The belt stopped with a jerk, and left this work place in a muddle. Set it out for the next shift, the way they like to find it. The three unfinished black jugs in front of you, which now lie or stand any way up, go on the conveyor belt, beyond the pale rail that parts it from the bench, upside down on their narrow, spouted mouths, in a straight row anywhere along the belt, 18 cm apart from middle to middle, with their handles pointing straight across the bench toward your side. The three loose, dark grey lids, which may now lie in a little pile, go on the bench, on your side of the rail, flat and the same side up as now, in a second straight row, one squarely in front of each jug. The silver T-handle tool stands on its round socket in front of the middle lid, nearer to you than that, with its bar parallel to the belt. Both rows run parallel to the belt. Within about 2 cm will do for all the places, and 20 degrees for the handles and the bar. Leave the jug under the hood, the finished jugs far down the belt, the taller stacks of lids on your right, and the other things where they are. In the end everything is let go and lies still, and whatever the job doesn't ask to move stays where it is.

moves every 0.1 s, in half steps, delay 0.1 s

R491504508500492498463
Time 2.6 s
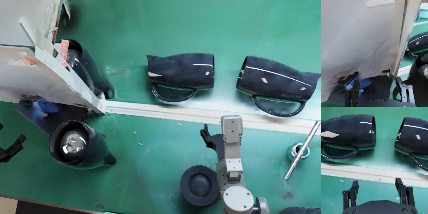C570 R518689300498557582600500503072e520640167 L382660293540526588591501459072e364607162

R485508516499486494463
R475514526497476488475
R464518532497468486493
R463518537497464484500
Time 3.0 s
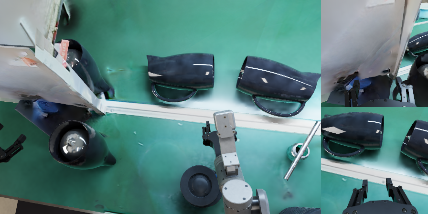C570 R513691304489559580598494518036e526641172 L382660293540526588591501459072e364607162

R465518536497464484500
R465516536497464484500
R464516534494464483500
R466514534494464483500
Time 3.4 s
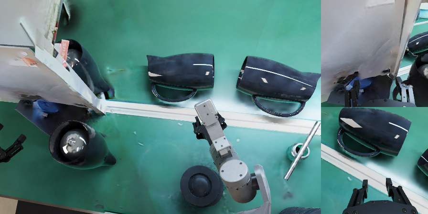C570 R505695311475564573589485543036e537643184 L382660293540526588591501459072e364607162

R466512534497464484500
R468510533497466484500
R468510531496466482500
R470508531496464482500
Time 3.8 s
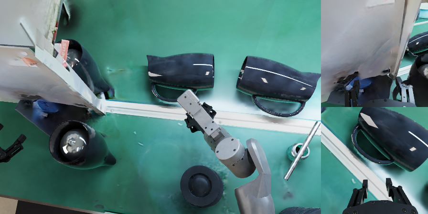C570 R498698316466569563574478564036e545642198 L382660293540526588591501459072e364607162

R469508529494464483500
R471504529494466483500
R471502529496466482500
R471502529496466482500
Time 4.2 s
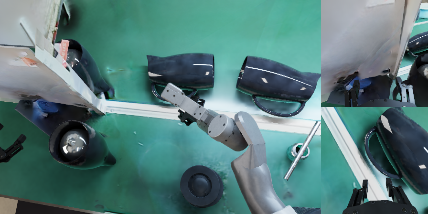C570 R491700320460576550552474581036e548640213 L382660293540526588591501459072e364607162

R473502526494468483500
R484498520497480488500
R485498517498482490500
R482502512496480489500
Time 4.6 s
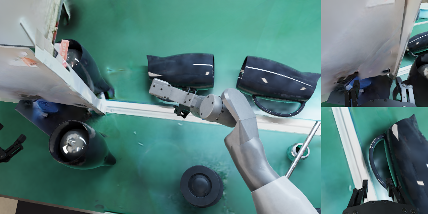C570 R488701324459582540535473590036e549637225 L382660293540526588591501459072e364607162

R481498516497480488500
R488496513498488492500
R492498510499490494500
R490500510498488492500
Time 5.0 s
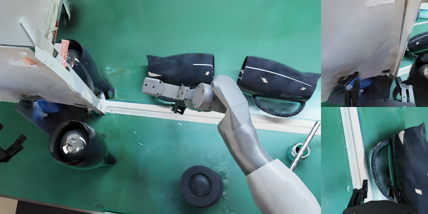C570 R485701326460585534524473593036e547635233 L382660293540526588591501459072e364607162

R488500511498486490500
R488498511496486491500
R490498510496488493500
R496498509499494496500
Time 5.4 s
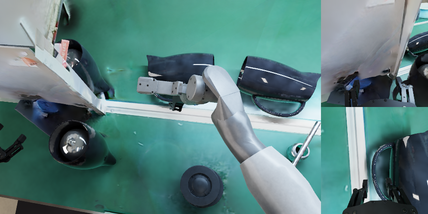C570 R483701327463588529513475596036e546634238 L382660293540526588591501459072e364607162

R499500504
hold
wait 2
R494510501504500499500
R490520502508500498500
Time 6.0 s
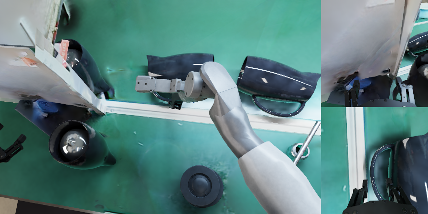C570 R482701329463588530513473595036e545634239 L382660293540526588591501459072e364607162

R487528497508500500500
R489530496506500501500
R489530496506500499500
R489530498508500498500
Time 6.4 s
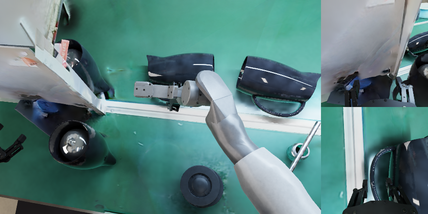C570 R480706329464586535512467594036e543636237 L382660293540526588591501459072e364607162

R486534503
R487536507
R486530509
R490522508
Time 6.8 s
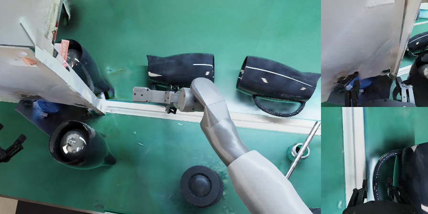C570 R478712330464586536512466593036e540638237 L382660293540526588591501459072e364607162

R491518508
R495516507
R495514507
R495512507
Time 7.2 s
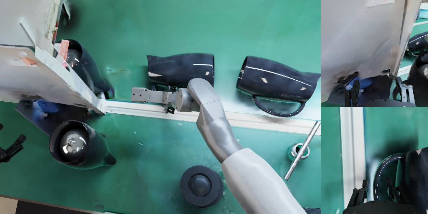C570 R476716331464586536512466593036e537638239 L382660293540526588591501459072e364607162

R493512508
R495512505
R498506502500500500464
R500502502500500500464
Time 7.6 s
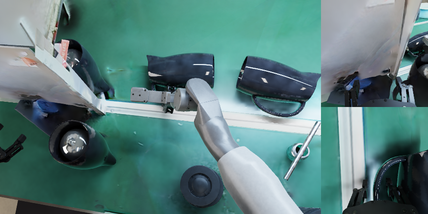C570 R475718332464586536512466593023e536639240 L382660293540526588591501459072e364607162

R500500502500500500477
R501498504500500500485
R499494504500500500485
R497494505502500502485
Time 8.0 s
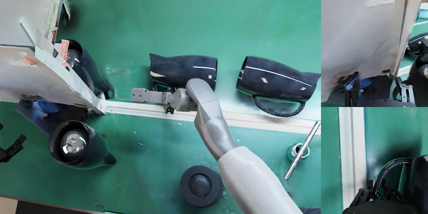C570 R476719332464586535512467594015e535639240 L382660293540526588591501459072e364607162

R497496505
R498496502
hold
hold
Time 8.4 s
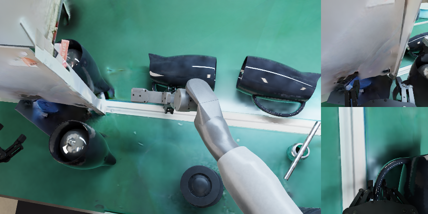C570 R475718332464586536512466593015e535639240 L382660293540526588591501459072e364607162

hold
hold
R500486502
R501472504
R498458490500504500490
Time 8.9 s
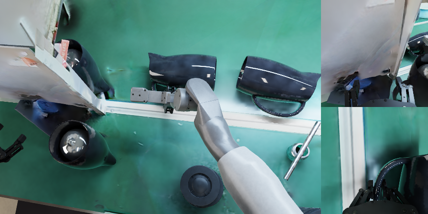C570 R475716332464586536512466593015e537639239 L382660293540526588591501459072e364607162

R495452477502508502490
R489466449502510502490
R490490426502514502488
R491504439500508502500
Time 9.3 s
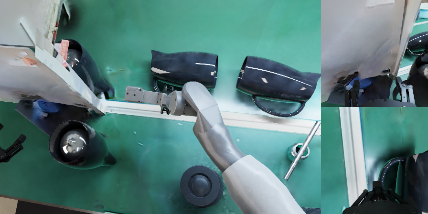C570 R474707325466584542520463591000e540640233 L382660293540526588591501459072e364607162

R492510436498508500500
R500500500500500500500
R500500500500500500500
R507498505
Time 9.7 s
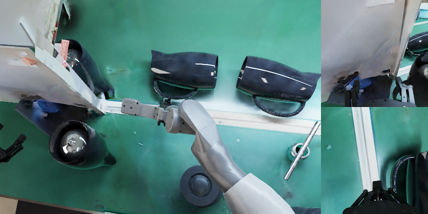C570 R473706323467583544523461589000e542641227 L382660293540526588591501459072e364607162

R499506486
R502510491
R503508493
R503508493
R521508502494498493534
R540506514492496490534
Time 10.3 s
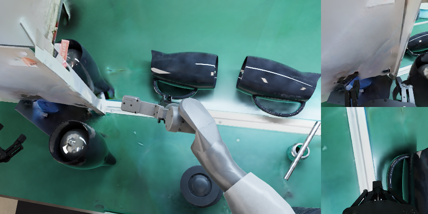C570 R474707321467584543522463590007e542640229 L382660293540526588591501459072e364607162

R553500525493498485526
R553500527493498485507
R549500526493496485500
R551500528493496485500
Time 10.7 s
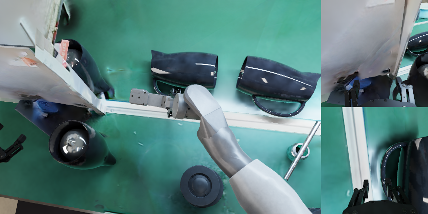C570 R484707326475589538517466592033e543637234 L382660293540526588591501459072e364607162

R527516523496498493500
R506532519
R495528505
R492524502
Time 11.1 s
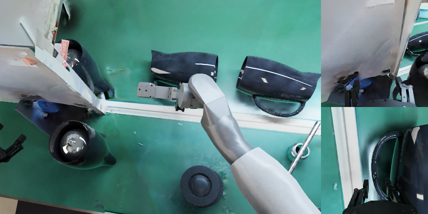C570 R487710330477590537515466593033e542636238 L382660293540526588591501459072e364607162

R493524506
R491526506
R493522506
R495518505
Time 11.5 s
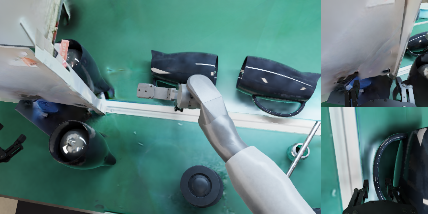C570 R486714332477590536515466593033e540637239 L382660293540526588591501459072e364607162

R495516503
R495516503
R495516503
R497514503
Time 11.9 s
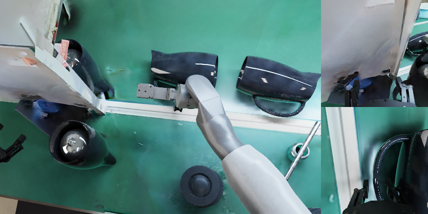C570 R485717333477590536515466593033e538637240 L382660293540526588591501459072e364607162

R498508500500500498467
R498504500500500498467
R496502499498500500478
R496500501498498500484
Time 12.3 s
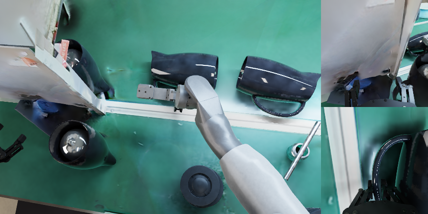C570 R486718333478591536515467593016e537637241 L382660293540526588591501459072e364607162

R496498501500498500484
R496498501500500500485
R496498501
R496498501
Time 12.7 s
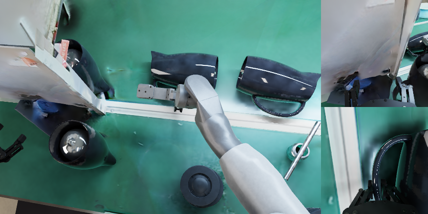C570 R486718333478591535515467593016e537637241 L382660293540526588591501459072e364607162

hold
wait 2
R500494500
R500490502
R500484502
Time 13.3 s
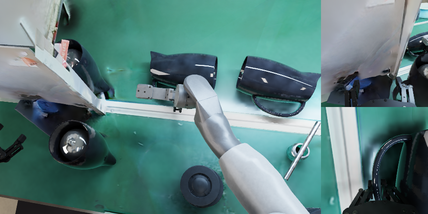C570 R485718332478591535515468593016e537637241 L382660293540526588591501459072e364607162

R505480503
R505478503
R505478505
R503484505
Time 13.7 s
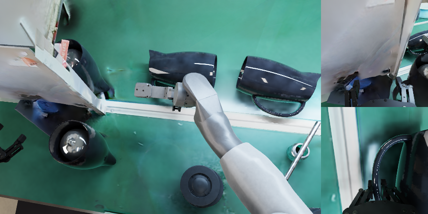C570 R484714332478591535515468594016e538637241 L382660293540526588591501459072e364607162

R503492505
R505496503
R505496503
R505496503
R505498503
R505498503
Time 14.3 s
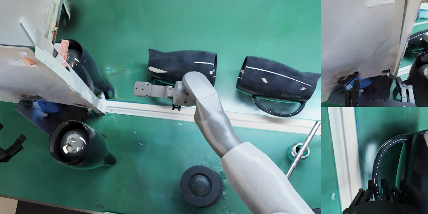C570 R485713332478591535515468593016e538636241 L382660293540526588591501459072e364607162

hold
hold
hold
hold
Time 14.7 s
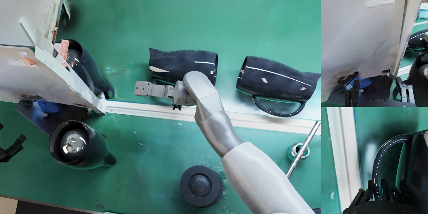C570 R485713333478591535515468593016e539636242 L382660293540526588591501459072e364607162

R505498503503496493490
R511496506503492487490
R522486518507486478490
R531478530513482473490
R532476536514480468490
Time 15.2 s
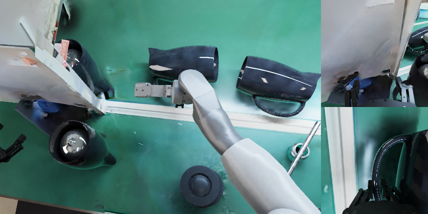C570 R489711336487591539502461592016e539634244 L382660293540526588591501459072e364607162

R531480532511482467490
R533482530511482467490
R533484530511482467490
R533486530511482467490
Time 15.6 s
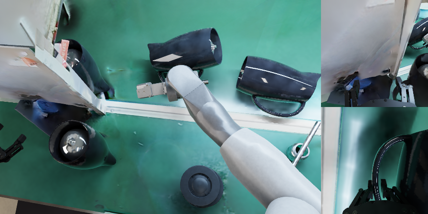C570 R496707343503589546481455587016e540629249 L382660293540526588591501459072e364607162

R535486529511484467490
R533486528511484465490
R530486526509482465490
R530484526509482465490
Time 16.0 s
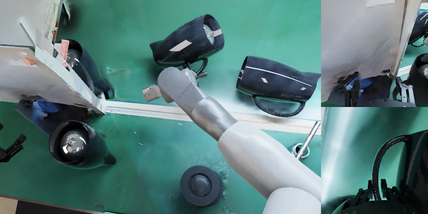C570 R503704348517583554460456580016e540626253 L382660293540526588591501459072e364607162

R533484528511484467490
R533484528511484467490
R532484526511484465490
R532482526511484465490
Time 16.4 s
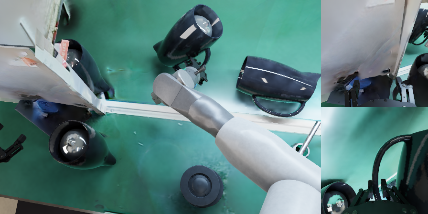C570 R510700354529573563441462571016e540623256 L382660293540526588591501459072e364607162

R532482526509484465490
R532480526509486465490
R533478528511486465490
R532478526511484465490
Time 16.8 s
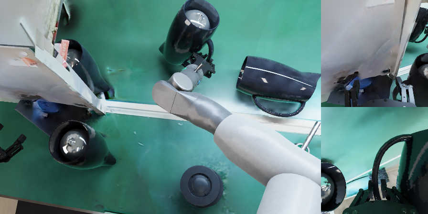C570 R516696359537560571426473561015e539621258 L382660293540526588591501459072e364607162

R531482522509486467490
R521488514506492478490
R519492512506492480490
R517492513506490478490
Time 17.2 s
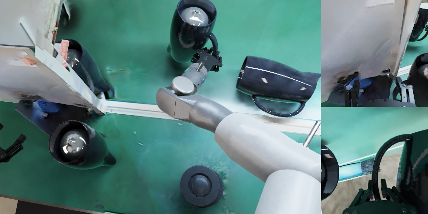C570 R520693362541549577417484554015e538620259 L382660293540526588591501459072e364607162

R521494512506492480490
R514494509505494487490
R514498507503494485490
R514502507502492483490
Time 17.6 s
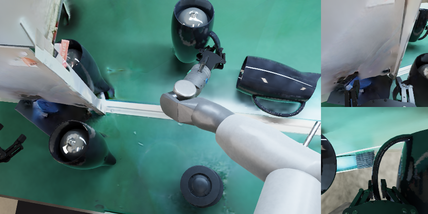C570 R523692364541543580413493549015e538620260 L382660293540526588591501459072e364607162

R518504506502492481490
R515504505502492481490
R509504502499496488490
R504502501
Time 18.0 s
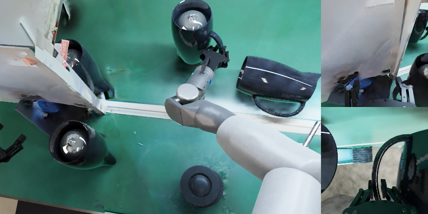C570 R525693365542538583410502544015e537620260 L382660293540526588591501459072e364607162

hold
R504498501
hold
hold
hold
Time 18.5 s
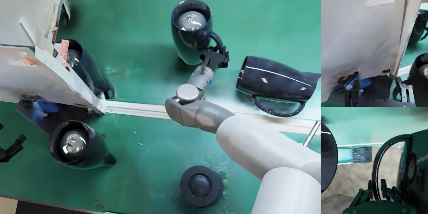C570 R525693365542538582410503544015e537620260 L382660293540526588591501459072e364607162

hold
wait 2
R502504498504504501490
R503510493506508501490
R500514492504508499490
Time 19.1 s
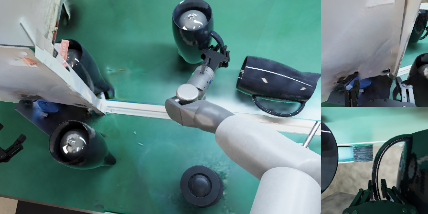C570 R526693365544536582412501547015e536620260 L382660293540526588591501459072e364607162

R499514494
R500514498
R502516498
R500516498
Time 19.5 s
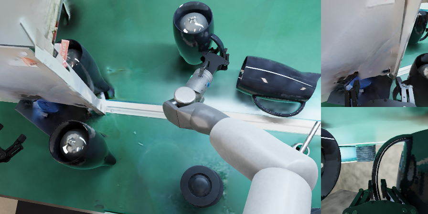C570 R526696364546535582413501549015e533622260 L382660293540526588591501459072e364607162

R498516498
R497518497
R499522494
R498524492
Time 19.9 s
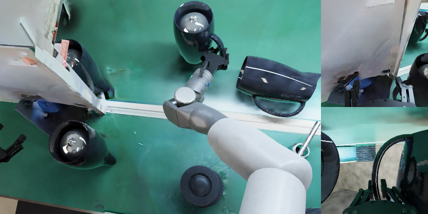C570 R526696366546533582413500549015e531623260 L382660293540526588591501459072e364607162

R500500500500500500490
R500500500
R500504498
R502504498
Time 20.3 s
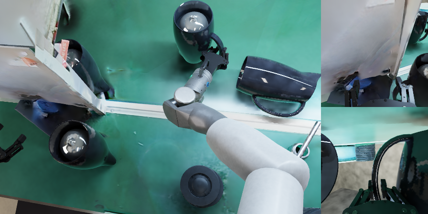C570 R526696366546533582413500549015e531624260 L382660293540526588591501459072e364607162

R502504498
R502504498500500500521
R502504498500500500521
R502506498498500500518
R499506496
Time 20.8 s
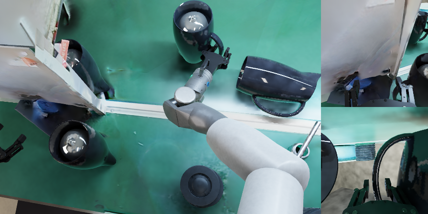C570 R526696366546533582413500549034e531624260 L382660293540526588591501459072e364607162

R500504498
R500504498
hold
R496500493502500500500
R495496487504502499500
R486492474500500498500
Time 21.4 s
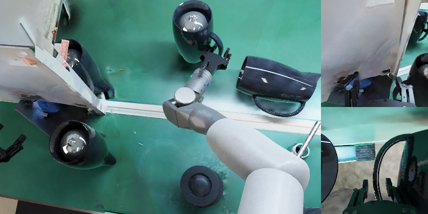C570 R525695365547532583413499549035e532624260 L382660293540526588591501459072e364607162

R480488463
R476482454498498502500
R475480450499500506500
R486494446498508519500
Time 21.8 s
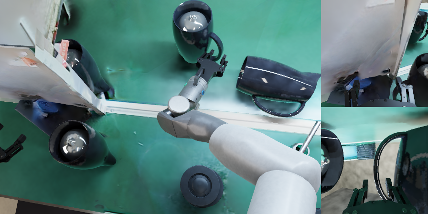C570 R521693356546534582413499550035e537622258 L382660293540526588591501459072e364607162

R495504448499514531500
R507514447499518535500
R513520446497520533500
R517526445495522532500
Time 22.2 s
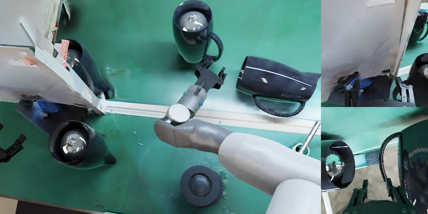C570 R521695346546545576422480559035e544622254 L382660293540526588591501459072e364607162

R520524449497524531500
R522524448496526529500
R523522446496526529500
R525520447494526528500
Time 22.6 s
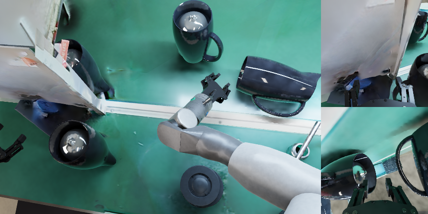C570 R525699336548557567440466572035e549624248 L382660293540526588591501459072e364607162

R528520449493528526500
R531516452495530526500
R533516452495530526500
R539512455495532524500
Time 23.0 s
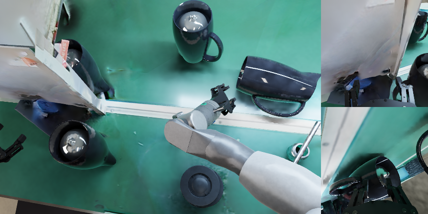C570 R531703326548569554463460584035e553625242 L382660293540526588591501459072e364607162

R540510459494532522500
R543508462494532520500
R547506463496534519500
R550502469496534519500
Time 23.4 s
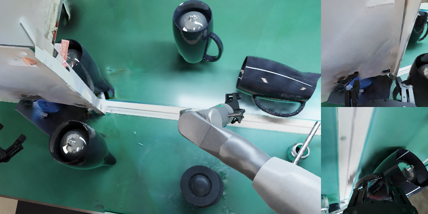C570 R539705318548578540489460591035e557624236 L382660293540526588591501459072e364607162

R551500473496534519500
R549496479498532517500
R544494484497528515500e516484490
R538496488498522511500e515484495
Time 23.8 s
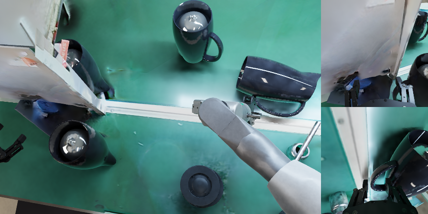C570 R548705313544586527515463592035e560623233 L382660293540526588591501459072e364607162

R535492501501518506500
R527494502501514506500
R521494502501512506500
R520496500499510504500
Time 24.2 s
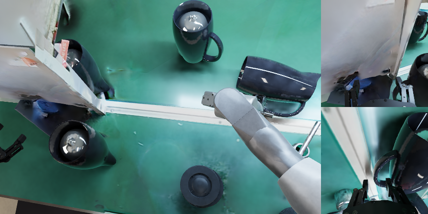C570 R553703313543587523526463589035e562621232 L382660293540526588591501459072e364607162

R518498500499510504500
R518496500501510504500
R518496500501510504500
R514500497499506504500
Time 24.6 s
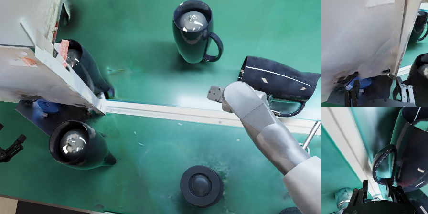C570 R556703313542589521533464587035e563621232 L382660293540526588591501459072e364607162

R508500498e507490503
R504500499e505490505
R504498501
hold
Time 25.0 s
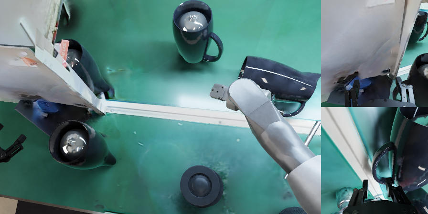C570 R556702313540589520534465587035e563620232 L382660293540526588591501459072e364607162

R503502497
hold
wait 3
R505518505496502499500
R512534510492502500500
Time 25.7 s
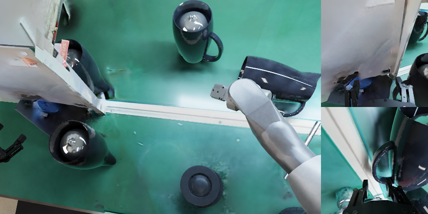C570 R558704313541589519535466587035e562620232 L382660293540526588591501459072e364607162

R511540512
R512536510
R510532506
R507526503
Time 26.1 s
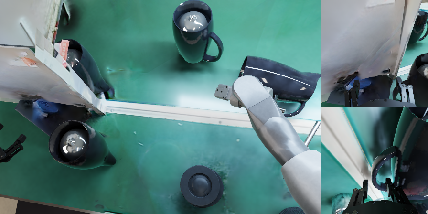C570 R561711315542589516535468588035e560623234 L382660293540526588591501459072e364607162

R503518503
R501516504
R501514506
R503514503
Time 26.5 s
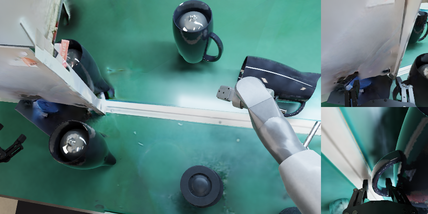C570 R562714316542589516535468588035e558624235 L382660293540526588591501459072e364607162

R503514503
R500514502
R497508503500500500465
R497502503500500500464
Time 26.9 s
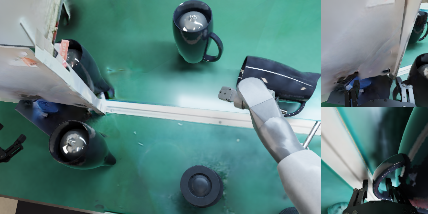C570 R563717316542589516535468588023e557625235 L382660293540526588591501459072e364607162

R495500503500500502477
R497498505500500502484
R499498504500500500484
R499498504502500500485
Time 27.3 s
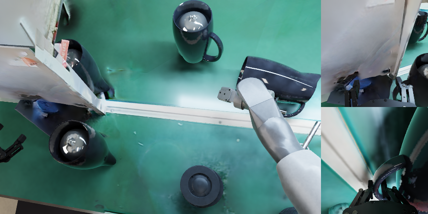C570 R563717315541590515535469588016e557626235 L382660293540526588591501459072e364607162

R499498504
hold
R498498502
hold
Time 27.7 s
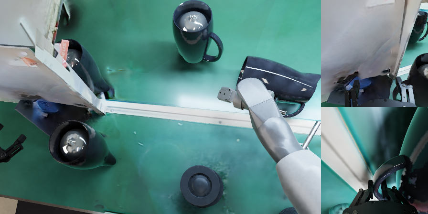C570 R563717316541590516535468588016e557626235 L382660293540526588591501459072e364607162

hold
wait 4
R502484502
R502470502
R490452500498496509490
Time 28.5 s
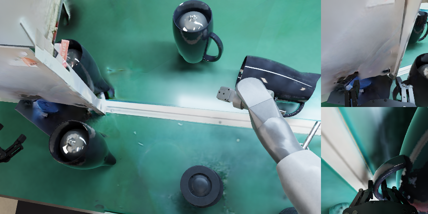C570 R562715316541590516535468588016e558624234 L382660293540526588591501459072e364607162

R472444496496492521490
R458448495496488529490
R454456496495488532490
R449466493495486534490
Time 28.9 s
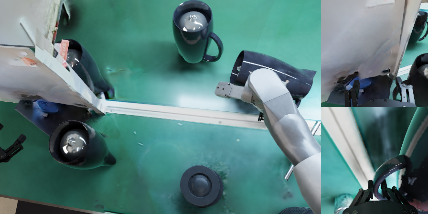C570 R554706314522596515534478592016e564619232 L382660293540526588591501459072e364607162

R447468493497486533490e524472489
R445472491497486533490e522472489
R446472495499484533490
R439474503501486534490
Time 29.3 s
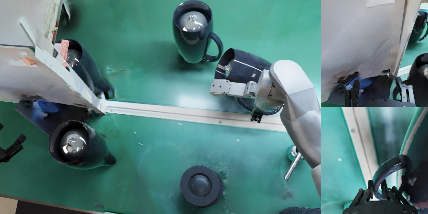C570 R542700313496599514527488595016e567616230 L382660293540526588591501459072e364607162

R436474506501488534490
R432478507501490534490
R430478507502490536490
R454488504501494522490e502492508
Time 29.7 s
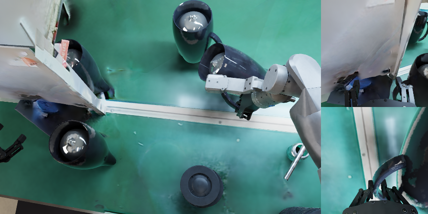C570 R529695314471595514522492597016e567616229 L382660293540526588591501459072e364607162

R455490501501494522490e502490508
R441486503502490528490
R456488503501494522490
R450492496501494522490
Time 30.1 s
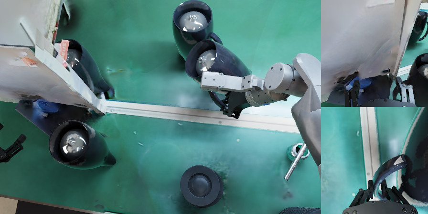C570 R519693315456589514518494598016e566616230 L382660293540526588591501459072e364607162

R434490490500490529490
R443492490499490523490
R443492494501492522490e494502511
R434490496502492526490e490506512
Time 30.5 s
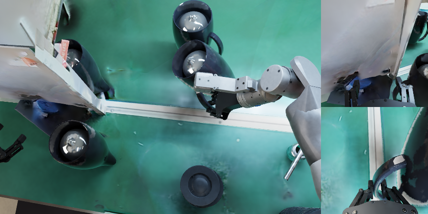C570 R508691314442580511514496599015e564619231 L382660293540526588591501459072e364607162

R439494493501490522490
R437496501499492523490
R428496507500494527490
R421494513500496527490
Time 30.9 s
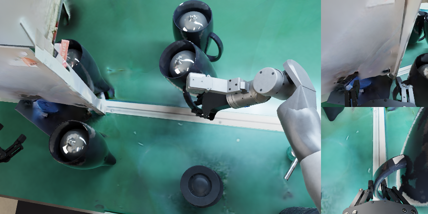C570 R496690314429570508509497600015e560622234 L382660293540526588591501459072e364607162

R424494518499498525490
R426494526501500524490
R427494530502500526490e461516535
R430496538501504524490e457514538
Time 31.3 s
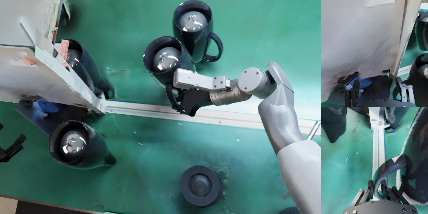C570 R481690319418557509509498600015e552627240 L382660293540526588591501459072e364607162

R437500538500506518490
R442498535500506518490
R456494526499502515490
R468496523498504511490
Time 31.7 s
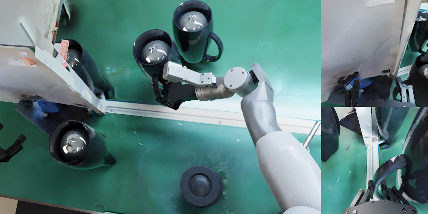C570 R471692325414549512513500599015e544630245 L382660293540526588591501459072e364607162

R472496522498506511490
R471498519498504511490
R477496515500504508490
R481494514499502506490
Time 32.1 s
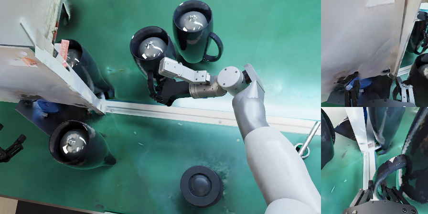C570 R467693328412545514516502599015e539631248 L382660293540526588591501459072e364607162

R483494514499502506490
R482494510499502506490
R482492510499502506490
R484494512499502506490
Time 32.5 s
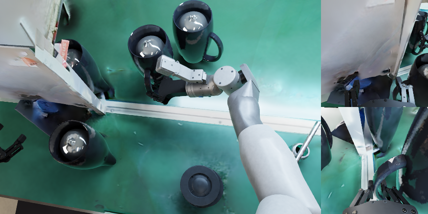C570 R465693330411544515518503598015e537631250 L382660293540526588591501459072e364607162

R488492509501502506490
R493490504e504492507
R494490501e505492505
R498496498
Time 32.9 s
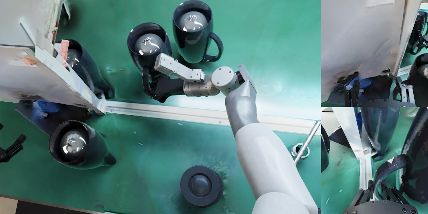C570 R463693331411542516520504598015e536631251 L382660293540526588591501459072e364607162

R496494501
R498494500
R496494501
R496496501
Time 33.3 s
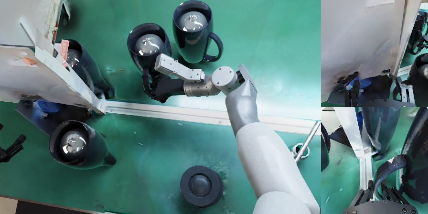C570 R463693332411542516519503598015e536631251 L382660293540526588591501459072e364607162

hold
hold
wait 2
R501504496502496500490
R501506494504494499490
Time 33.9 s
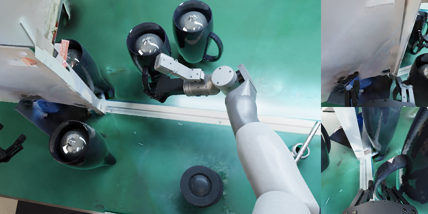C570 R463692331410541515518503598015e536631251 L382660293540526588591501459072e364607162

R501510494503494497490
R501512494503494497490
R501512496
R502514498
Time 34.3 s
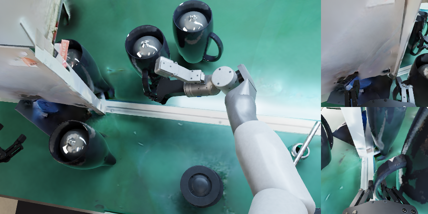C570 R463694330410541513514500599015e534630252 L382660293540526588591501459072e364607162

R502514500
R500514500
R500514500
R500516498
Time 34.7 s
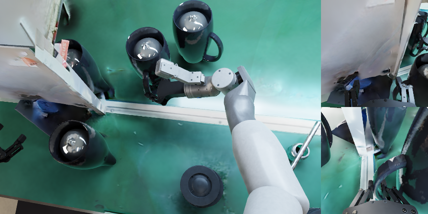C570 R463697330410541513514500599015e532630253 L382660293540526588591501459072e364607162

R502516498
R502516500
R502518498
R500500500500500500490
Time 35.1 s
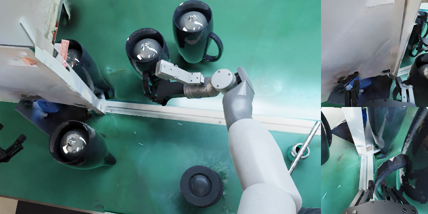C570 R462697331409540513514499599015e530630255 L382660293540526588591501459072e364607162

R500500500
hold
R502504500
hold
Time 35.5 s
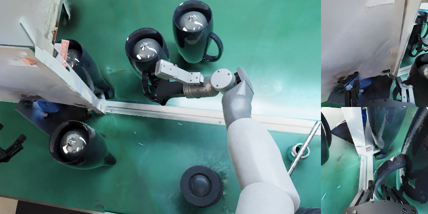C570 R462697331409540513514499599015e529630255 L382660293540526588591501459072e364607162

hold
R502504500500500500519
R502502500500500500519
R502502500500500500517
R502504498
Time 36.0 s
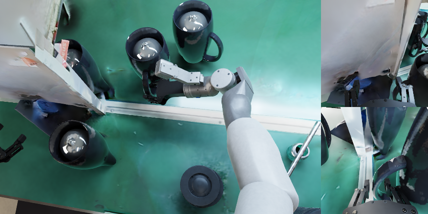C570 R462697331409540513514499599032e529630255 L382660293540526588591501459072e364607162

R502504498
R502504498
hold
R516496497
R531488493
R554480492500500498500
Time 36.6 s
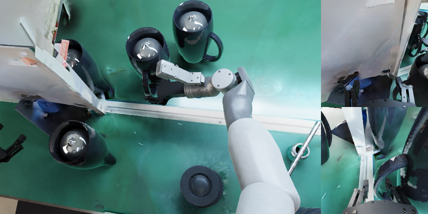C570 R465696331409540513514498599033e531630254 L382660293540526588591501459072e364607162

R565474490502498498500
R549480491
R545492492507494486500
R549500489513486475500
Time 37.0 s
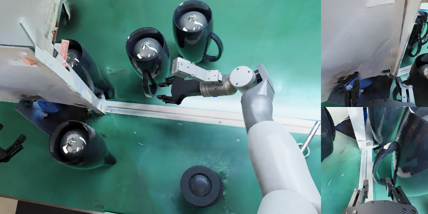C570 R475693329411544512511496599033e540628251 L382660293540526588591501459072e364607162

R553500497516482468500
R544500505518482468500
R535500509518484468500
R535504511518484468500e527462513
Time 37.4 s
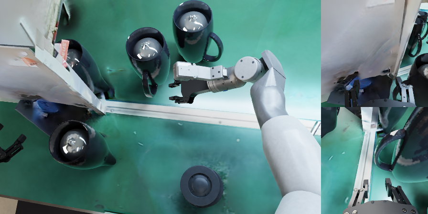C570 R485694329422562508497484599033e546623251 L382660293540526588591501459072e364607162

R531504512518482468500e521462514
R534506513517482466500
R528506514518484468500
R528506514518484468500
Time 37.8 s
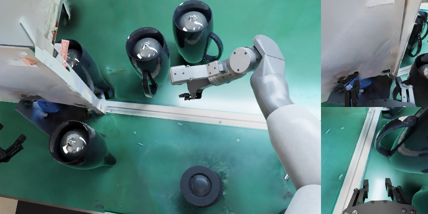C570 R492696331438578509481474595033e549617254 L382660293540526588591501459072e364607162

R528508514518484468500
R526506517518486468500
R527506519518486468500
R527506519520484469500
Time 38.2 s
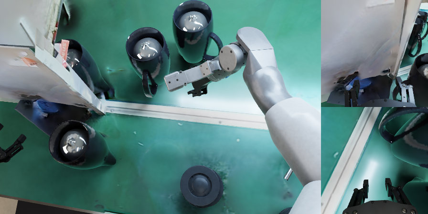C570 R497698335457589514465470588033e551613255 L382660293540526588591501459072e364607162

R527506519520486469500
R526506517518486468500
R526506517518486468500
R526506517519486467500
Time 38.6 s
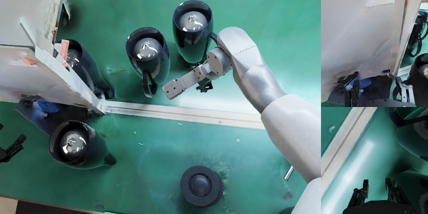C570 R504700339477595523449468580033e551610256 L382660293540526588591501459072e364607162

R524504515520486469500
R526504515520484469500
R528504516520484469500
R528504514518486470500
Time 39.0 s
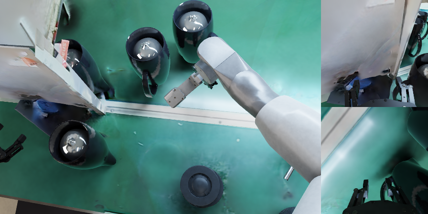C570 R510701343496593536434470569033e552609257 L382660293540526588591501459072e364607162

R526500515518486470500
R526498515520484469500
R522496516520482471500
R522496516520482471500
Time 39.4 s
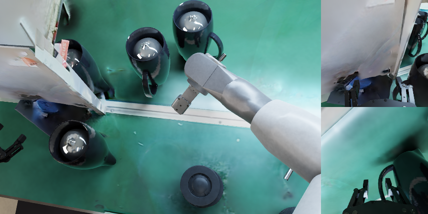C570 R516700347511586549422477558033e552608257 L382660293540526588591501459072e364607162

R522492518520484471500
R516492517517486476500
R509494512511490483500
R504488520514486481500
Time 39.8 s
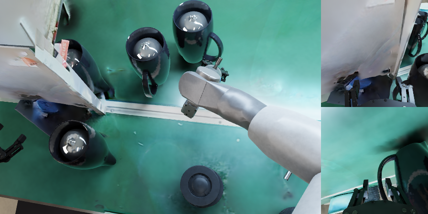C570 R520699351520577561414485548033e551607258 L382660293540526588591501459072e364607162

R505478532521482475500
R500488518513488485500
R497498503
hold
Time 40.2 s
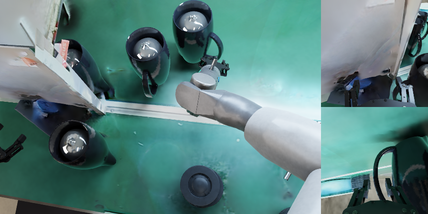C570 R521696355523568569409490540033e550607259 L382660293540526588591501459072e364607162

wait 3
R503516514
R508530527
R512538528
R511532524
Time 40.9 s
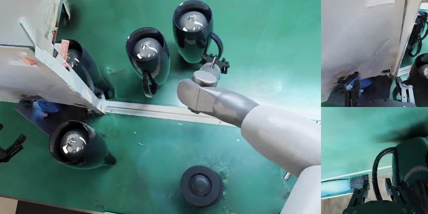C570 R522700359523568570409490539033e547609260 L382660293540526588591501459072e364607162

R509526521
R505520515
R504518511
R502514510
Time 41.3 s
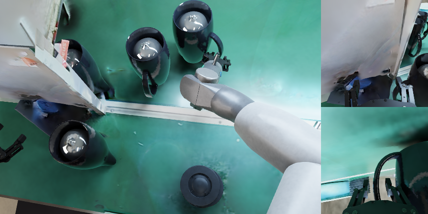C570 R523704363523568570409491539033e543612262 L382660293540526588591501459072e364607162

R502512510
R502512510
R504514509
R504512507
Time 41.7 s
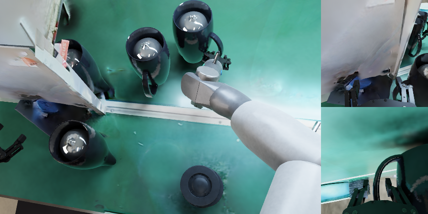C570 R524706365523568570409491539033e541613262 L382660293540526588591501459072e364607162

R501508504500502500466
R500504500500502500466
R498502500498500502478
R498498502500500502485
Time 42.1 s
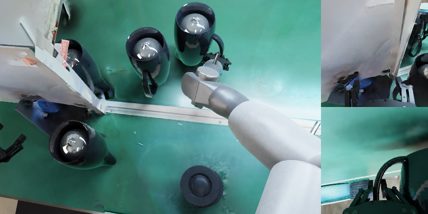C570 R524708365523568569409491540015e539614263 L382660293540526588591501459072e364607162

R498498502500500500485
R500498502500500500485
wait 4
R500482502
R498466502
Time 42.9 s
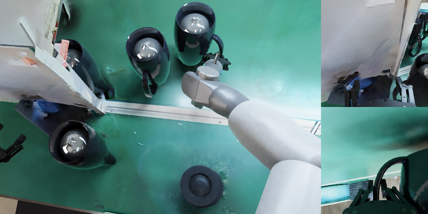C570 R524707364523569568409491540015e540613263 L382660293540526588591501459072e364607162

R511454496500514502490
R521452485501526504490
R529466475500534502490
R532482469498536502490
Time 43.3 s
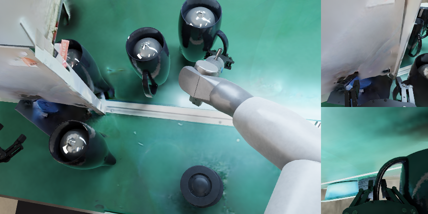C570 R529700361533570563416491554015e543611262 L382660293540526588591501459072e364607162

R534494460496538501490
R534500458496538501490
R533502456498538500490
R531500456500538500490
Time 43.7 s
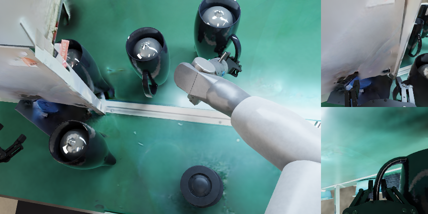C570 R537699352549571550435492576015e543611262 L382660293540526588591501459072e364607162

R535498454500540498490
R535498452498540498490
R533496452500538498490
R535494452500538498490
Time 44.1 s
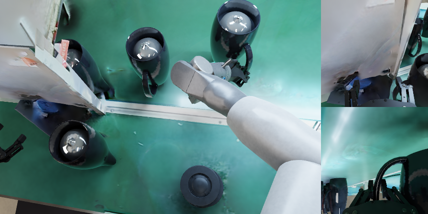C570 R544698342563571533459494591015e541611263 L382660293540526588591501459072e364607162

R534498448500538498490
R534498448502540498490e491464523
R534500448499536496490e486452532
R537492461500528492490
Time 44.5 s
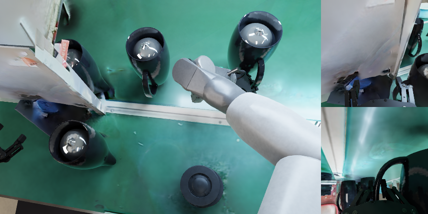C570 R550700329569572512488496599015e540609265 L382660293540526588591501459072e364607162

R529494473501520494490
R519502473499516496490
R515506476499514496490
R514506479499512496490
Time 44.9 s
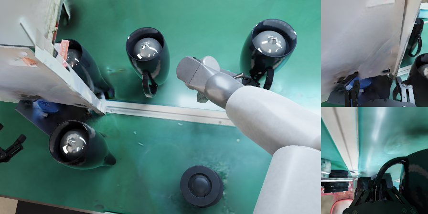C570 R554700323571570502501496600015e538605268 L382660293540526588591501459072e364607162

R513504483497508497490
R512502487498506498490
R510502490500506498490
R510502490500506498490e488484511
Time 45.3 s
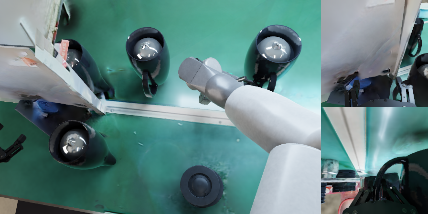C570 R555702320571570497507498600015e537604269 L382660293540526588591501459072e364607162

R510502488500506498490e486482513
R513496495501504494490
R510496500
R506500499
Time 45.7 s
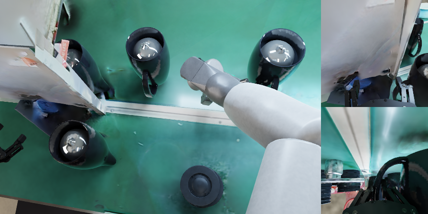C570 R556702318572569494511498599015e536602270 L382660293540526588591501459072e364607162

R503502497
R503502497e495492505
Re495492505
R505494505
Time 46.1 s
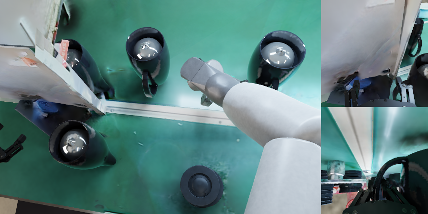C570 R556703317572569493511499599015e535602270 L382660293540526588591501459072e364607162

R503496505
hold
hold
hold
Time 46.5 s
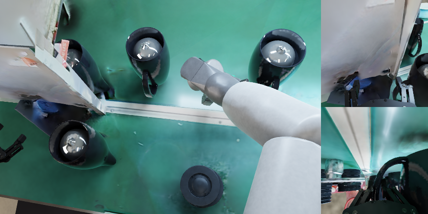C570 R557702317572569493511498599015e535602270 L382660293540526588591501459072e364607162

hold
R500502498498502498490
R499506496497504495490
R498510492496506493490
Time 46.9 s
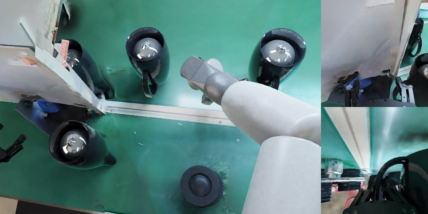C570 R557702318573568492512498599015e533603271 L382660293540526588591501459072e364607162

R500512490494506493490
R501512494497504497490e473508506
R501514496e480504504
R504508501
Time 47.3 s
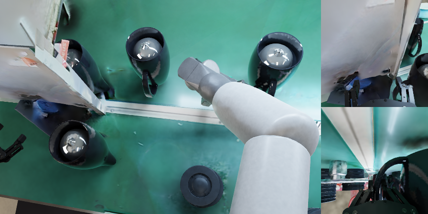C570 R556705316575566489515500599015e528605272 L382660293540526588591501459072e364607162

R502510502
R499516496
R499516496
R500514498
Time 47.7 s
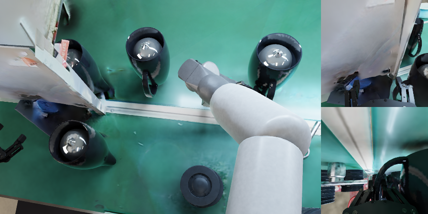C570 R557706317575565489515499599015e526607272 L382660293540526588591501459072e364607162

R497516497
R496520493
R500500500500500500490
R500500500
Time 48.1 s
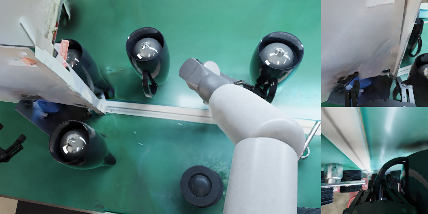C570 R557707318576564491515497599015e525608271 L382660293540526588591501459072e364607162

R500504498
R501504496
R499504496
R497504497
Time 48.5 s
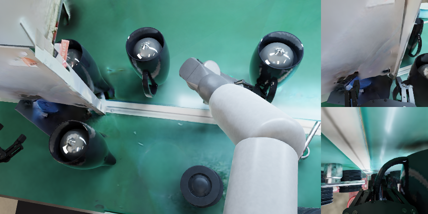C570 R558706319576564490515498599015e525608271 L382660293540526588591501459072e364607162

R497504497500500500521
R497504497500500500521
R499504496498500500518
R499504496
R497502497
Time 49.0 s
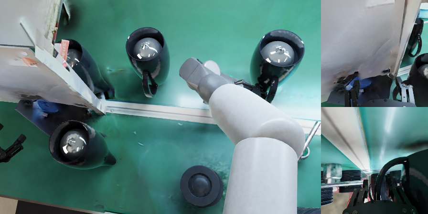C570 R558707319576564490515498599035e525608271 L382660293540526588591501459072e364607162

R497502497
hold
R490492500 L503514497494502501464
R478482503502500500500 L505528497488502503463
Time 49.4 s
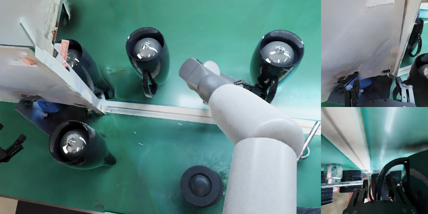C570 R557707318576564490515498599035e525607272 L382661293540527588591500459062e363607163

R461464508 L512550491480506504474
R451454511 L518566488475508506493
R464464512 L512548491481506506500e492514510
R460488507503500514500 L512548491481506506500e492516512
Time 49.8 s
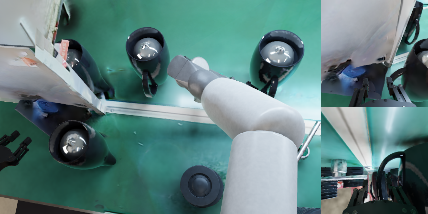C570 R549700319576565490515497599035e525603273 L385672291542542581589498455037e360608165

R450508496506504525500 L516560490475506506500
R461508498507504521500 L515546493482506504500
R474512502509506523500e528482496 L517546492483506506500
R474520504510508528500e539484492 L520562489475508507500
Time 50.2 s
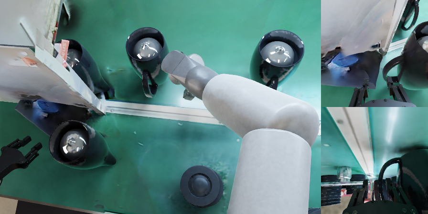C570 R540703318564576491518496598035e529600273 L387682289543555572588494452037e356611169

R489508506509506521500 L519544494480506504500
R491514506511508520500 L522542499483506506500
R490522508516512527500 L531556500477508509500
R494518501511510520500 L527540502483506506500
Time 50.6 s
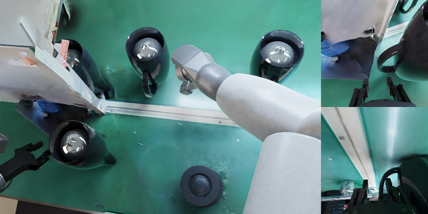C570 R538706321550587496524490596035e537599270 L392694287543568560586490450037e352614174

R498516498511510520500 L511512506494504501500
R493520504516512525500
R498520500518516527500e557514459
R496520499520516526500e552516456
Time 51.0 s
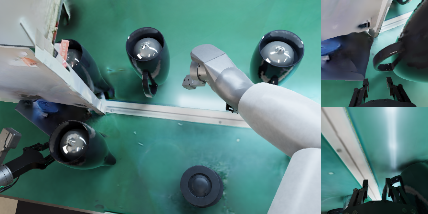C570 R537709321535593502535485593035e547602263 L393695288543570557585490448037e350617178

R496514499520516524500
R499512494519516522500
R494510493519516520500
R494510489519516520500
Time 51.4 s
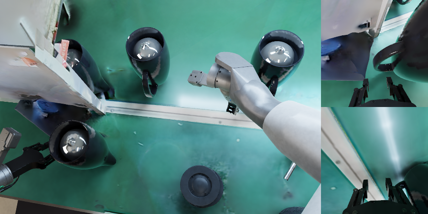C570 R536711322521597513547478586035e556606254 L393695288543570557585490448037e350617178

R494506489519518520500
R495506487519518520500
R493502485518518519500
R491502479518520519500
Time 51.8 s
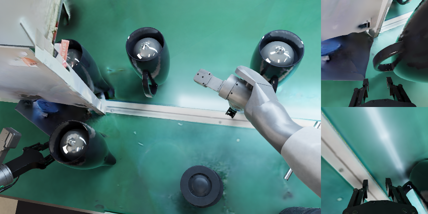C570 R534712320510596525560474576035e563611242 L393695288543570557585489448037e350617178

R489500478520520516500
R490502473520522516500
R487500468520524516500
R488500464517526515500
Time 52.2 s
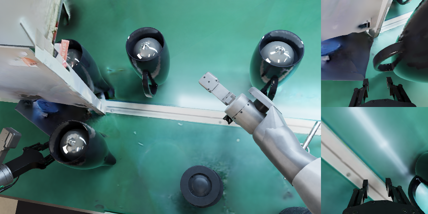C570 R532711317505592538574471561035e566616229 L393695288543570557585490448037e350617178

R485496458517528515500
R486492456519528514500
R487490452519528514500e510502434
R487488450517530515500
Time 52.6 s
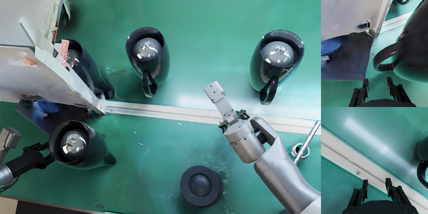C570 R529709309504586550587472540035e568619216 L393695288543570557585490448037e350617178

R489484447517530513500
R488480445517530513500
R487478441517530515500
R487476441516530515500
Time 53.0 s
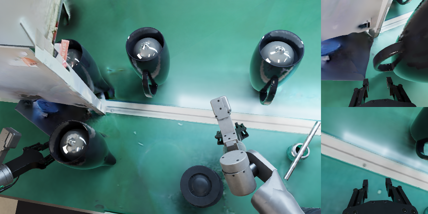C570 R527705300508579561596478516035e569618205 L393695288543570557585490448037e350617178

R490476443513528512500
R491478451510524510500
R493482459508520509500
R499490476505512505500
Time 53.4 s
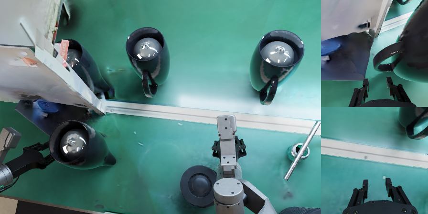C570 R525700291514574566599484496035e570617198 L393695288543570557585490448037e350617178

R498492482503508503500
R502488483505510503500
R499488484505510503500
R501492485503508503500
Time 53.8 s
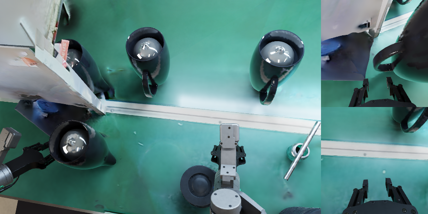C570 R525698287516573567599487490035e570616195 L393695288543570557585490448037e350617178

R499492488503508503500
R501492487502508502500e495502485
R499492488502508502500
R497492488503506503500
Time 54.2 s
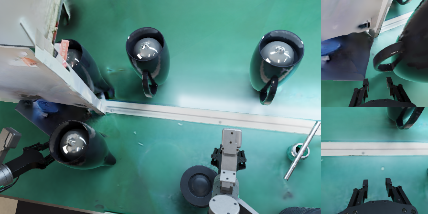C570 R525697285519572567598489484035e569616193 L393695288543570557585490448037e350617178

R499494494
hold
hold
hold
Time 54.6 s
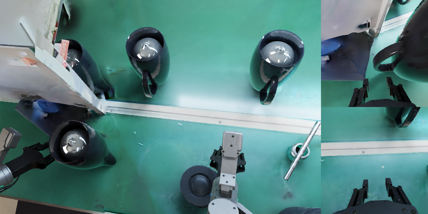C570 R524696284519572567598491483035e569616192 L393695288543570557585490448037e350618179

hold
L511516512
L522532524
L518526519
L516522519
L514524519
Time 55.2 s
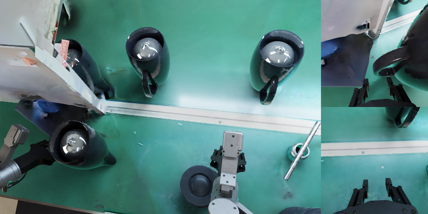C570 R524696284519572567598491483035e569616192 L396700292543570557585489449037e351622182

L516522519
L513518514
L511516512
L508514510
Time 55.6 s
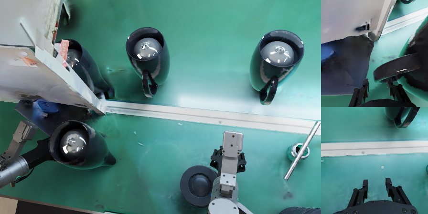C570 R524696284519572567598491483035e569616192 L399704295543570557585489448037e351626185

L508512509
L508510507
L508510507
L508512507
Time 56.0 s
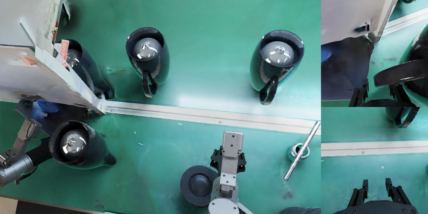C570 R524696284519572567598491483035e569616192 L400706297543570557585489448037e352628187

L505508505
L502504502500500500463
L502502500500500500463
L502502498500500500476
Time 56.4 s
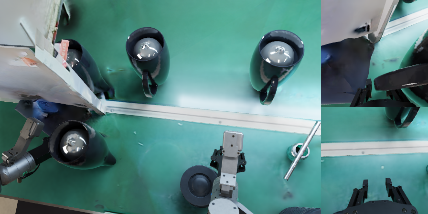C570 R524696284519572567598491483035e569616192 L400707297543570557585490448015e352629188

L504498501502500500486
L504496501502500500486
L504498499502500498486
hold
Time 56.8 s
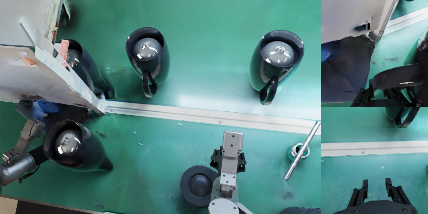C570 R524696284519572567598491483035e569616192 L400707297543570557585490448015e352629188

hold
hold
hold
Le478488513
Le455472528
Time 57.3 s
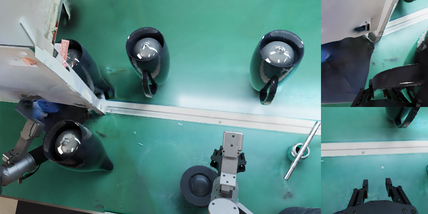C570 R524696284519572567598491483035e569616192 L401707297544569558585489449015e350628189

Le445464539
Le446462542
Le445458549
Le442454555
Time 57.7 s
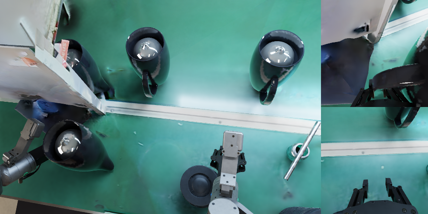C570 R524696284519572567598491483035e569616192 L401707297544569558585489448015e342622195

L496502499e444450563
L495502497e445448569
L494502501e450448572
L492502502e455448575
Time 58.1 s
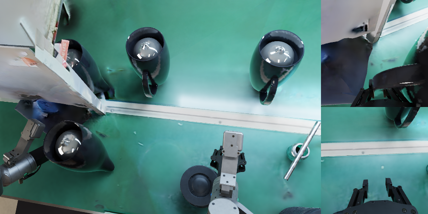C570 R524696284519572567598491483035e569616192 L402707297544569557584489448015e335616204

L492502500e460446578
L489504498e464446581
L487504499e471446584
L485502499e475446585
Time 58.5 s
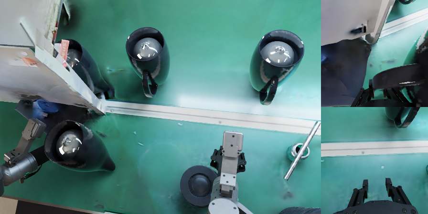C570 R524696284519572567598491483035e569616192 L403707297545569557584488447015e329609216

L482502500499496504490e482446586
L482502500499496504490e486446587
L480502500e492446588
L476500501499494504490e497446589
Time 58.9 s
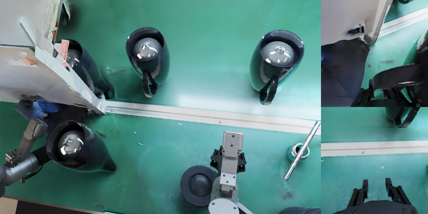C570 R524696284519572567598491483035e569616192 L405707297546569556583488446015e327604226

L467502501499494504490e497442591
L458502503499492506490e498444578
L449502503499490506490e498446566
L442502504500488508490e495448554
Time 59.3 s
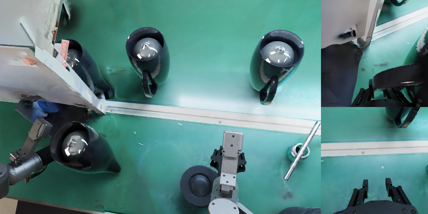C570 R524696284519572567598491483035e569616192 L409707296549568555582487444015e327603232

L436504506500488508490e495450544
L432504507498486511490e495454534
L429504505498486511490
L430504507500484508490
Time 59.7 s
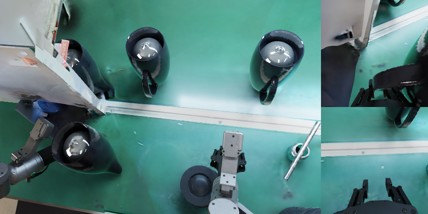C570 R524696284519572567598491483035e569616192 L408707297549568554581487443015e328601236

L435504504499484506490
L439506501498486509490e496468509
L437508501498486509490
L437504503499486506490
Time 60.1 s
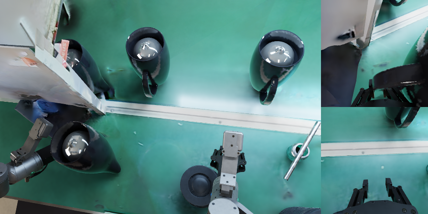C570 R524696284519572567598491483035e569616192 L408707297549568554581487443015e327600237

L435504504499484506490
L455506500497490507490
L476502501499494504490
L488500501
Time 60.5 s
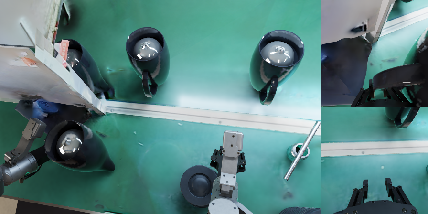C570 R524696284519572567598491483035e569616192 L401707297543570557585490448015e327598238

L494500499
hold
hold
hold
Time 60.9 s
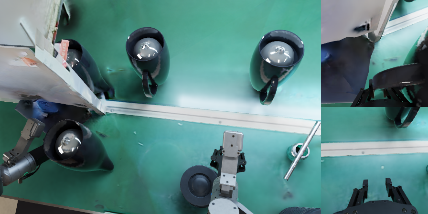C570 R524696284519572567598491483035e569616192 L400707297543570557585490449015e327597238

hold
L498486500
L496472501
L528458504503498497490
L559450510507494496490
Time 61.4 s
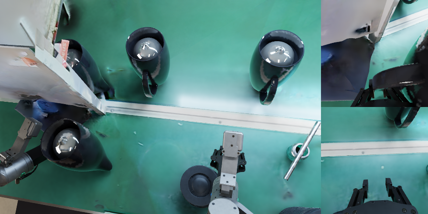C570 R524696284519572567598491483035e569616192 L400703297541570558586491450015e327596238

L582464511509494494490
L584482510509494494490
L578494510507492494490
L580496509507492494490
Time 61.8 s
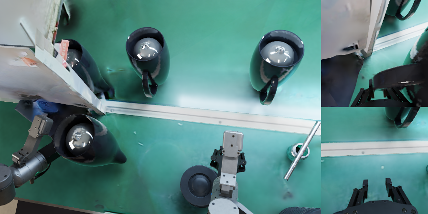C570 R524696284519572567598491483035e569616192 L415698300540565565589491455015e330604240

L580498509507494494490
L577500508505494497490
L574500513503492497490
L577498516505490497490
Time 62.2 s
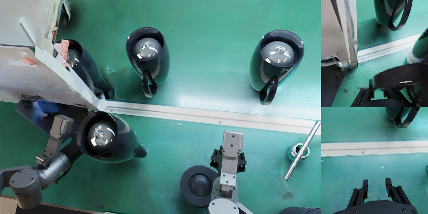C570 R524696284519572567598491483035e569616192 L430698301537562569591490460015e337618244

L570496520505490497490
L570498520502492498490
L571498526502490498490
L567496526502490498490
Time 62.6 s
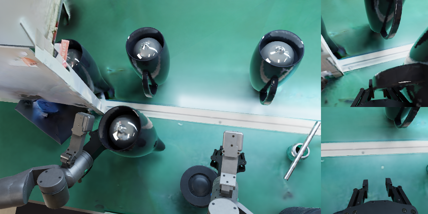C570 R524696284519572567598491483035e569616192 L444698305533560573594490467015e348630247

L565498527500490498490
L566500531500488500490
L564498531500490500490
L564498531500490500490
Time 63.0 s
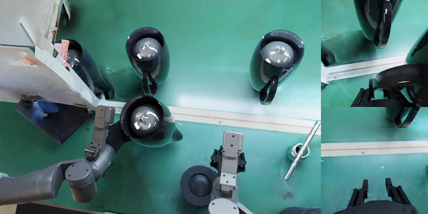C570 R524696284519572567598491483035e569616192 L456699310527561574596489474015e361640251

L563498537498488502490
L563496534498490500490
L560498532498490502490e580530499
L553506527497490505490e578528493
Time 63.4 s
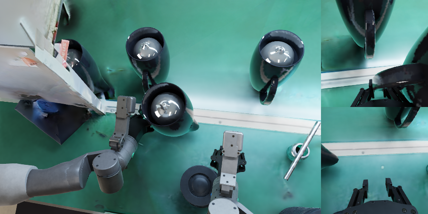C570 R524696284519572567598491483035e569616192 L468699316520562576598491481015e376645254

L547508520497490503490
L534508513497494503490
L527506513497494505490
L524504515497494505490
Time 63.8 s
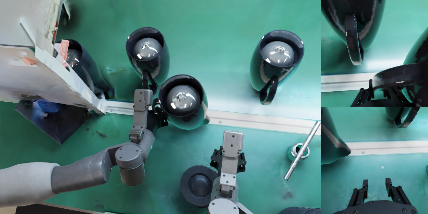C570 R524696284519572567598491483035e569616192 L475701319515565575599493487015e388648253

L521504512499496504490e540510487
L515502511499496504490e533510483
L513506505
L513506503497496503490
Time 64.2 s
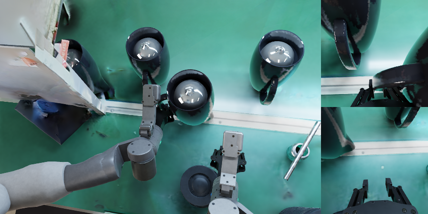C570 R524696284519572567598491483035e569616192 L479701321511566574599495490015e395649253

L511504506
L516502509498498502490
L511502506
L507498503e512504489
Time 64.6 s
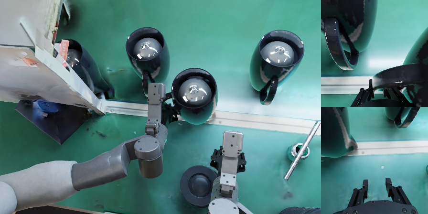C570 R524696284519572567598491483035e569616192 L481702321509568573600496492015e398649252

Le508504488
hold
hold
hold
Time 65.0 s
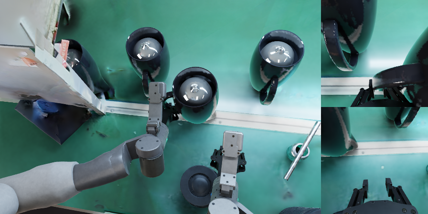C570 R524696284519572567598491483035e569616192 L480702322508567573600496492015e399650251

hold
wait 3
L498504498
L495510495498498502490
L492512493
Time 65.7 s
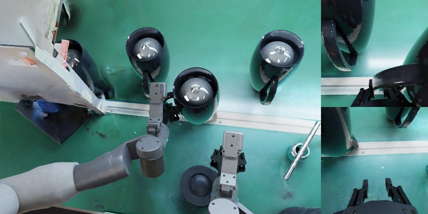C570 R524696284519572567598491483035e569616192 L481703321508568573600497492015e399650251

L495512495
L498512498
L500514498
L500514498e505506487
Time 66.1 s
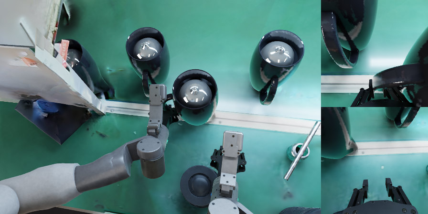C570 R524696284519572567598491483035e569616192 L480705321507568573600497493015e400650250

L502512498e505506485
L499516496
L498514500
L498516498
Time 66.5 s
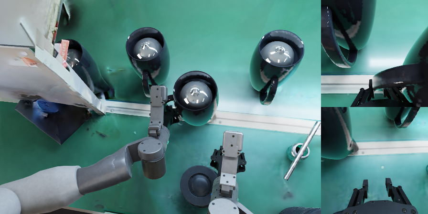C570 R524696284519572567598491483035e569616192 L481707321508567573600497492015e400651249

L500500500
L500500500500500500490
hold
L498504498
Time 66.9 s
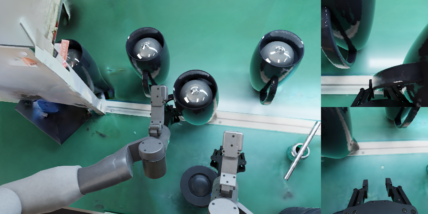C570 R524696284519572567598491483035e569616192 L481707322508567574600496492015e401651249

L498504498
L498504498
L498502498500500500522
L498502498500500500522
L500502498500500500518
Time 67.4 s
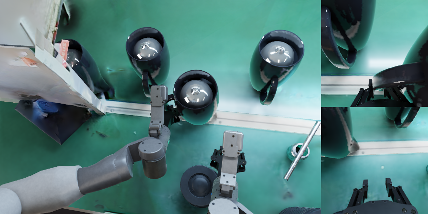C570 R524696284519572567598491483035e569616192 L481707322508567574600496493031e401651249

hold
hold
hold
hold
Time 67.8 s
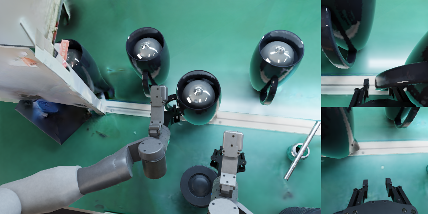C570 R524696284519572567598491483035e569616192 L481707322508567574600496493035e400651248

L498492490
L497482478
L495466460
L495454448
L499468466
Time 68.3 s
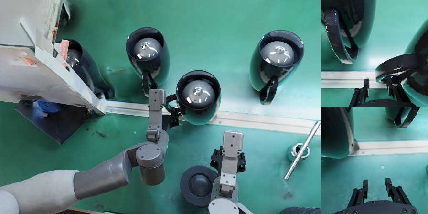C570 R524696284519572567598491483035e569616192 L480700315508567574600496493035e397652246

L488484474502514498500e461508472
L472490473503526497500e426506469
L451494464502532498500
L445492465503536497500
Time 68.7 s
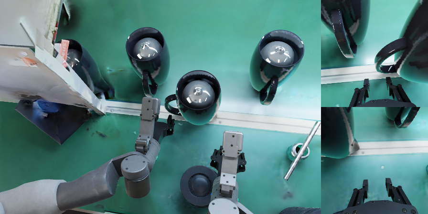C570 R524696284519572567598491483035e569617193 L476697309521565573597494477035e385651242

R480508502498502502500 L439492462504536499500
R462516504495502505500 L434492459502534502500
R468512503497500505500 L458494476502520502500
R461512508499500504500 L465494481500516502500
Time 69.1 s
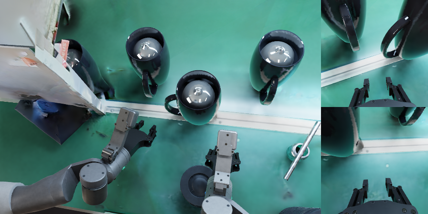C570 R519697285517573566598493482035e565622193 L465696303536564568590495457035e363644242

R442516515e454558498 L465490473500520502500
R428518518499498504500e445566500 L453492471501522504500
R428516518499500506500 L454490469501522504500
R432514519499500504500 L452488469501522504500
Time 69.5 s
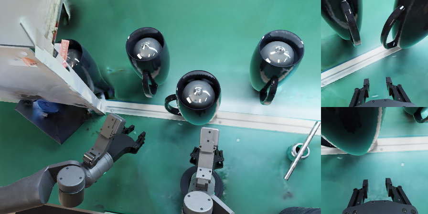C570 R508701288516574566598494483035e557632194 L458694297545564562582496443035e351636242

R427512520 L454486469501522504500
R429510523498498502500e433552510 L452486469501522504500
R428508526e426552508 L452484469499522504500
R432506525497502503500 L453484471499520506500
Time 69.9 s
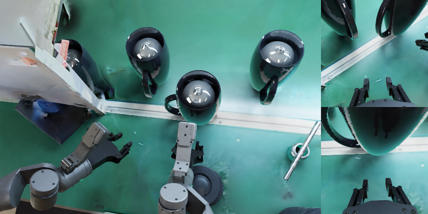C570 R494702292514575565599496484035e546641197 L448692290553566553572498431035e340625241

R435498532 L472488486501510504500
R438488542502500500500 L491494498
R444488543e425532514 L502496502
R465492526e438522495
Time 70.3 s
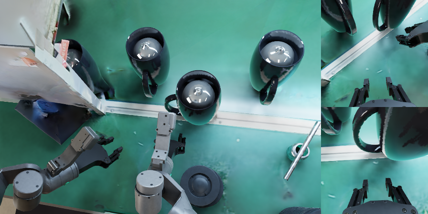C570 R482701299515574566599494484035e533648201 L445691288554566551569499428035e335618240

R480492521500504500500
R491490524503504495500
R488484531503502495500
R489486525e456510497
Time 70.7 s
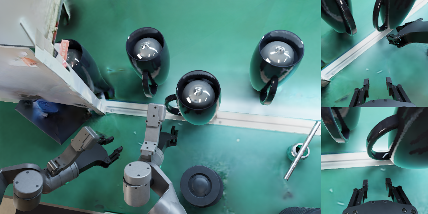C570 R480699304518573566598493482035e524651201 L445691289555566551569499428035e336618241

R490488521502500498500e452508488
R494496510
R494498510502502498500
R494496511
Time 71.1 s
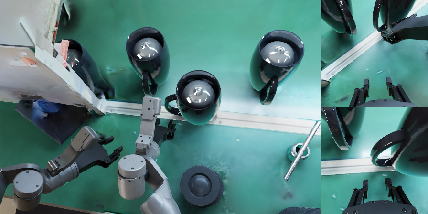C570 R478697307519572567598491482035e518652201 L445691289555566551569499428035e336618241

R493494514e471504496
R493492514502502498500e466504495
R495498505
hold
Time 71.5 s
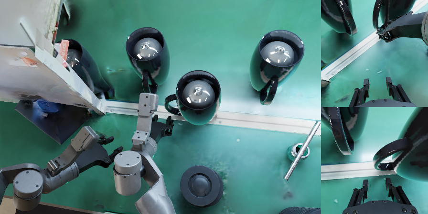C570 R477696309520571567598490481035e515653202 L445691289555566551569499428035e336618241

hold
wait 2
R510516516500498500500
R517530531
R518522527
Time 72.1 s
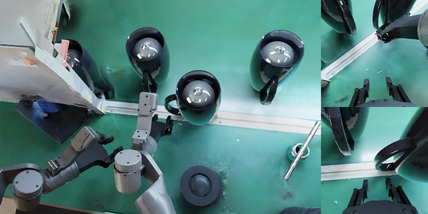C570 R478699312520571567598490481035e515653203 L445691289555566551569499428035e336618241

R511520524
R505522523
R507522523
R504518520
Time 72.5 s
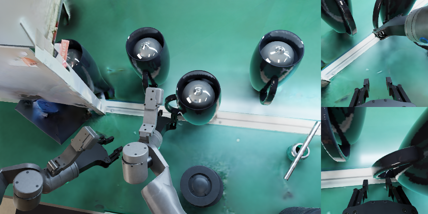C570 R481703316520571567598490481035e516653207 L445691289555566551569499428035e336618241

R504514518
R503510514
R501510512
R501510512
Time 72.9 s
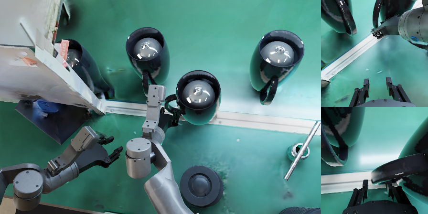C570 R481706319521571567598490481035e516653209 L445691289555566551569499428035e336618241

R501510512
R501508512
R500504508500500502465
R499500504500500502465
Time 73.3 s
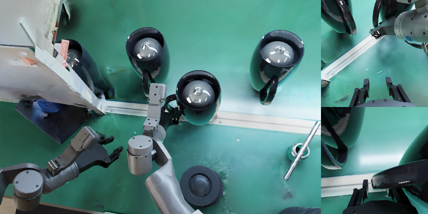C570 R482707321520571567598490481023e515653210 L445691289555566551569499428035e336618241

R498500500500498500477
R500496502500500500485
R501496504500500500485
R500496502500500500485
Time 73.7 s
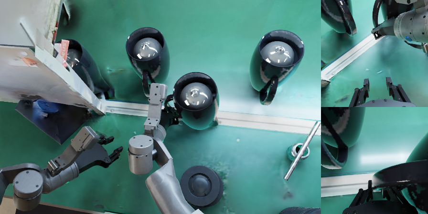C570 R482708320520572567598490482016e515653210 L445691289555566551569499428035e336618241

R500496502
R500496502
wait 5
R500488500
R500476498498502500490
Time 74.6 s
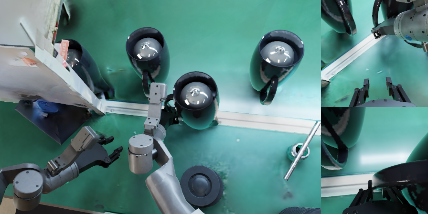C570 R482707320520572567598490482016e516653211 L445691289555566551569499428035e336618241

R497460507504492499490
R496452517508478498490
R499466525510468498490
R502478528510464498490
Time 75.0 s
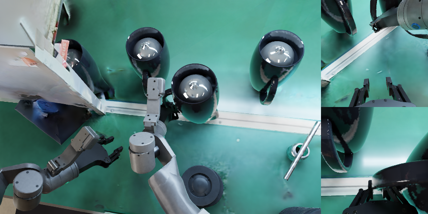C570 R481699324511569571599491493016e522651212 L445691289555566551569499428035e336618241

R504492526507462496490
R508496527507464496490
R510500527506464499490
R513502524504464499490
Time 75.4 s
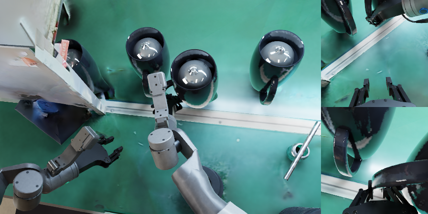C570 R480698328491566575598491520016e536646216 L445691289555566551569499428035e336618241

R521504522503466497490
R523504522503468497490
R524504517502468498490
R526502515502468498490
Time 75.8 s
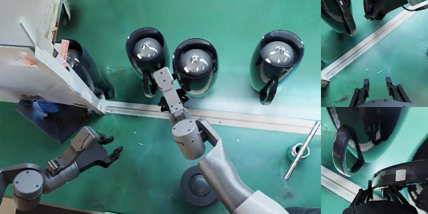C570 R482699331472565571590491543016e548639221 L445691289555566551569499428035e336618241

R532500514502468498490
R533500511502468498490
R537500508500468498490
R538498506500468498490
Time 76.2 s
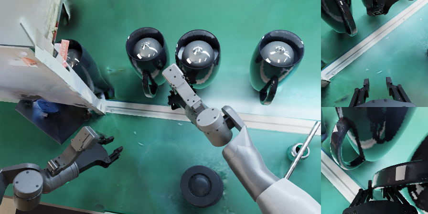C570 R486699332456565562577491563016e556631226 L445691289555566551569499428035e336618241

R542498503500468498490
R544498503500468498490
R545498499497468497490
R544498497497468497490
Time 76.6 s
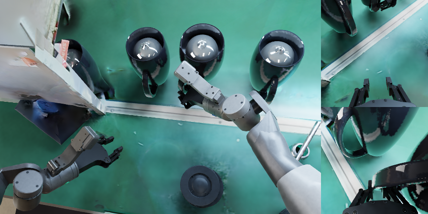C570 R493698331443566548559492580016e560625230 L445691289555566551569499428035e336618241

R545502490497468497490
R545506488495470497490
R535506492495480497490
R524508497498488498490
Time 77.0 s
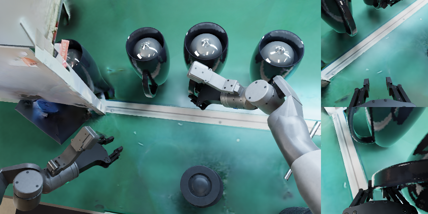C570 R501699329436569534541494591016e560621235 L445691289555566551569499428035e336618241

R512508491496488501490
R514510489496490499490
R513508495498492498490
R511506494498492498490
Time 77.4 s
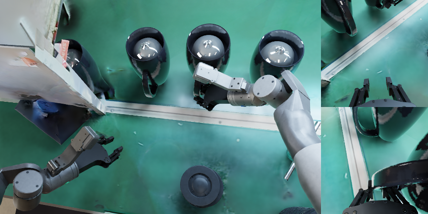C570 R503701327434570527534495594016e559621238 L445691289555566551569499428035e336618241

R511506494496492501490
R513506493496492501490
R509506496
R504502499
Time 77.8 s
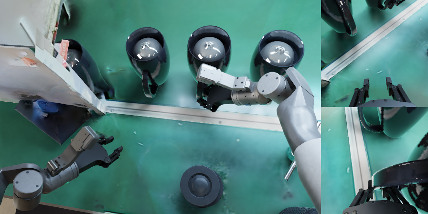C570 R505703325433571522529497596016e558621239 L445691289555566551569499428035e336618241

hold
hold
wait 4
R499504496500496500490
R499510494
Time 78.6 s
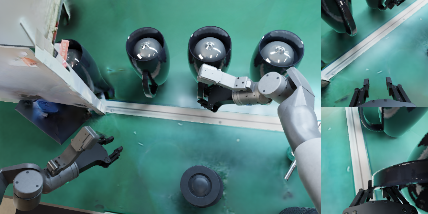C570 R505703325432570522528497596016e558621240 L445691289555566551569499428035e336618241

R499510494500496500490
R502512498
R502514498
R500514498
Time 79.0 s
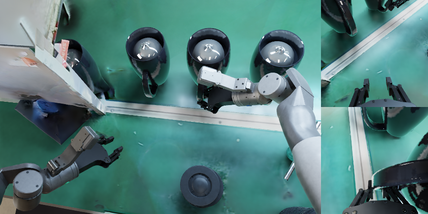C570 R505705325432570521526497596016e557621241 L445691289555566551569499428035e336618241

R500516498
R502518498
R502518498
R502516498
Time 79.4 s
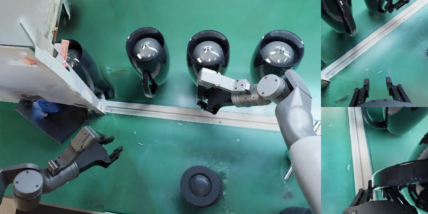C570 R505707325432570520526497596016e556622242 L445691289555566551569499428035e336618241

R502516498
R502518498
R503522495
R500500500500500500490
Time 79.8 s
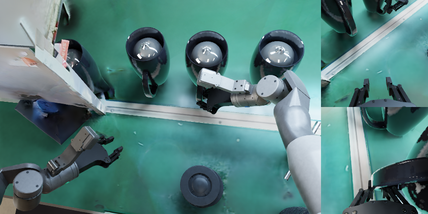C570 R504708326431569521526496597015e554623242 L445691289555566551569499428035e336618241

R500500500
R500504498
R503504497
R503504497
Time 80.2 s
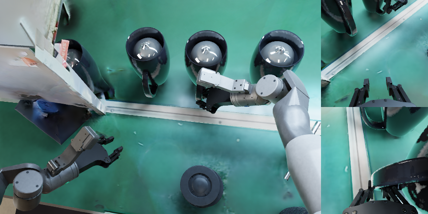C570 R504708326431569521526496596015e554623243 L445691289555566551569499428035e336618241

R503504497
R503504497500500500521
R502504498500500500521
R502504498500500500518
R502504498
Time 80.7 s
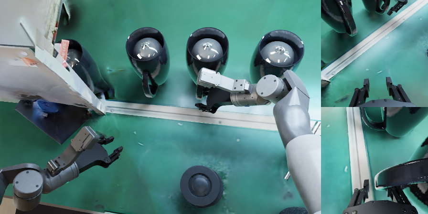C570 R504707326431569521526496597035e554623243 L445691289555566551569499428035e336618241

R502504498
hold
hold
R509490496
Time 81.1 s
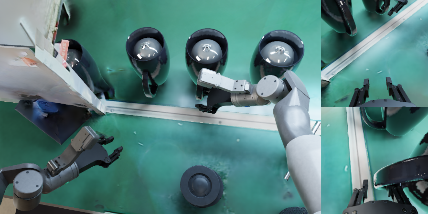C570 R504708326431569521526496597035e555623242 L445691289555566551569499428035e336618241

R521480493
R540464487
R550452485
R537464492
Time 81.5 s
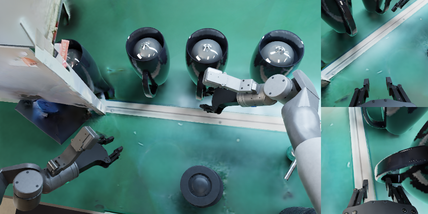C570 R510702323431569521526496597035e559620239 L445691289555566551569499428035e336618241

R527474474499496496500 L509502492500506498537
R526472451498490492500 L519506486500510498537
R533474446498490490500 L519508484500510498526
R525482437498488490537 L532510477500514498508
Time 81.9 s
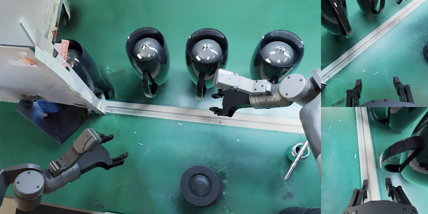C570 R516696317433572518521495598035e566615233 L448691286558565548565498424071e336619241

R519488428498488490537 L542512468500520500500
R518490424498488490525 L550510465500524500500
R514492423498488490507 L548510465500524500500
R512494424497488488500 L548510465500524500500
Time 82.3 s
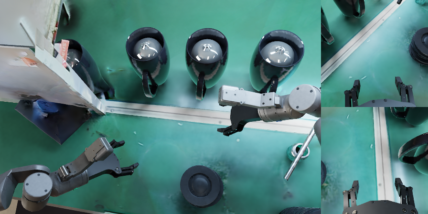C570 R520694303436576512513495599071e572609225 L458692280565565539553498415071e339623243

R512496422496490489500 L547510463498524500500
R506498452497494495500 L528506480500514500500
R503500448499494494500 L529506481500514500500
R504500434498492492500 L538510469500520502500
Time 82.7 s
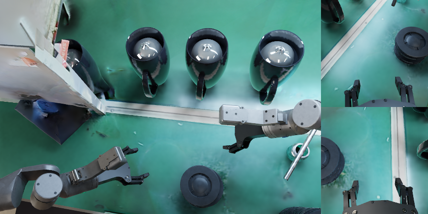C570 R521693292440580508507495600071e576603217 L465694274570565530541497409071e343627246

R507502419496490491500 L549510463500524500500
R504502450497494495500 L530506477500514500500
R499504449497494495500 L528508480500514502500
R498506435498494492500 L539510471500520502500
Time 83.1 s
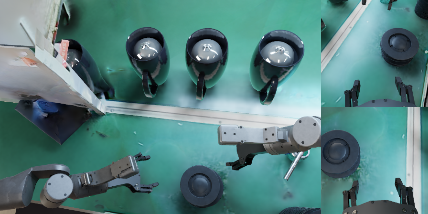C570 R522693281444583504502497600071e578598212 L472695268573566521529498404071e348630249

R498510425496492491500 L546508466500522500500
R499506447497494495500 L528508480502514500500
R495508460497496497500 L523508483502512500500
R495510460 L523508483500512502500
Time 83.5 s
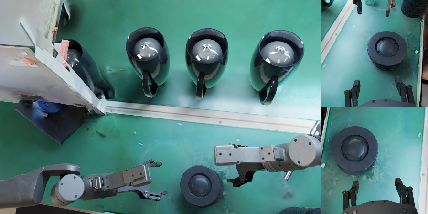C570 R522694270448586501498498600071e579594207 L480696263575565512518498402071e353633252

R493512460497496497500 L523506483500512502500
R495510466 L518506488500510502500
R494506475 L514508489500506502500
R497506478500498498500 L512506491500506500500
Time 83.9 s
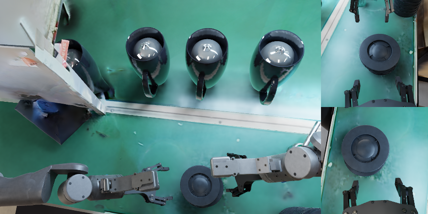C570 R520696265449586499496499600071e579593206 L484697260575566507511499401071e356635254

R500506480 L510506492
R498504482 L507506496502504500500
R498504482498500498500 L509504494502506502500
R498504482 L509504492
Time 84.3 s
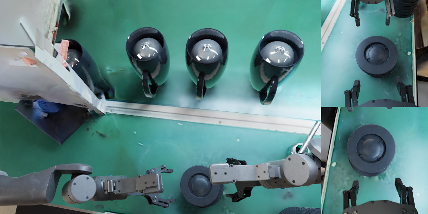C570 R520697262450587499495499600071e579592205 L486697259575566505508499400071e358635255

R499504486498498498500 L507502494
R500504490 L502504498
R499502494 L498504500
R497500497 L498504500
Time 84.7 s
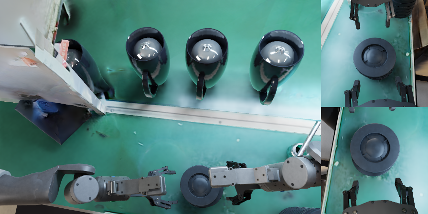C570 R520698260451587498495499600071e579591204 L487697258575566504507499400071e359636256

R497500497 L498504500
R497500497 L498504500
hold
hold
hold
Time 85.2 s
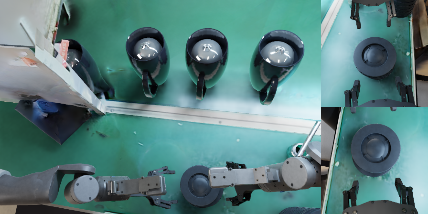C570 R520698260451587497494500600071e579592205 L487698258575566505507499400071e360636256

hold
R498522502 L502522502
R498540502 L505540503
R500534502 L504534499
R496528499 L507528496
R492526502 L512524497
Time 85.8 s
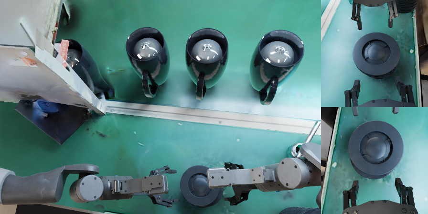C570 R519704260451587497494500600071e579595206 L488704259575566505507500400071e361637256

R491522498 L508522498
R492514500 L512512497
R490508500 L516506497
R490504500 L514502497
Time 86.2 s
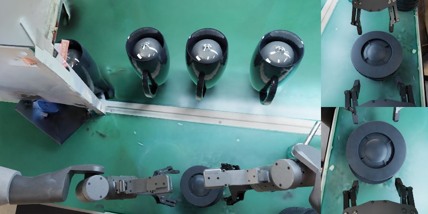C570 R517707260451587497494500600071e578598207 L490707259575566505507500400071e364639256

R490502500 L512502497
R487500499 L512500499
R490500500 L510498500
R490500500 L509498502
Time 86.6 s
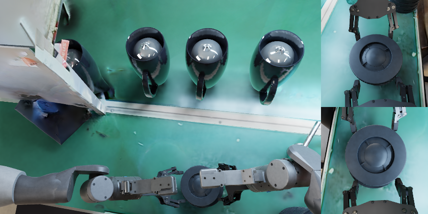C570 R515707260451587497494500600071e578599208 L492707259575566504506500400071e366640256

R487500499 L513496501
R487498499 L511496502
R487498499 L508494500
R487498499 L506494501
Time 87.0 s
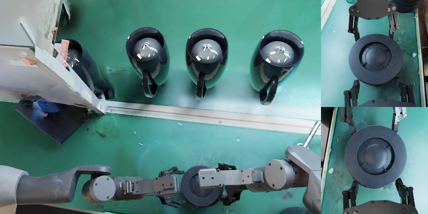C570 R515707260453588497495500600073e578599208 L493708259574567505506500400073e367640256

R487496499 L506494501
R488496501 L506494501
R490496500 L506494501
R489496498 L506494501
R488496501 L506494501
R485494499 L508490500
R484490499 L511486502
R484482499 L509478502
R484474501 L509470504
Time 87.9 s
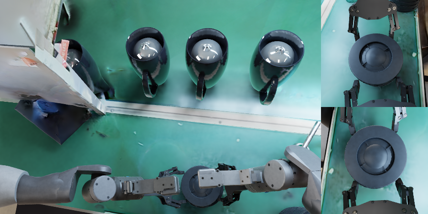C570 R515707260453588497495500600073e578598208 L492707258573568504506499400073e367640257

R477470509 L503464512
R468470515 L494464518
R456476526 L482470529
R450482531 L475476536
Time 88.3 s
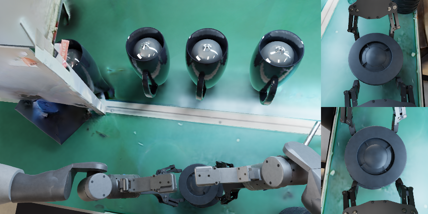C570 R512703262453588497495501600073e578599209 L489704261573568504506499400073e363638257

R441488541 L467482544
R436492545 L459484548
R431494550 L456488552
R431496550 L457488554
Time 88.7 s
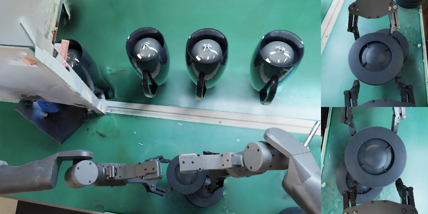C570 R502702270453588497495501600073e575606215 L480703269573568504506499400073e356632258

R429500552 L455492555
R429502552 L455494555
R431506550 L455500555
R432510547 L456504552
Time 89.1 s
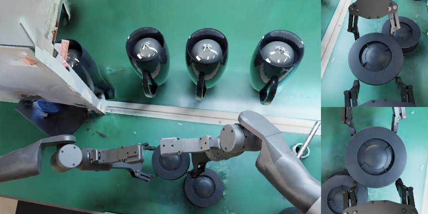C570 R491704280453588498495500600073e569615225 L469705279573568504507499400073e350626259

R434518545 L457512548
R436522543 L459516548
R439526540e451542537 L465520544
R443526537e452540533 L468520542
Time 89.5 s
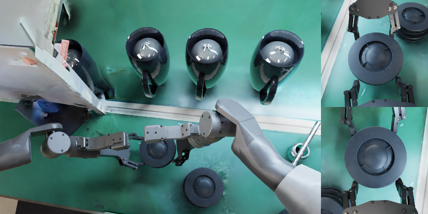C570 R481709289453588498495500600073e561622233 L459710288574568504507499400073e347622258

R460514521 L485508526
R465512518 L489506523
R465514520 L489506525
R467512517 L491506523
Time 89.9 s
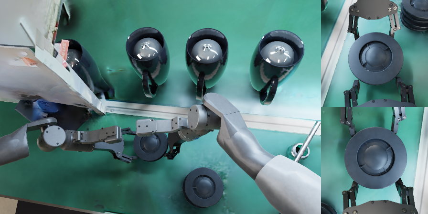C570 R475713294453588497495500600073e555626237 L453714292574568504507499400073e347622258

R472512512 L496506517
R476512511 L499504515
R477510509 L501504512
R482506504 L504500509
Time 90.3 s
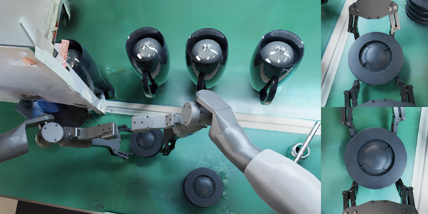C570 R472716296452588498495500600073e551628240 L450717295573568505507499400073e347622258

R486506501 L507500505
R486508501 L509502504
R486512501 L509504502
R487506499 L509500502
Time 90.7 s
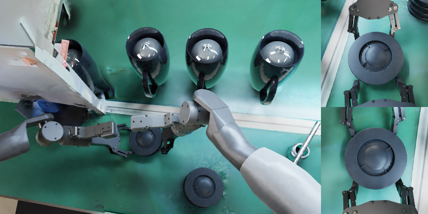C570 R472718298452588498495500600073e549629241 L449719296573568505507499400073e348623259

R489506496 L510498500
R491508496 L512500499
R490506494 L512500499
R490502494 L512496499
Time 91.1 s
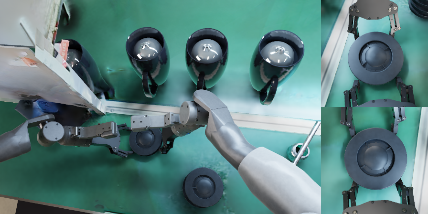C570 R472719298452588498495500600073e549629241 L450720296574567505507499400073e348623259

R489500494 L510494498
R489498494 L510494498
R489498494 L510494498
R489498494 L510494498
R489498494 L510494498
R489498494 L510494498
R497502495 L502498498
R505504495 L493502497
R520504496 L479502496
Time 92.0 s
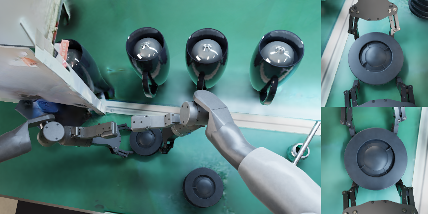C570 R471720298452587498494499600073e549629241 L449720296575566505507499400073e348623258

R534502499 L467500497
R539484500 L469482497
R535464501 L478462494
R533440493 L506440482
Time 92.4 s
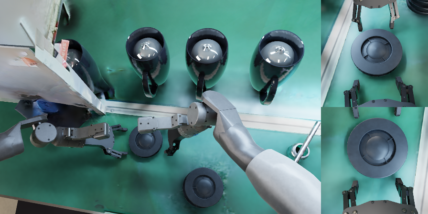C570 R477717296451587496494501600073e553627238 L444718295574567504507499400073e344620257

R539430483 L528428480
R547444471 L548438467
R552460464 L555454461
R552468458 L556462457
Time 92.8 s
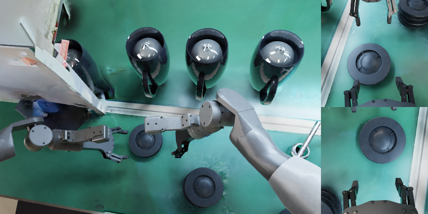C570 R485706291451587497494500600073e562620232 L450707289574567505507500400073e342617256

R556476455 L559470452
R558482455 L562478448
R560486454 L562484446
R543490470 L544488460
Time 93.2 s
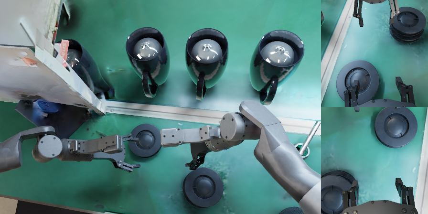C570 R496702281451587497494500600073e570614223 L462703281574567506507500400073e344620256

R543494470 L543492460
R547494463 L550494456
R560496454 L563492443
R542498468 L544494460
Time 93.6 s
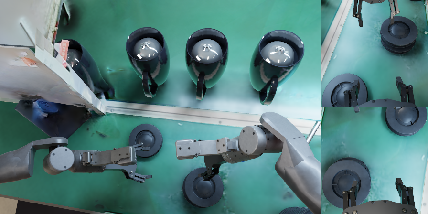C570 R505701274451587497494500600073e574607216 L471702273574567506507500400073e349625257

R542502468 L544498460
R545502464 L548502459
R553504460 L553502452
R538504469 L539502463
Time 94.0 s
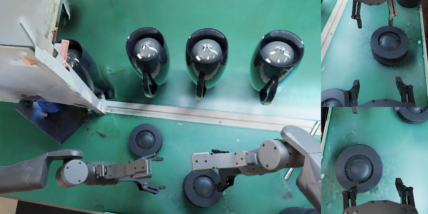C570 R513701267451587497494500600073e577601210 L480702266575566505507500400073e355631257

R531506475 L531506473
R526508478 L526508478
R524508480 L522508479
R521508485 L517506482
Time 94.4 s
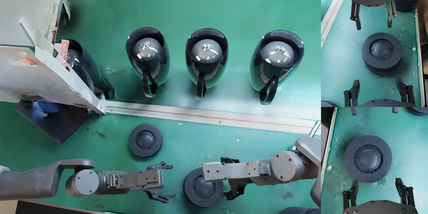C570 R518702263451587497494500600073e578597207 L486703261575566505507500400073e359635257

R520506489 L514506487
R516506490 L512506489
R516506490 L510506490
R516506490 L510504488
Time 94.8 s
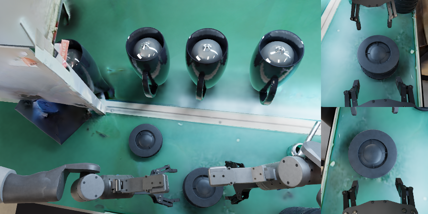C570 R520703260451587497494500600073e579596206 L488704259575566505507500400073e362637257

R517506492 L510504490
R513504495 L509504492
R509502496 L503502495
R506502499
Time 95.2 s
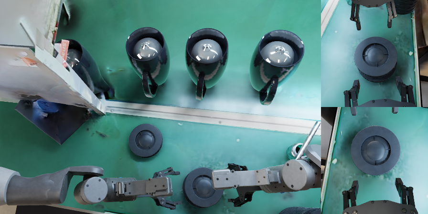C570 R522704259451587497494500600073e579595205 L489704258575566505507500400073e363638256

R504502501
R504500501
R504500501
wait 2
R502522502 L504522501
R500540502 L507540503
R496532499 L502534502
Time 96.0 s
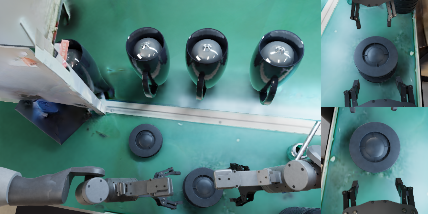C570 R523708260451587498494500600073e578597206 L490708258575566505507500400073e364639256

R489526498 L506528499
R488526501 L512526499
R487522497 L510522498
R485512497 L512512499
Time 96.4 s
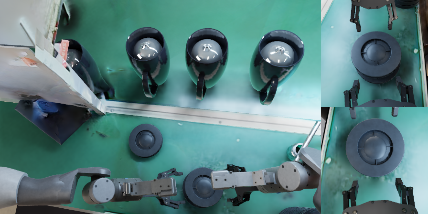C570 R521712260451587497494500600073e577600207 L492713258575566505507500400073e367641256

R481506498 L516506501
R484502499 L514502499
R484500499 L510500500
R484500499 L511500502
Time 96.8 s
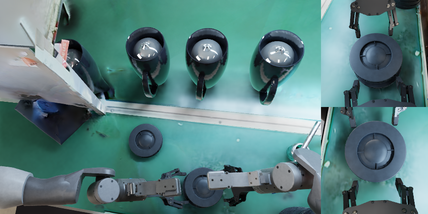C570 R520713259452587497495500600073e577602208 L494713258575566505507500400073e369642256

R483500498 L513498503
R483498498 L513498503
R483498498 L513496503
R480496500 L513494503
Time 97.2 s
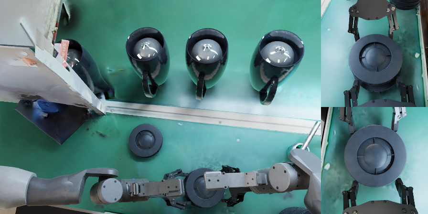C570 R519714259453588497495500600073e577602208 L496714258574567505506500400073e371642256

R480496500 L511494504
R480494500 L509494504
R480494500 L507494503
R480494500 L507492503
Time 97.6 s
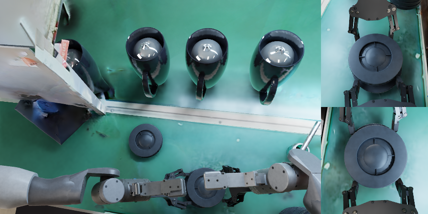C570 R519714259453588497495500600073e577602208 L496714258574567504507499400073e372643256

R480494500 L507492503
R480494500 L507494503
R480494500 L507494503
R480494500 L507494503
R478488501 L509488504
R477482499 L509480504
R476472503 L510472508
R479468509 L511464514
R479470525 L510464528
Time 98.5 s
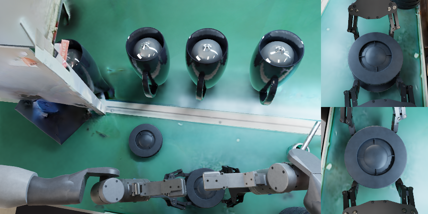C570 R518711259453588497495500600073e577601208 L496712258573568504506499400073e371642257

R477476536 L509468541
R475484553 L506476558
R475490563 L505480569
R475494573 L503488579
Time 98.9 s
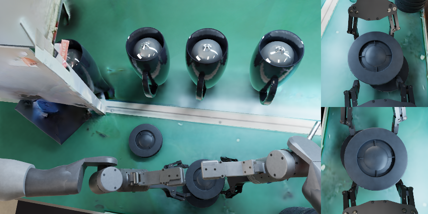C570 R517709268453588497495501600073e576604211 L495709266573568504506499400073e371640260

R478496576 L503490581
R479500574 L505496579
R478506570 L504500575
R480512560 L506506564
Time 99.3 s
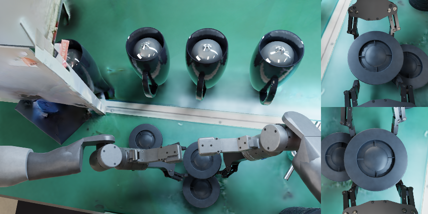C570 R516710282453588497495501600073e572611219 L494711280574568504506499400073e372637264

R480514547 L508508554
R484508528 L510502535
R483512518 L509504523
R485516514 L510506518
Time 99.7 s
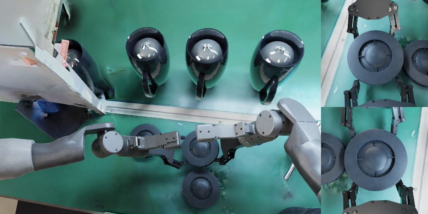C570 R515713289453588498495500600073e569615225 L494714287574568504507499400073e374636266

R484516510 L509506514
R484514503 L510504510
R484512501 L511504506
R485512499 L511504504
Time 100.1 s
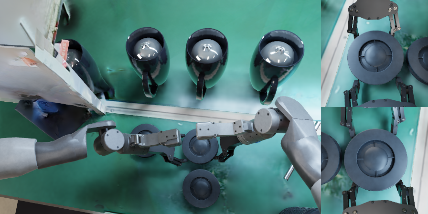C570 R515716290453588498495500600073e567617226 L493718289574568505507499400073e375637266

R485510497 L511502502
R485512495 L511502502
R483512496e489516498 L511504502
R483510496 L510500500
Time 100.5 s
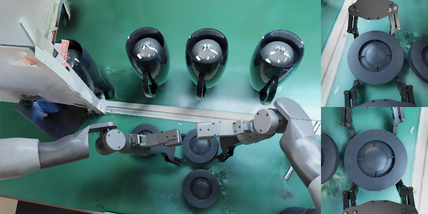C570 R515719291453588498495499600073e566618227 L494720289574567505507499400073e376637266

R483504496 L508494500
R483498496 L508494500
R483498496 L508494500
R481496496 L508492500
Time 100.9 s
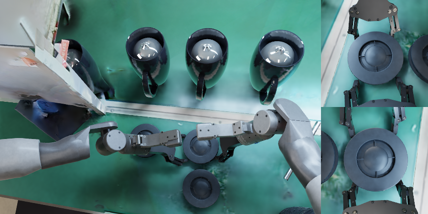C570 R515720291453588498496500600073e566619227 L494720289574567505507499400073e376638266

R481496496 L508492500
R483496496 L508492500
R483496496 L508492500
R481496496 L508492500
R491500498 L498498500
R503504497 L487502499
R516502499 L475502499
R529500500 L467500499
R525480503 L473480498
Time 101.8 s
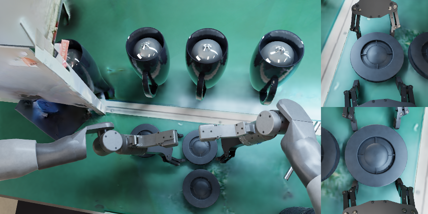C570 R517720290451587497494500600073e566619226 L490720289575566505507500400073e373637266

R520460506 L481462496
R510450508 L494450499
R504452507 L500450508
R486450493501498496500 L478440501502500498500
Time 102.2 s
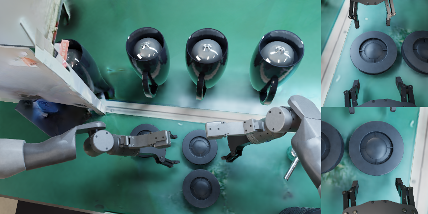C570 R521713290451587497494501600073e569615225 L487713288574567504506499400073e366633265

R469446478500496492500 L452432494503500497500
R456460465500494492500 L436446496
R451478462500494490500 L434462496
R449490456500496490500 L430470499499500496500
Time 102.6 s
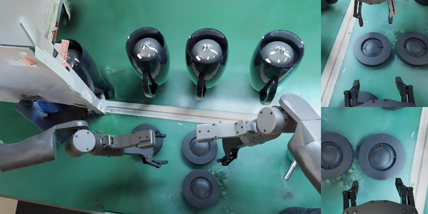C570 R514706285458591496493501600073e571612222 L476704286575566505506500400073e356627263

R462494467499496494500 L453478500
R461500463499496494500 L451482502
R454502457500496492500 L442478498
R441502443500494492500 L427480502
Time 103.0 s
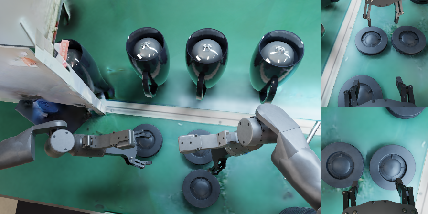C570 R506705277464593495491502600073e572611220 L464700285576565504506499400073e347621259

R459500460499496494500 L451484502
R457504460499498496500 L451484500
R451508455503498493500 L442480498
R443508443501496494500 L431484501500500502500
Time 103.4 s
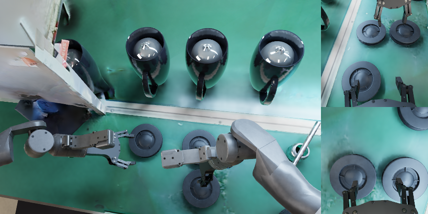C570 R499707269469595496490501600073e571613220 L453697285576565504506499400073e339613255

R456504456 L451488500
R464506467502498498500 L459488501
R471510471503498495500 L463486500
R470508468 L464488502
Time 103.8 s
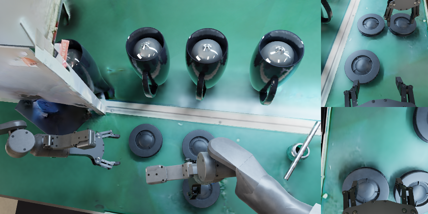C570 R492709262473596497489501599073e570616219 L443695285576565504506499400073e334607251

R476506474502500498500 L473490500
R479506480 L478492501
R480504482 L482492500
R484502485 L485494499500500502500
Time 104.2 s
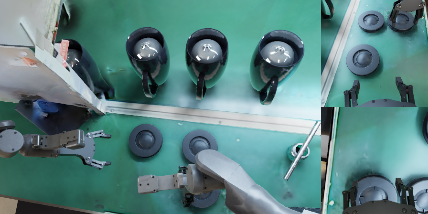C570 R489710258474597497490500599073e569618219 L438694284575565504506499400073e332603248

R487502488500498500500 L487494499
R487502488 L488494501
R485502489502500498500 L486494503
R488502490 L490494502
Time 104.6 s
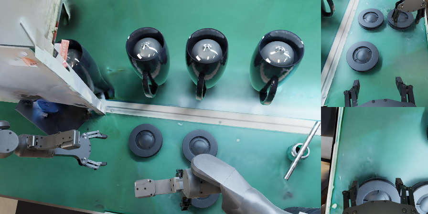C570 R487711256476597498490500599073e568619219 L436693284575566504506499400073e331601247

R488500492 L494494501
R495498497 L500496502
R496498499 L502496502
R496498499 L502496502
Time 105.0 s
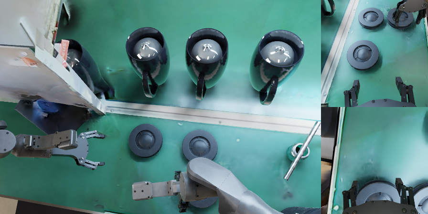C570 R486711255476597498489499599073e567620219 L435693284575566504506500400073e330601246

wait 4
R500516502
R501532504
R507540503
R511538502
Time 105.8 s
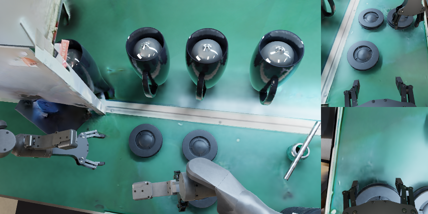C570 R486715256475597498489499599073e567621219 L435693284575566504506500400073e330601246

R519528502
R525518501
R541508501500496500500
R555504500500488500500
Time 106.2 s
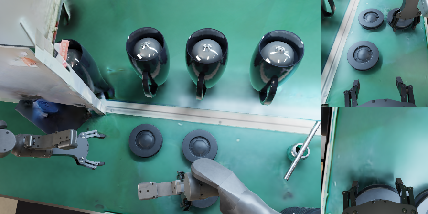C570 R489719255475597498487499599073e567620218 L435693284575566504506500400073e330601246

R568502504500482498500
R573500507500480498500
R580500509500476498500
R585502512501474496500
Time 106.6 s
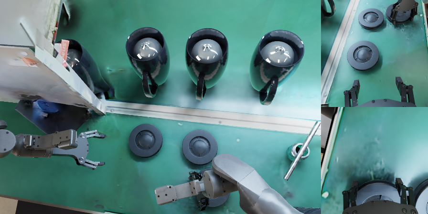C570 R502719256474596493471499596073e571614217 L435693284575566504506500400073e330601246

R566502512501482496500
R563500515500480498500
R571500517500472498500
R561500517501482496500
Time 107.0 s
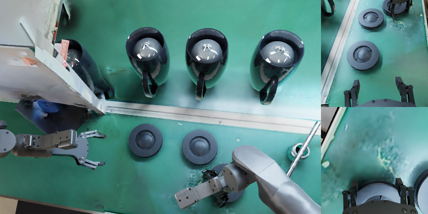C570 R514719258477597489454499589073e573610217 L435693284575566504506500400073e330601246

R558500520502484498500
R564500523500474500500
R560500524500482498500
R555500527502484498500
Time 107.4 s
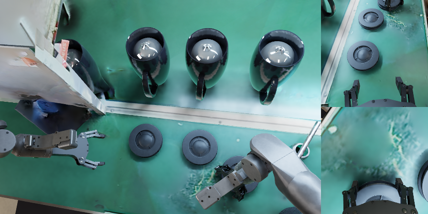C570 R525719262479597486442499582073e574608218 L435693284575566504506500400073e330601246

R557500529500478498500
R553500527500482498500
R539498528502486498500e495508507
R534498525502488498500e495510505
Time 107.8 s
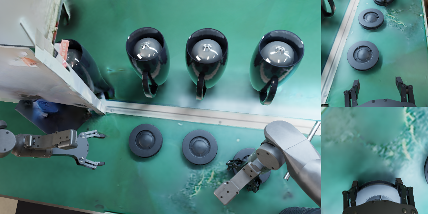C570 R534719266482597483431500573073e574608220 L435693284575566504506500400073e330601246

R527498523500492500500
R526500517500492500500
R520500516
R516498515502496500500
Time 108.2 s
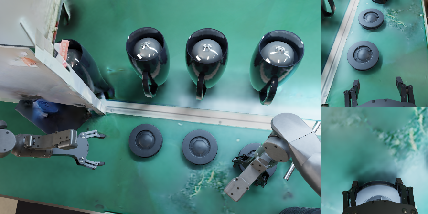C570 R538720268483597482427500568073e573609221 L435693284575566504506500400073e330601246

R514498515
R514498517502496500500
R514498517502496500500
R514496515500496500500
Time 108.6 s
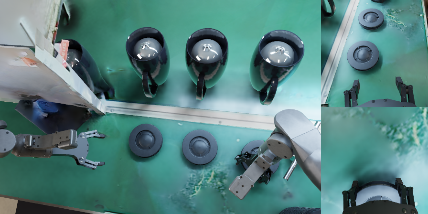C570 R540720270483597482425499566073e572609222 L435693284575566504506500400073e330601246

R511498512
R506498509
R503498505
R503498505
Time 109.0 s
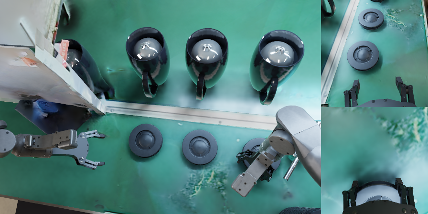C570 R541720271483597481424499565073e572609223 L435693284575566504506500400073e330601246

R503498503
R503498503
R503498503
R502498502
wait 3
R494494491
R486488483
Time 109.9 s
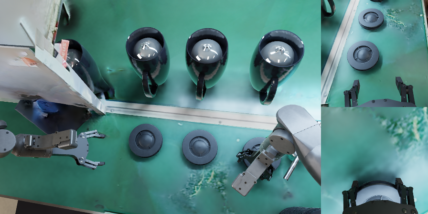C570 R541719272484597482424499565073e573608222 L435693284575566504506500400073e330601246

R484458481
R486434483
R515426503502514498500
R537428519503528497500
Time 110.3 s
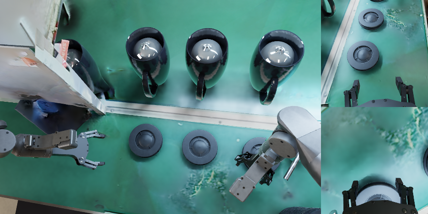C570 R540709269483597481427500568073e575603219 L435693284575566504506500400073e330601246

R557446529503532495500
R562462532501532496500
R553476525501526496500
R556482525503526495500
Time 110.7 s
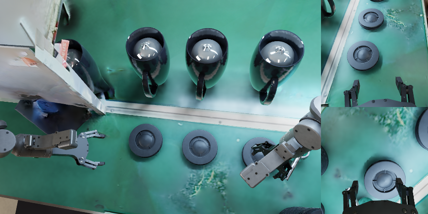C570 R551700274482597486443501582073e577598216 L435693284575566504506500400073e330601246

R561486526502528498500
R562488523502526498500
R564494523503526495500
R566502521503526495500
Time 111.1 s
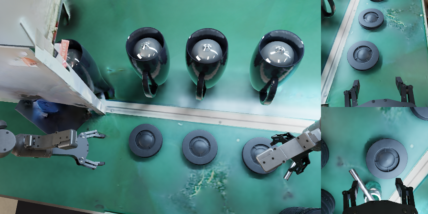C570 R562698279482598491458501591073e578597215 L435693284575566504506500400073e330601246

R562504519502524498500
R536502513502514498500
R527504511502512498500
R529506510502512500500
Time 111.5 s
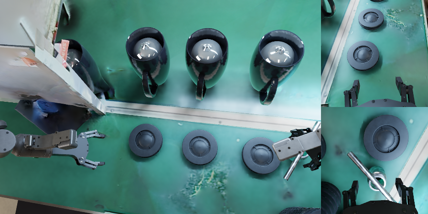C570 R571698281483598494470501595073e578597215 L435693284575566504506500400073e330601246

R531506510502512500500
R522504507502510500500
R516504507502508500500e500492508
R514504507500508500500e500492510
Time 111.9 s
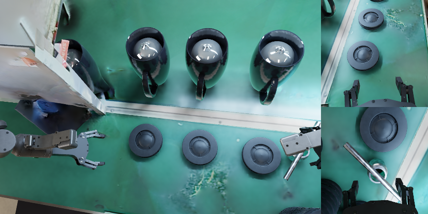C570 R576699283483598497477499597073e578597216 L435693284575566504506500400073e330601246

R517504502500506498500
R515504505502506498500
R513506503500506498500
R511506502
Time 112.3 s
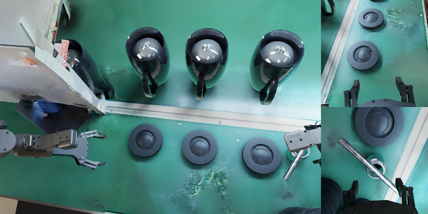C570 R579699284484599498482499598073e578596217 L435693284575566504506500400073e330601246

R504504499
hold
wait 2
R491526496500504500500
R484548493500508500500
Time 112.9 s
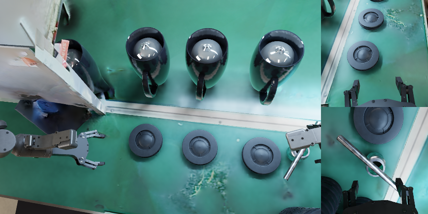C570 R580701285484599499483499599073e577597218 L435693284575566504506500400073e330601246

R486540491
R492534493
R496534499
R493538495
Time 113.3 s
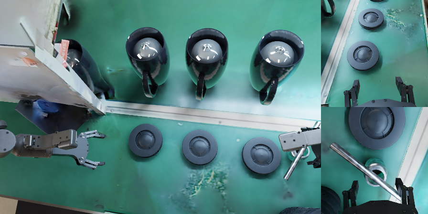C570 R578708284484599499486499599073e576600219 L435693284575566504506500400073e330601246

R495532495
R497520497
R497516497
R499516496
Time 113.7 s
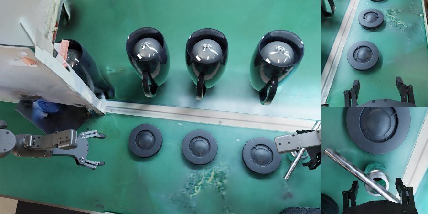C570 R577713284484599499486499599073e575602221 L435693284575566504506500400073e330601246

R497518497
R497518497
R495518497
R497516497
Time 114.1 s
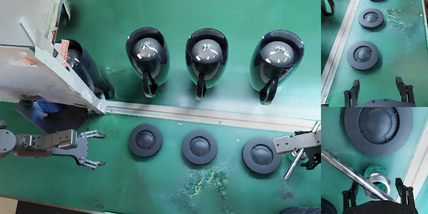C570 R576716283484599498486499599073e575604222 L435693284575566504506500400073e330601246

R500510498500500500460
R500506498500500500460
R500504498500500500460
R500502498500500500460
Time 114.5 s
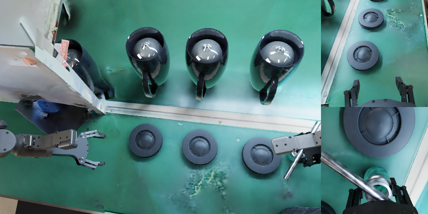C570 R576716283484599499486499599050e574604222 L435693284575566504506500400073e330601246

R500502498500500500460
R500502498500500500460
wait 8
R499488496498498500490
R501472496
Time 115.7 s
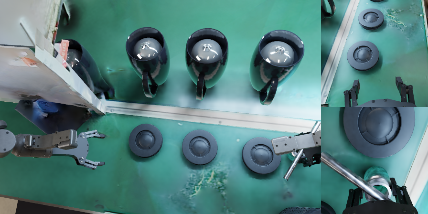C570 R576716283484599498486500599050e575603221 L435693284575566504506500400073e330601246

R498452509505506503490
R493436526513516505490
R483442536518524508490
R474454542523528509490
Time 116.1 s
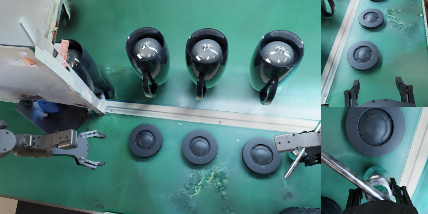C570 R574707285481598505495494600050e577599217 L435693284575566504506500400073e330601246

R462470543521530512490
R456478540519530512490
R447484540519530512490
R441486539519530512490
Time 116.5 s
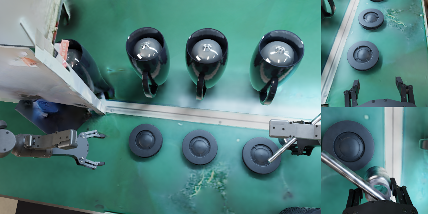C570 R566703294476594524519480596050e578596212 L435693284575566504506500400073e330601246

R433490533515530511490
R431494529513530512490
R453494518508518509490
R451494509506516507490
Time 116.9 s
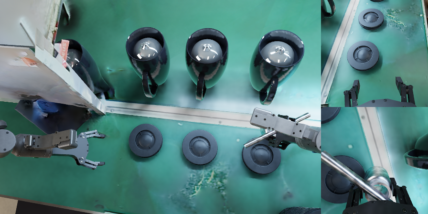C570 R554703298476590536538475589050e578596210 L435693284575566504506500400073e330601246

R437494510508524509490
R436492506506520509490
R439494491502518508490
R435494485500520508490
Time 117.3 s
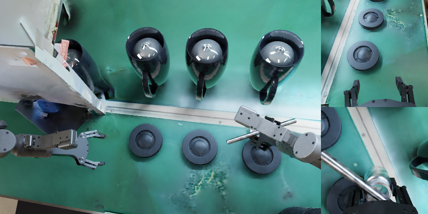C570 R544703299479588542554475580050e578597209 L435693284575566504506500400073e330601246

R430494478498520509490
R436494471495518505490e497512486
R435492465495514505490e497512486
R430492458493514508490
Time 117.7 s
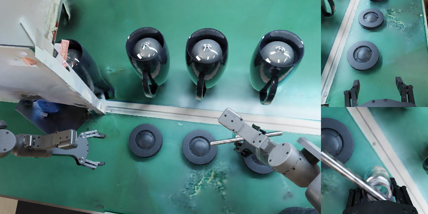C570 R532703292481589542565480573050e578599207 L435693284575566504506500400073e330601246

R456494475495508505490
R458492474495506503490
R456492465492510502490
R438492450489510504490
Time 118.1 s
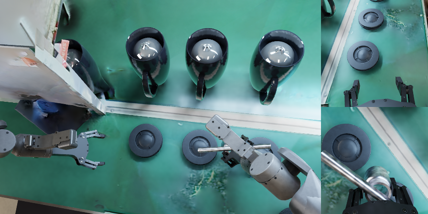C570 R523704284483591537571485569050e577600206 L435693284575566504506500400073e330601246

R459492472495506503490
R462494474494504501490
R459496462489508498490
R441498447486508501490
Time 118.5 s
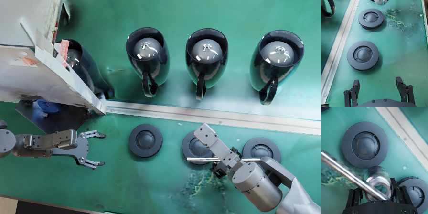C570 R516704275485594531575490565050e576603206 L435693284575566504506500400073e330601246

R442504451486506501490
R448510458486504501490
R454510465488504501490
R469504480494504501490
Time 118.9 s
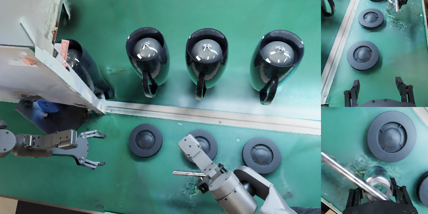C570 R507707265488597521578497562050e574610207 L435693284575566504506500400073e330601246

R475506489496502499490
R480512494493502497490
R478514494494504499490
R485512497
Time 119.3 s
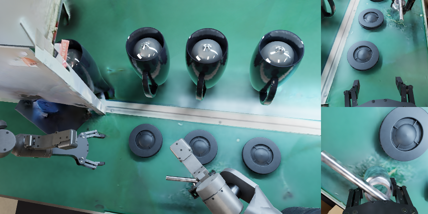C570 R503709262489598517579498561050e571615208 L435693284575566504506500400073e330601246

R487508499498502498490e496508517
R487508497e497504523
R488506503498500498490
R490506500
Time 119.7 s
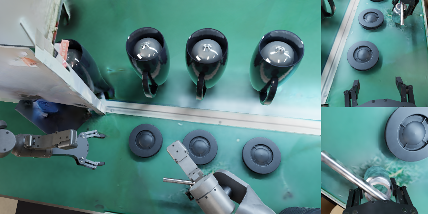C570 R501712261491599514580499560050e570618210 L435693284575566504506500400073e330601246

R490506500498502500490
R494502499
R496500501e501498512
R497496505e503494512
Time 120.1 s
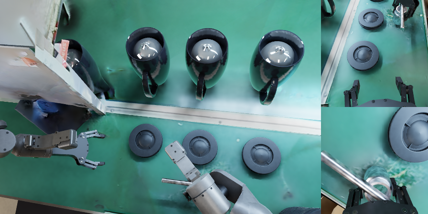C570 R499713260491599513581500559050e569619211 L435693284575566504506500400073e330601246

R499496506
R502496508
R501498506
R501498504
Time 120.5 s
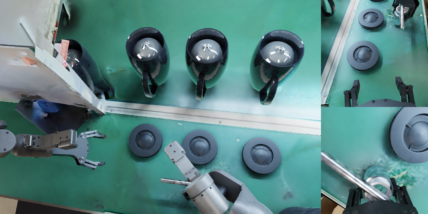C570 R499713260491599513581500559050e569619212 L435693284575566504506500400073e330601246

R501498504
hold
hold
hold
hold
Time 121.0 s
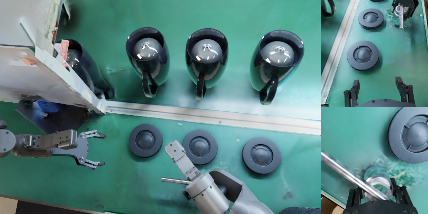C570 R500712261491599513581499559050e569619212 L435693284575566504506500400073e330601246

hold
R498506498
R498512498498502500490
R500510498
R497510497
R497512497e502494518
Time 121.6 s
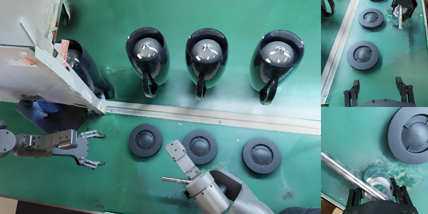C570 R500714261491599513581500558050e569619213 L435693284575566504506500400073e330601246

R497514497e500494520
R502514500
R504514501
R500514498
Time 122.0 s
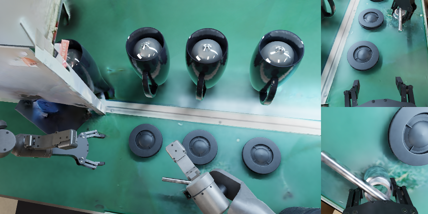C570 R500716261491599513581500558050e569618215 L435693284575566504506500400073e330601246

R498514498
R500500500
R500500500
hold
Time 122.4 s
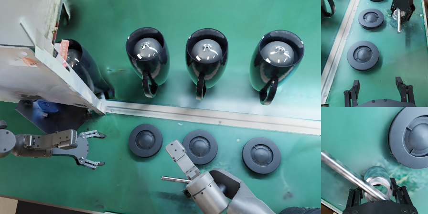C570 R499717262490599513581500558050e569619215 L435693284575566504506500400073e330601246

hold
hold
hold
R500502500502500500523
R500502500502500500523
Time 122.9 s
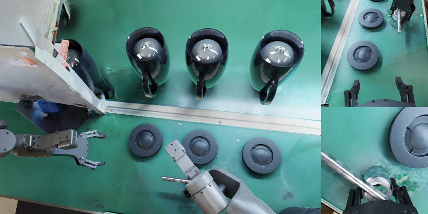C570 R499717262491599513581500558051e569619215 L435693284575566504506500400073e330601246

R502502498500500500520
R501502496498500500505
hold
hold
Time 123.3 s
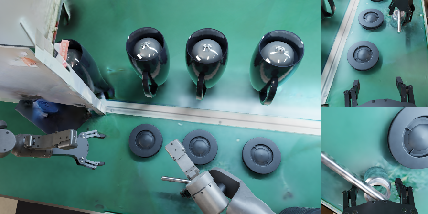C570 R499717262491599514581500558071e569618215 L435693284575566504506500400073e330601246

hold
R502488498
R501476496
R505452495
R507436494
R510428498
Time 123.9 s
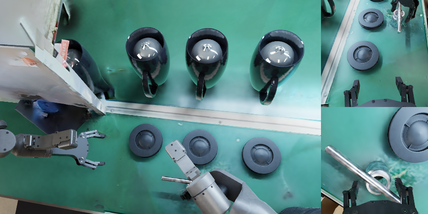C570 R500709260491599512581501558071e571614213 L435693284575566504506500400073e330601246

R512426499
R537432510e530430489
R558440522502500502500e533416485
R568458528
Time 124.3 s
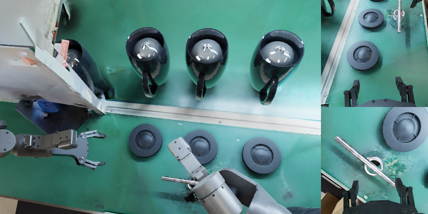C570 R506696260489599512581502558071e576605211 L435693284575566504506500400073e330601246

R556474525
R543484521
R528490514
R523492513
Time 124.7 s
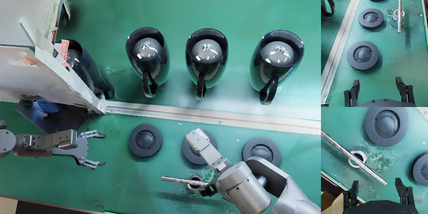C570 R514693263489599513581501558071e578596208 L435693284575566504506500400073e330601246

R523492511
R525492513
R521492510
R519494510
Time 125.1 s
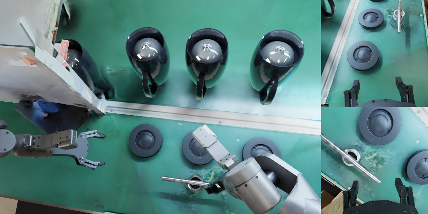C570 R518692265489599512581502558071e579594207 L435693284575566504506500400073e330601246

R519494510503500497500
R519494510
R514494507
R508496507
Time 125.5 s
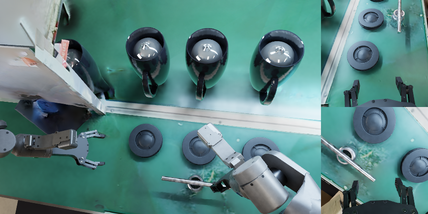C570 R521691265490599513581500559071e579592206 L435693284575566504506500400073e330601246

R505496505
R503498505
R501498506
R501498506
R501498504
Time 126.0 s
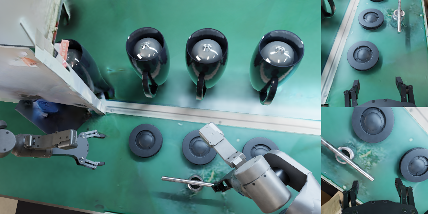C570 R521691266490599513581500558071e579592206 L435693284575566504506500400073e330601246

hold
hold
hold
hold
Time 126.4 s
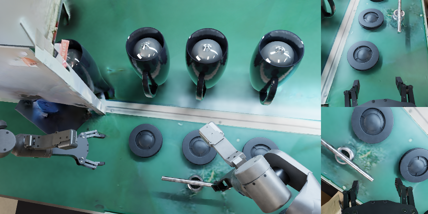C570 R521691266490599514581500558071e579591206 L435693284575566504506500400073e330601246

hold
hold
hold
hold
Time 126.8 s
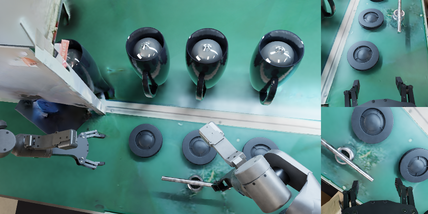C570 R521691266490599514581500558071e579591206 L435693284575566504506500400073e330601246

hold
hold
hold
hold
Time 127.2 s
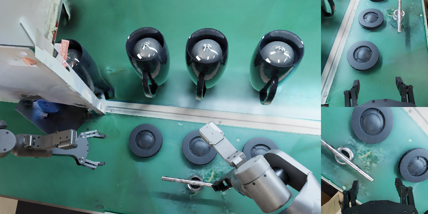C570 R521691266490599514581500558071e579591206 L435693284575566504506500400073e330601246

done
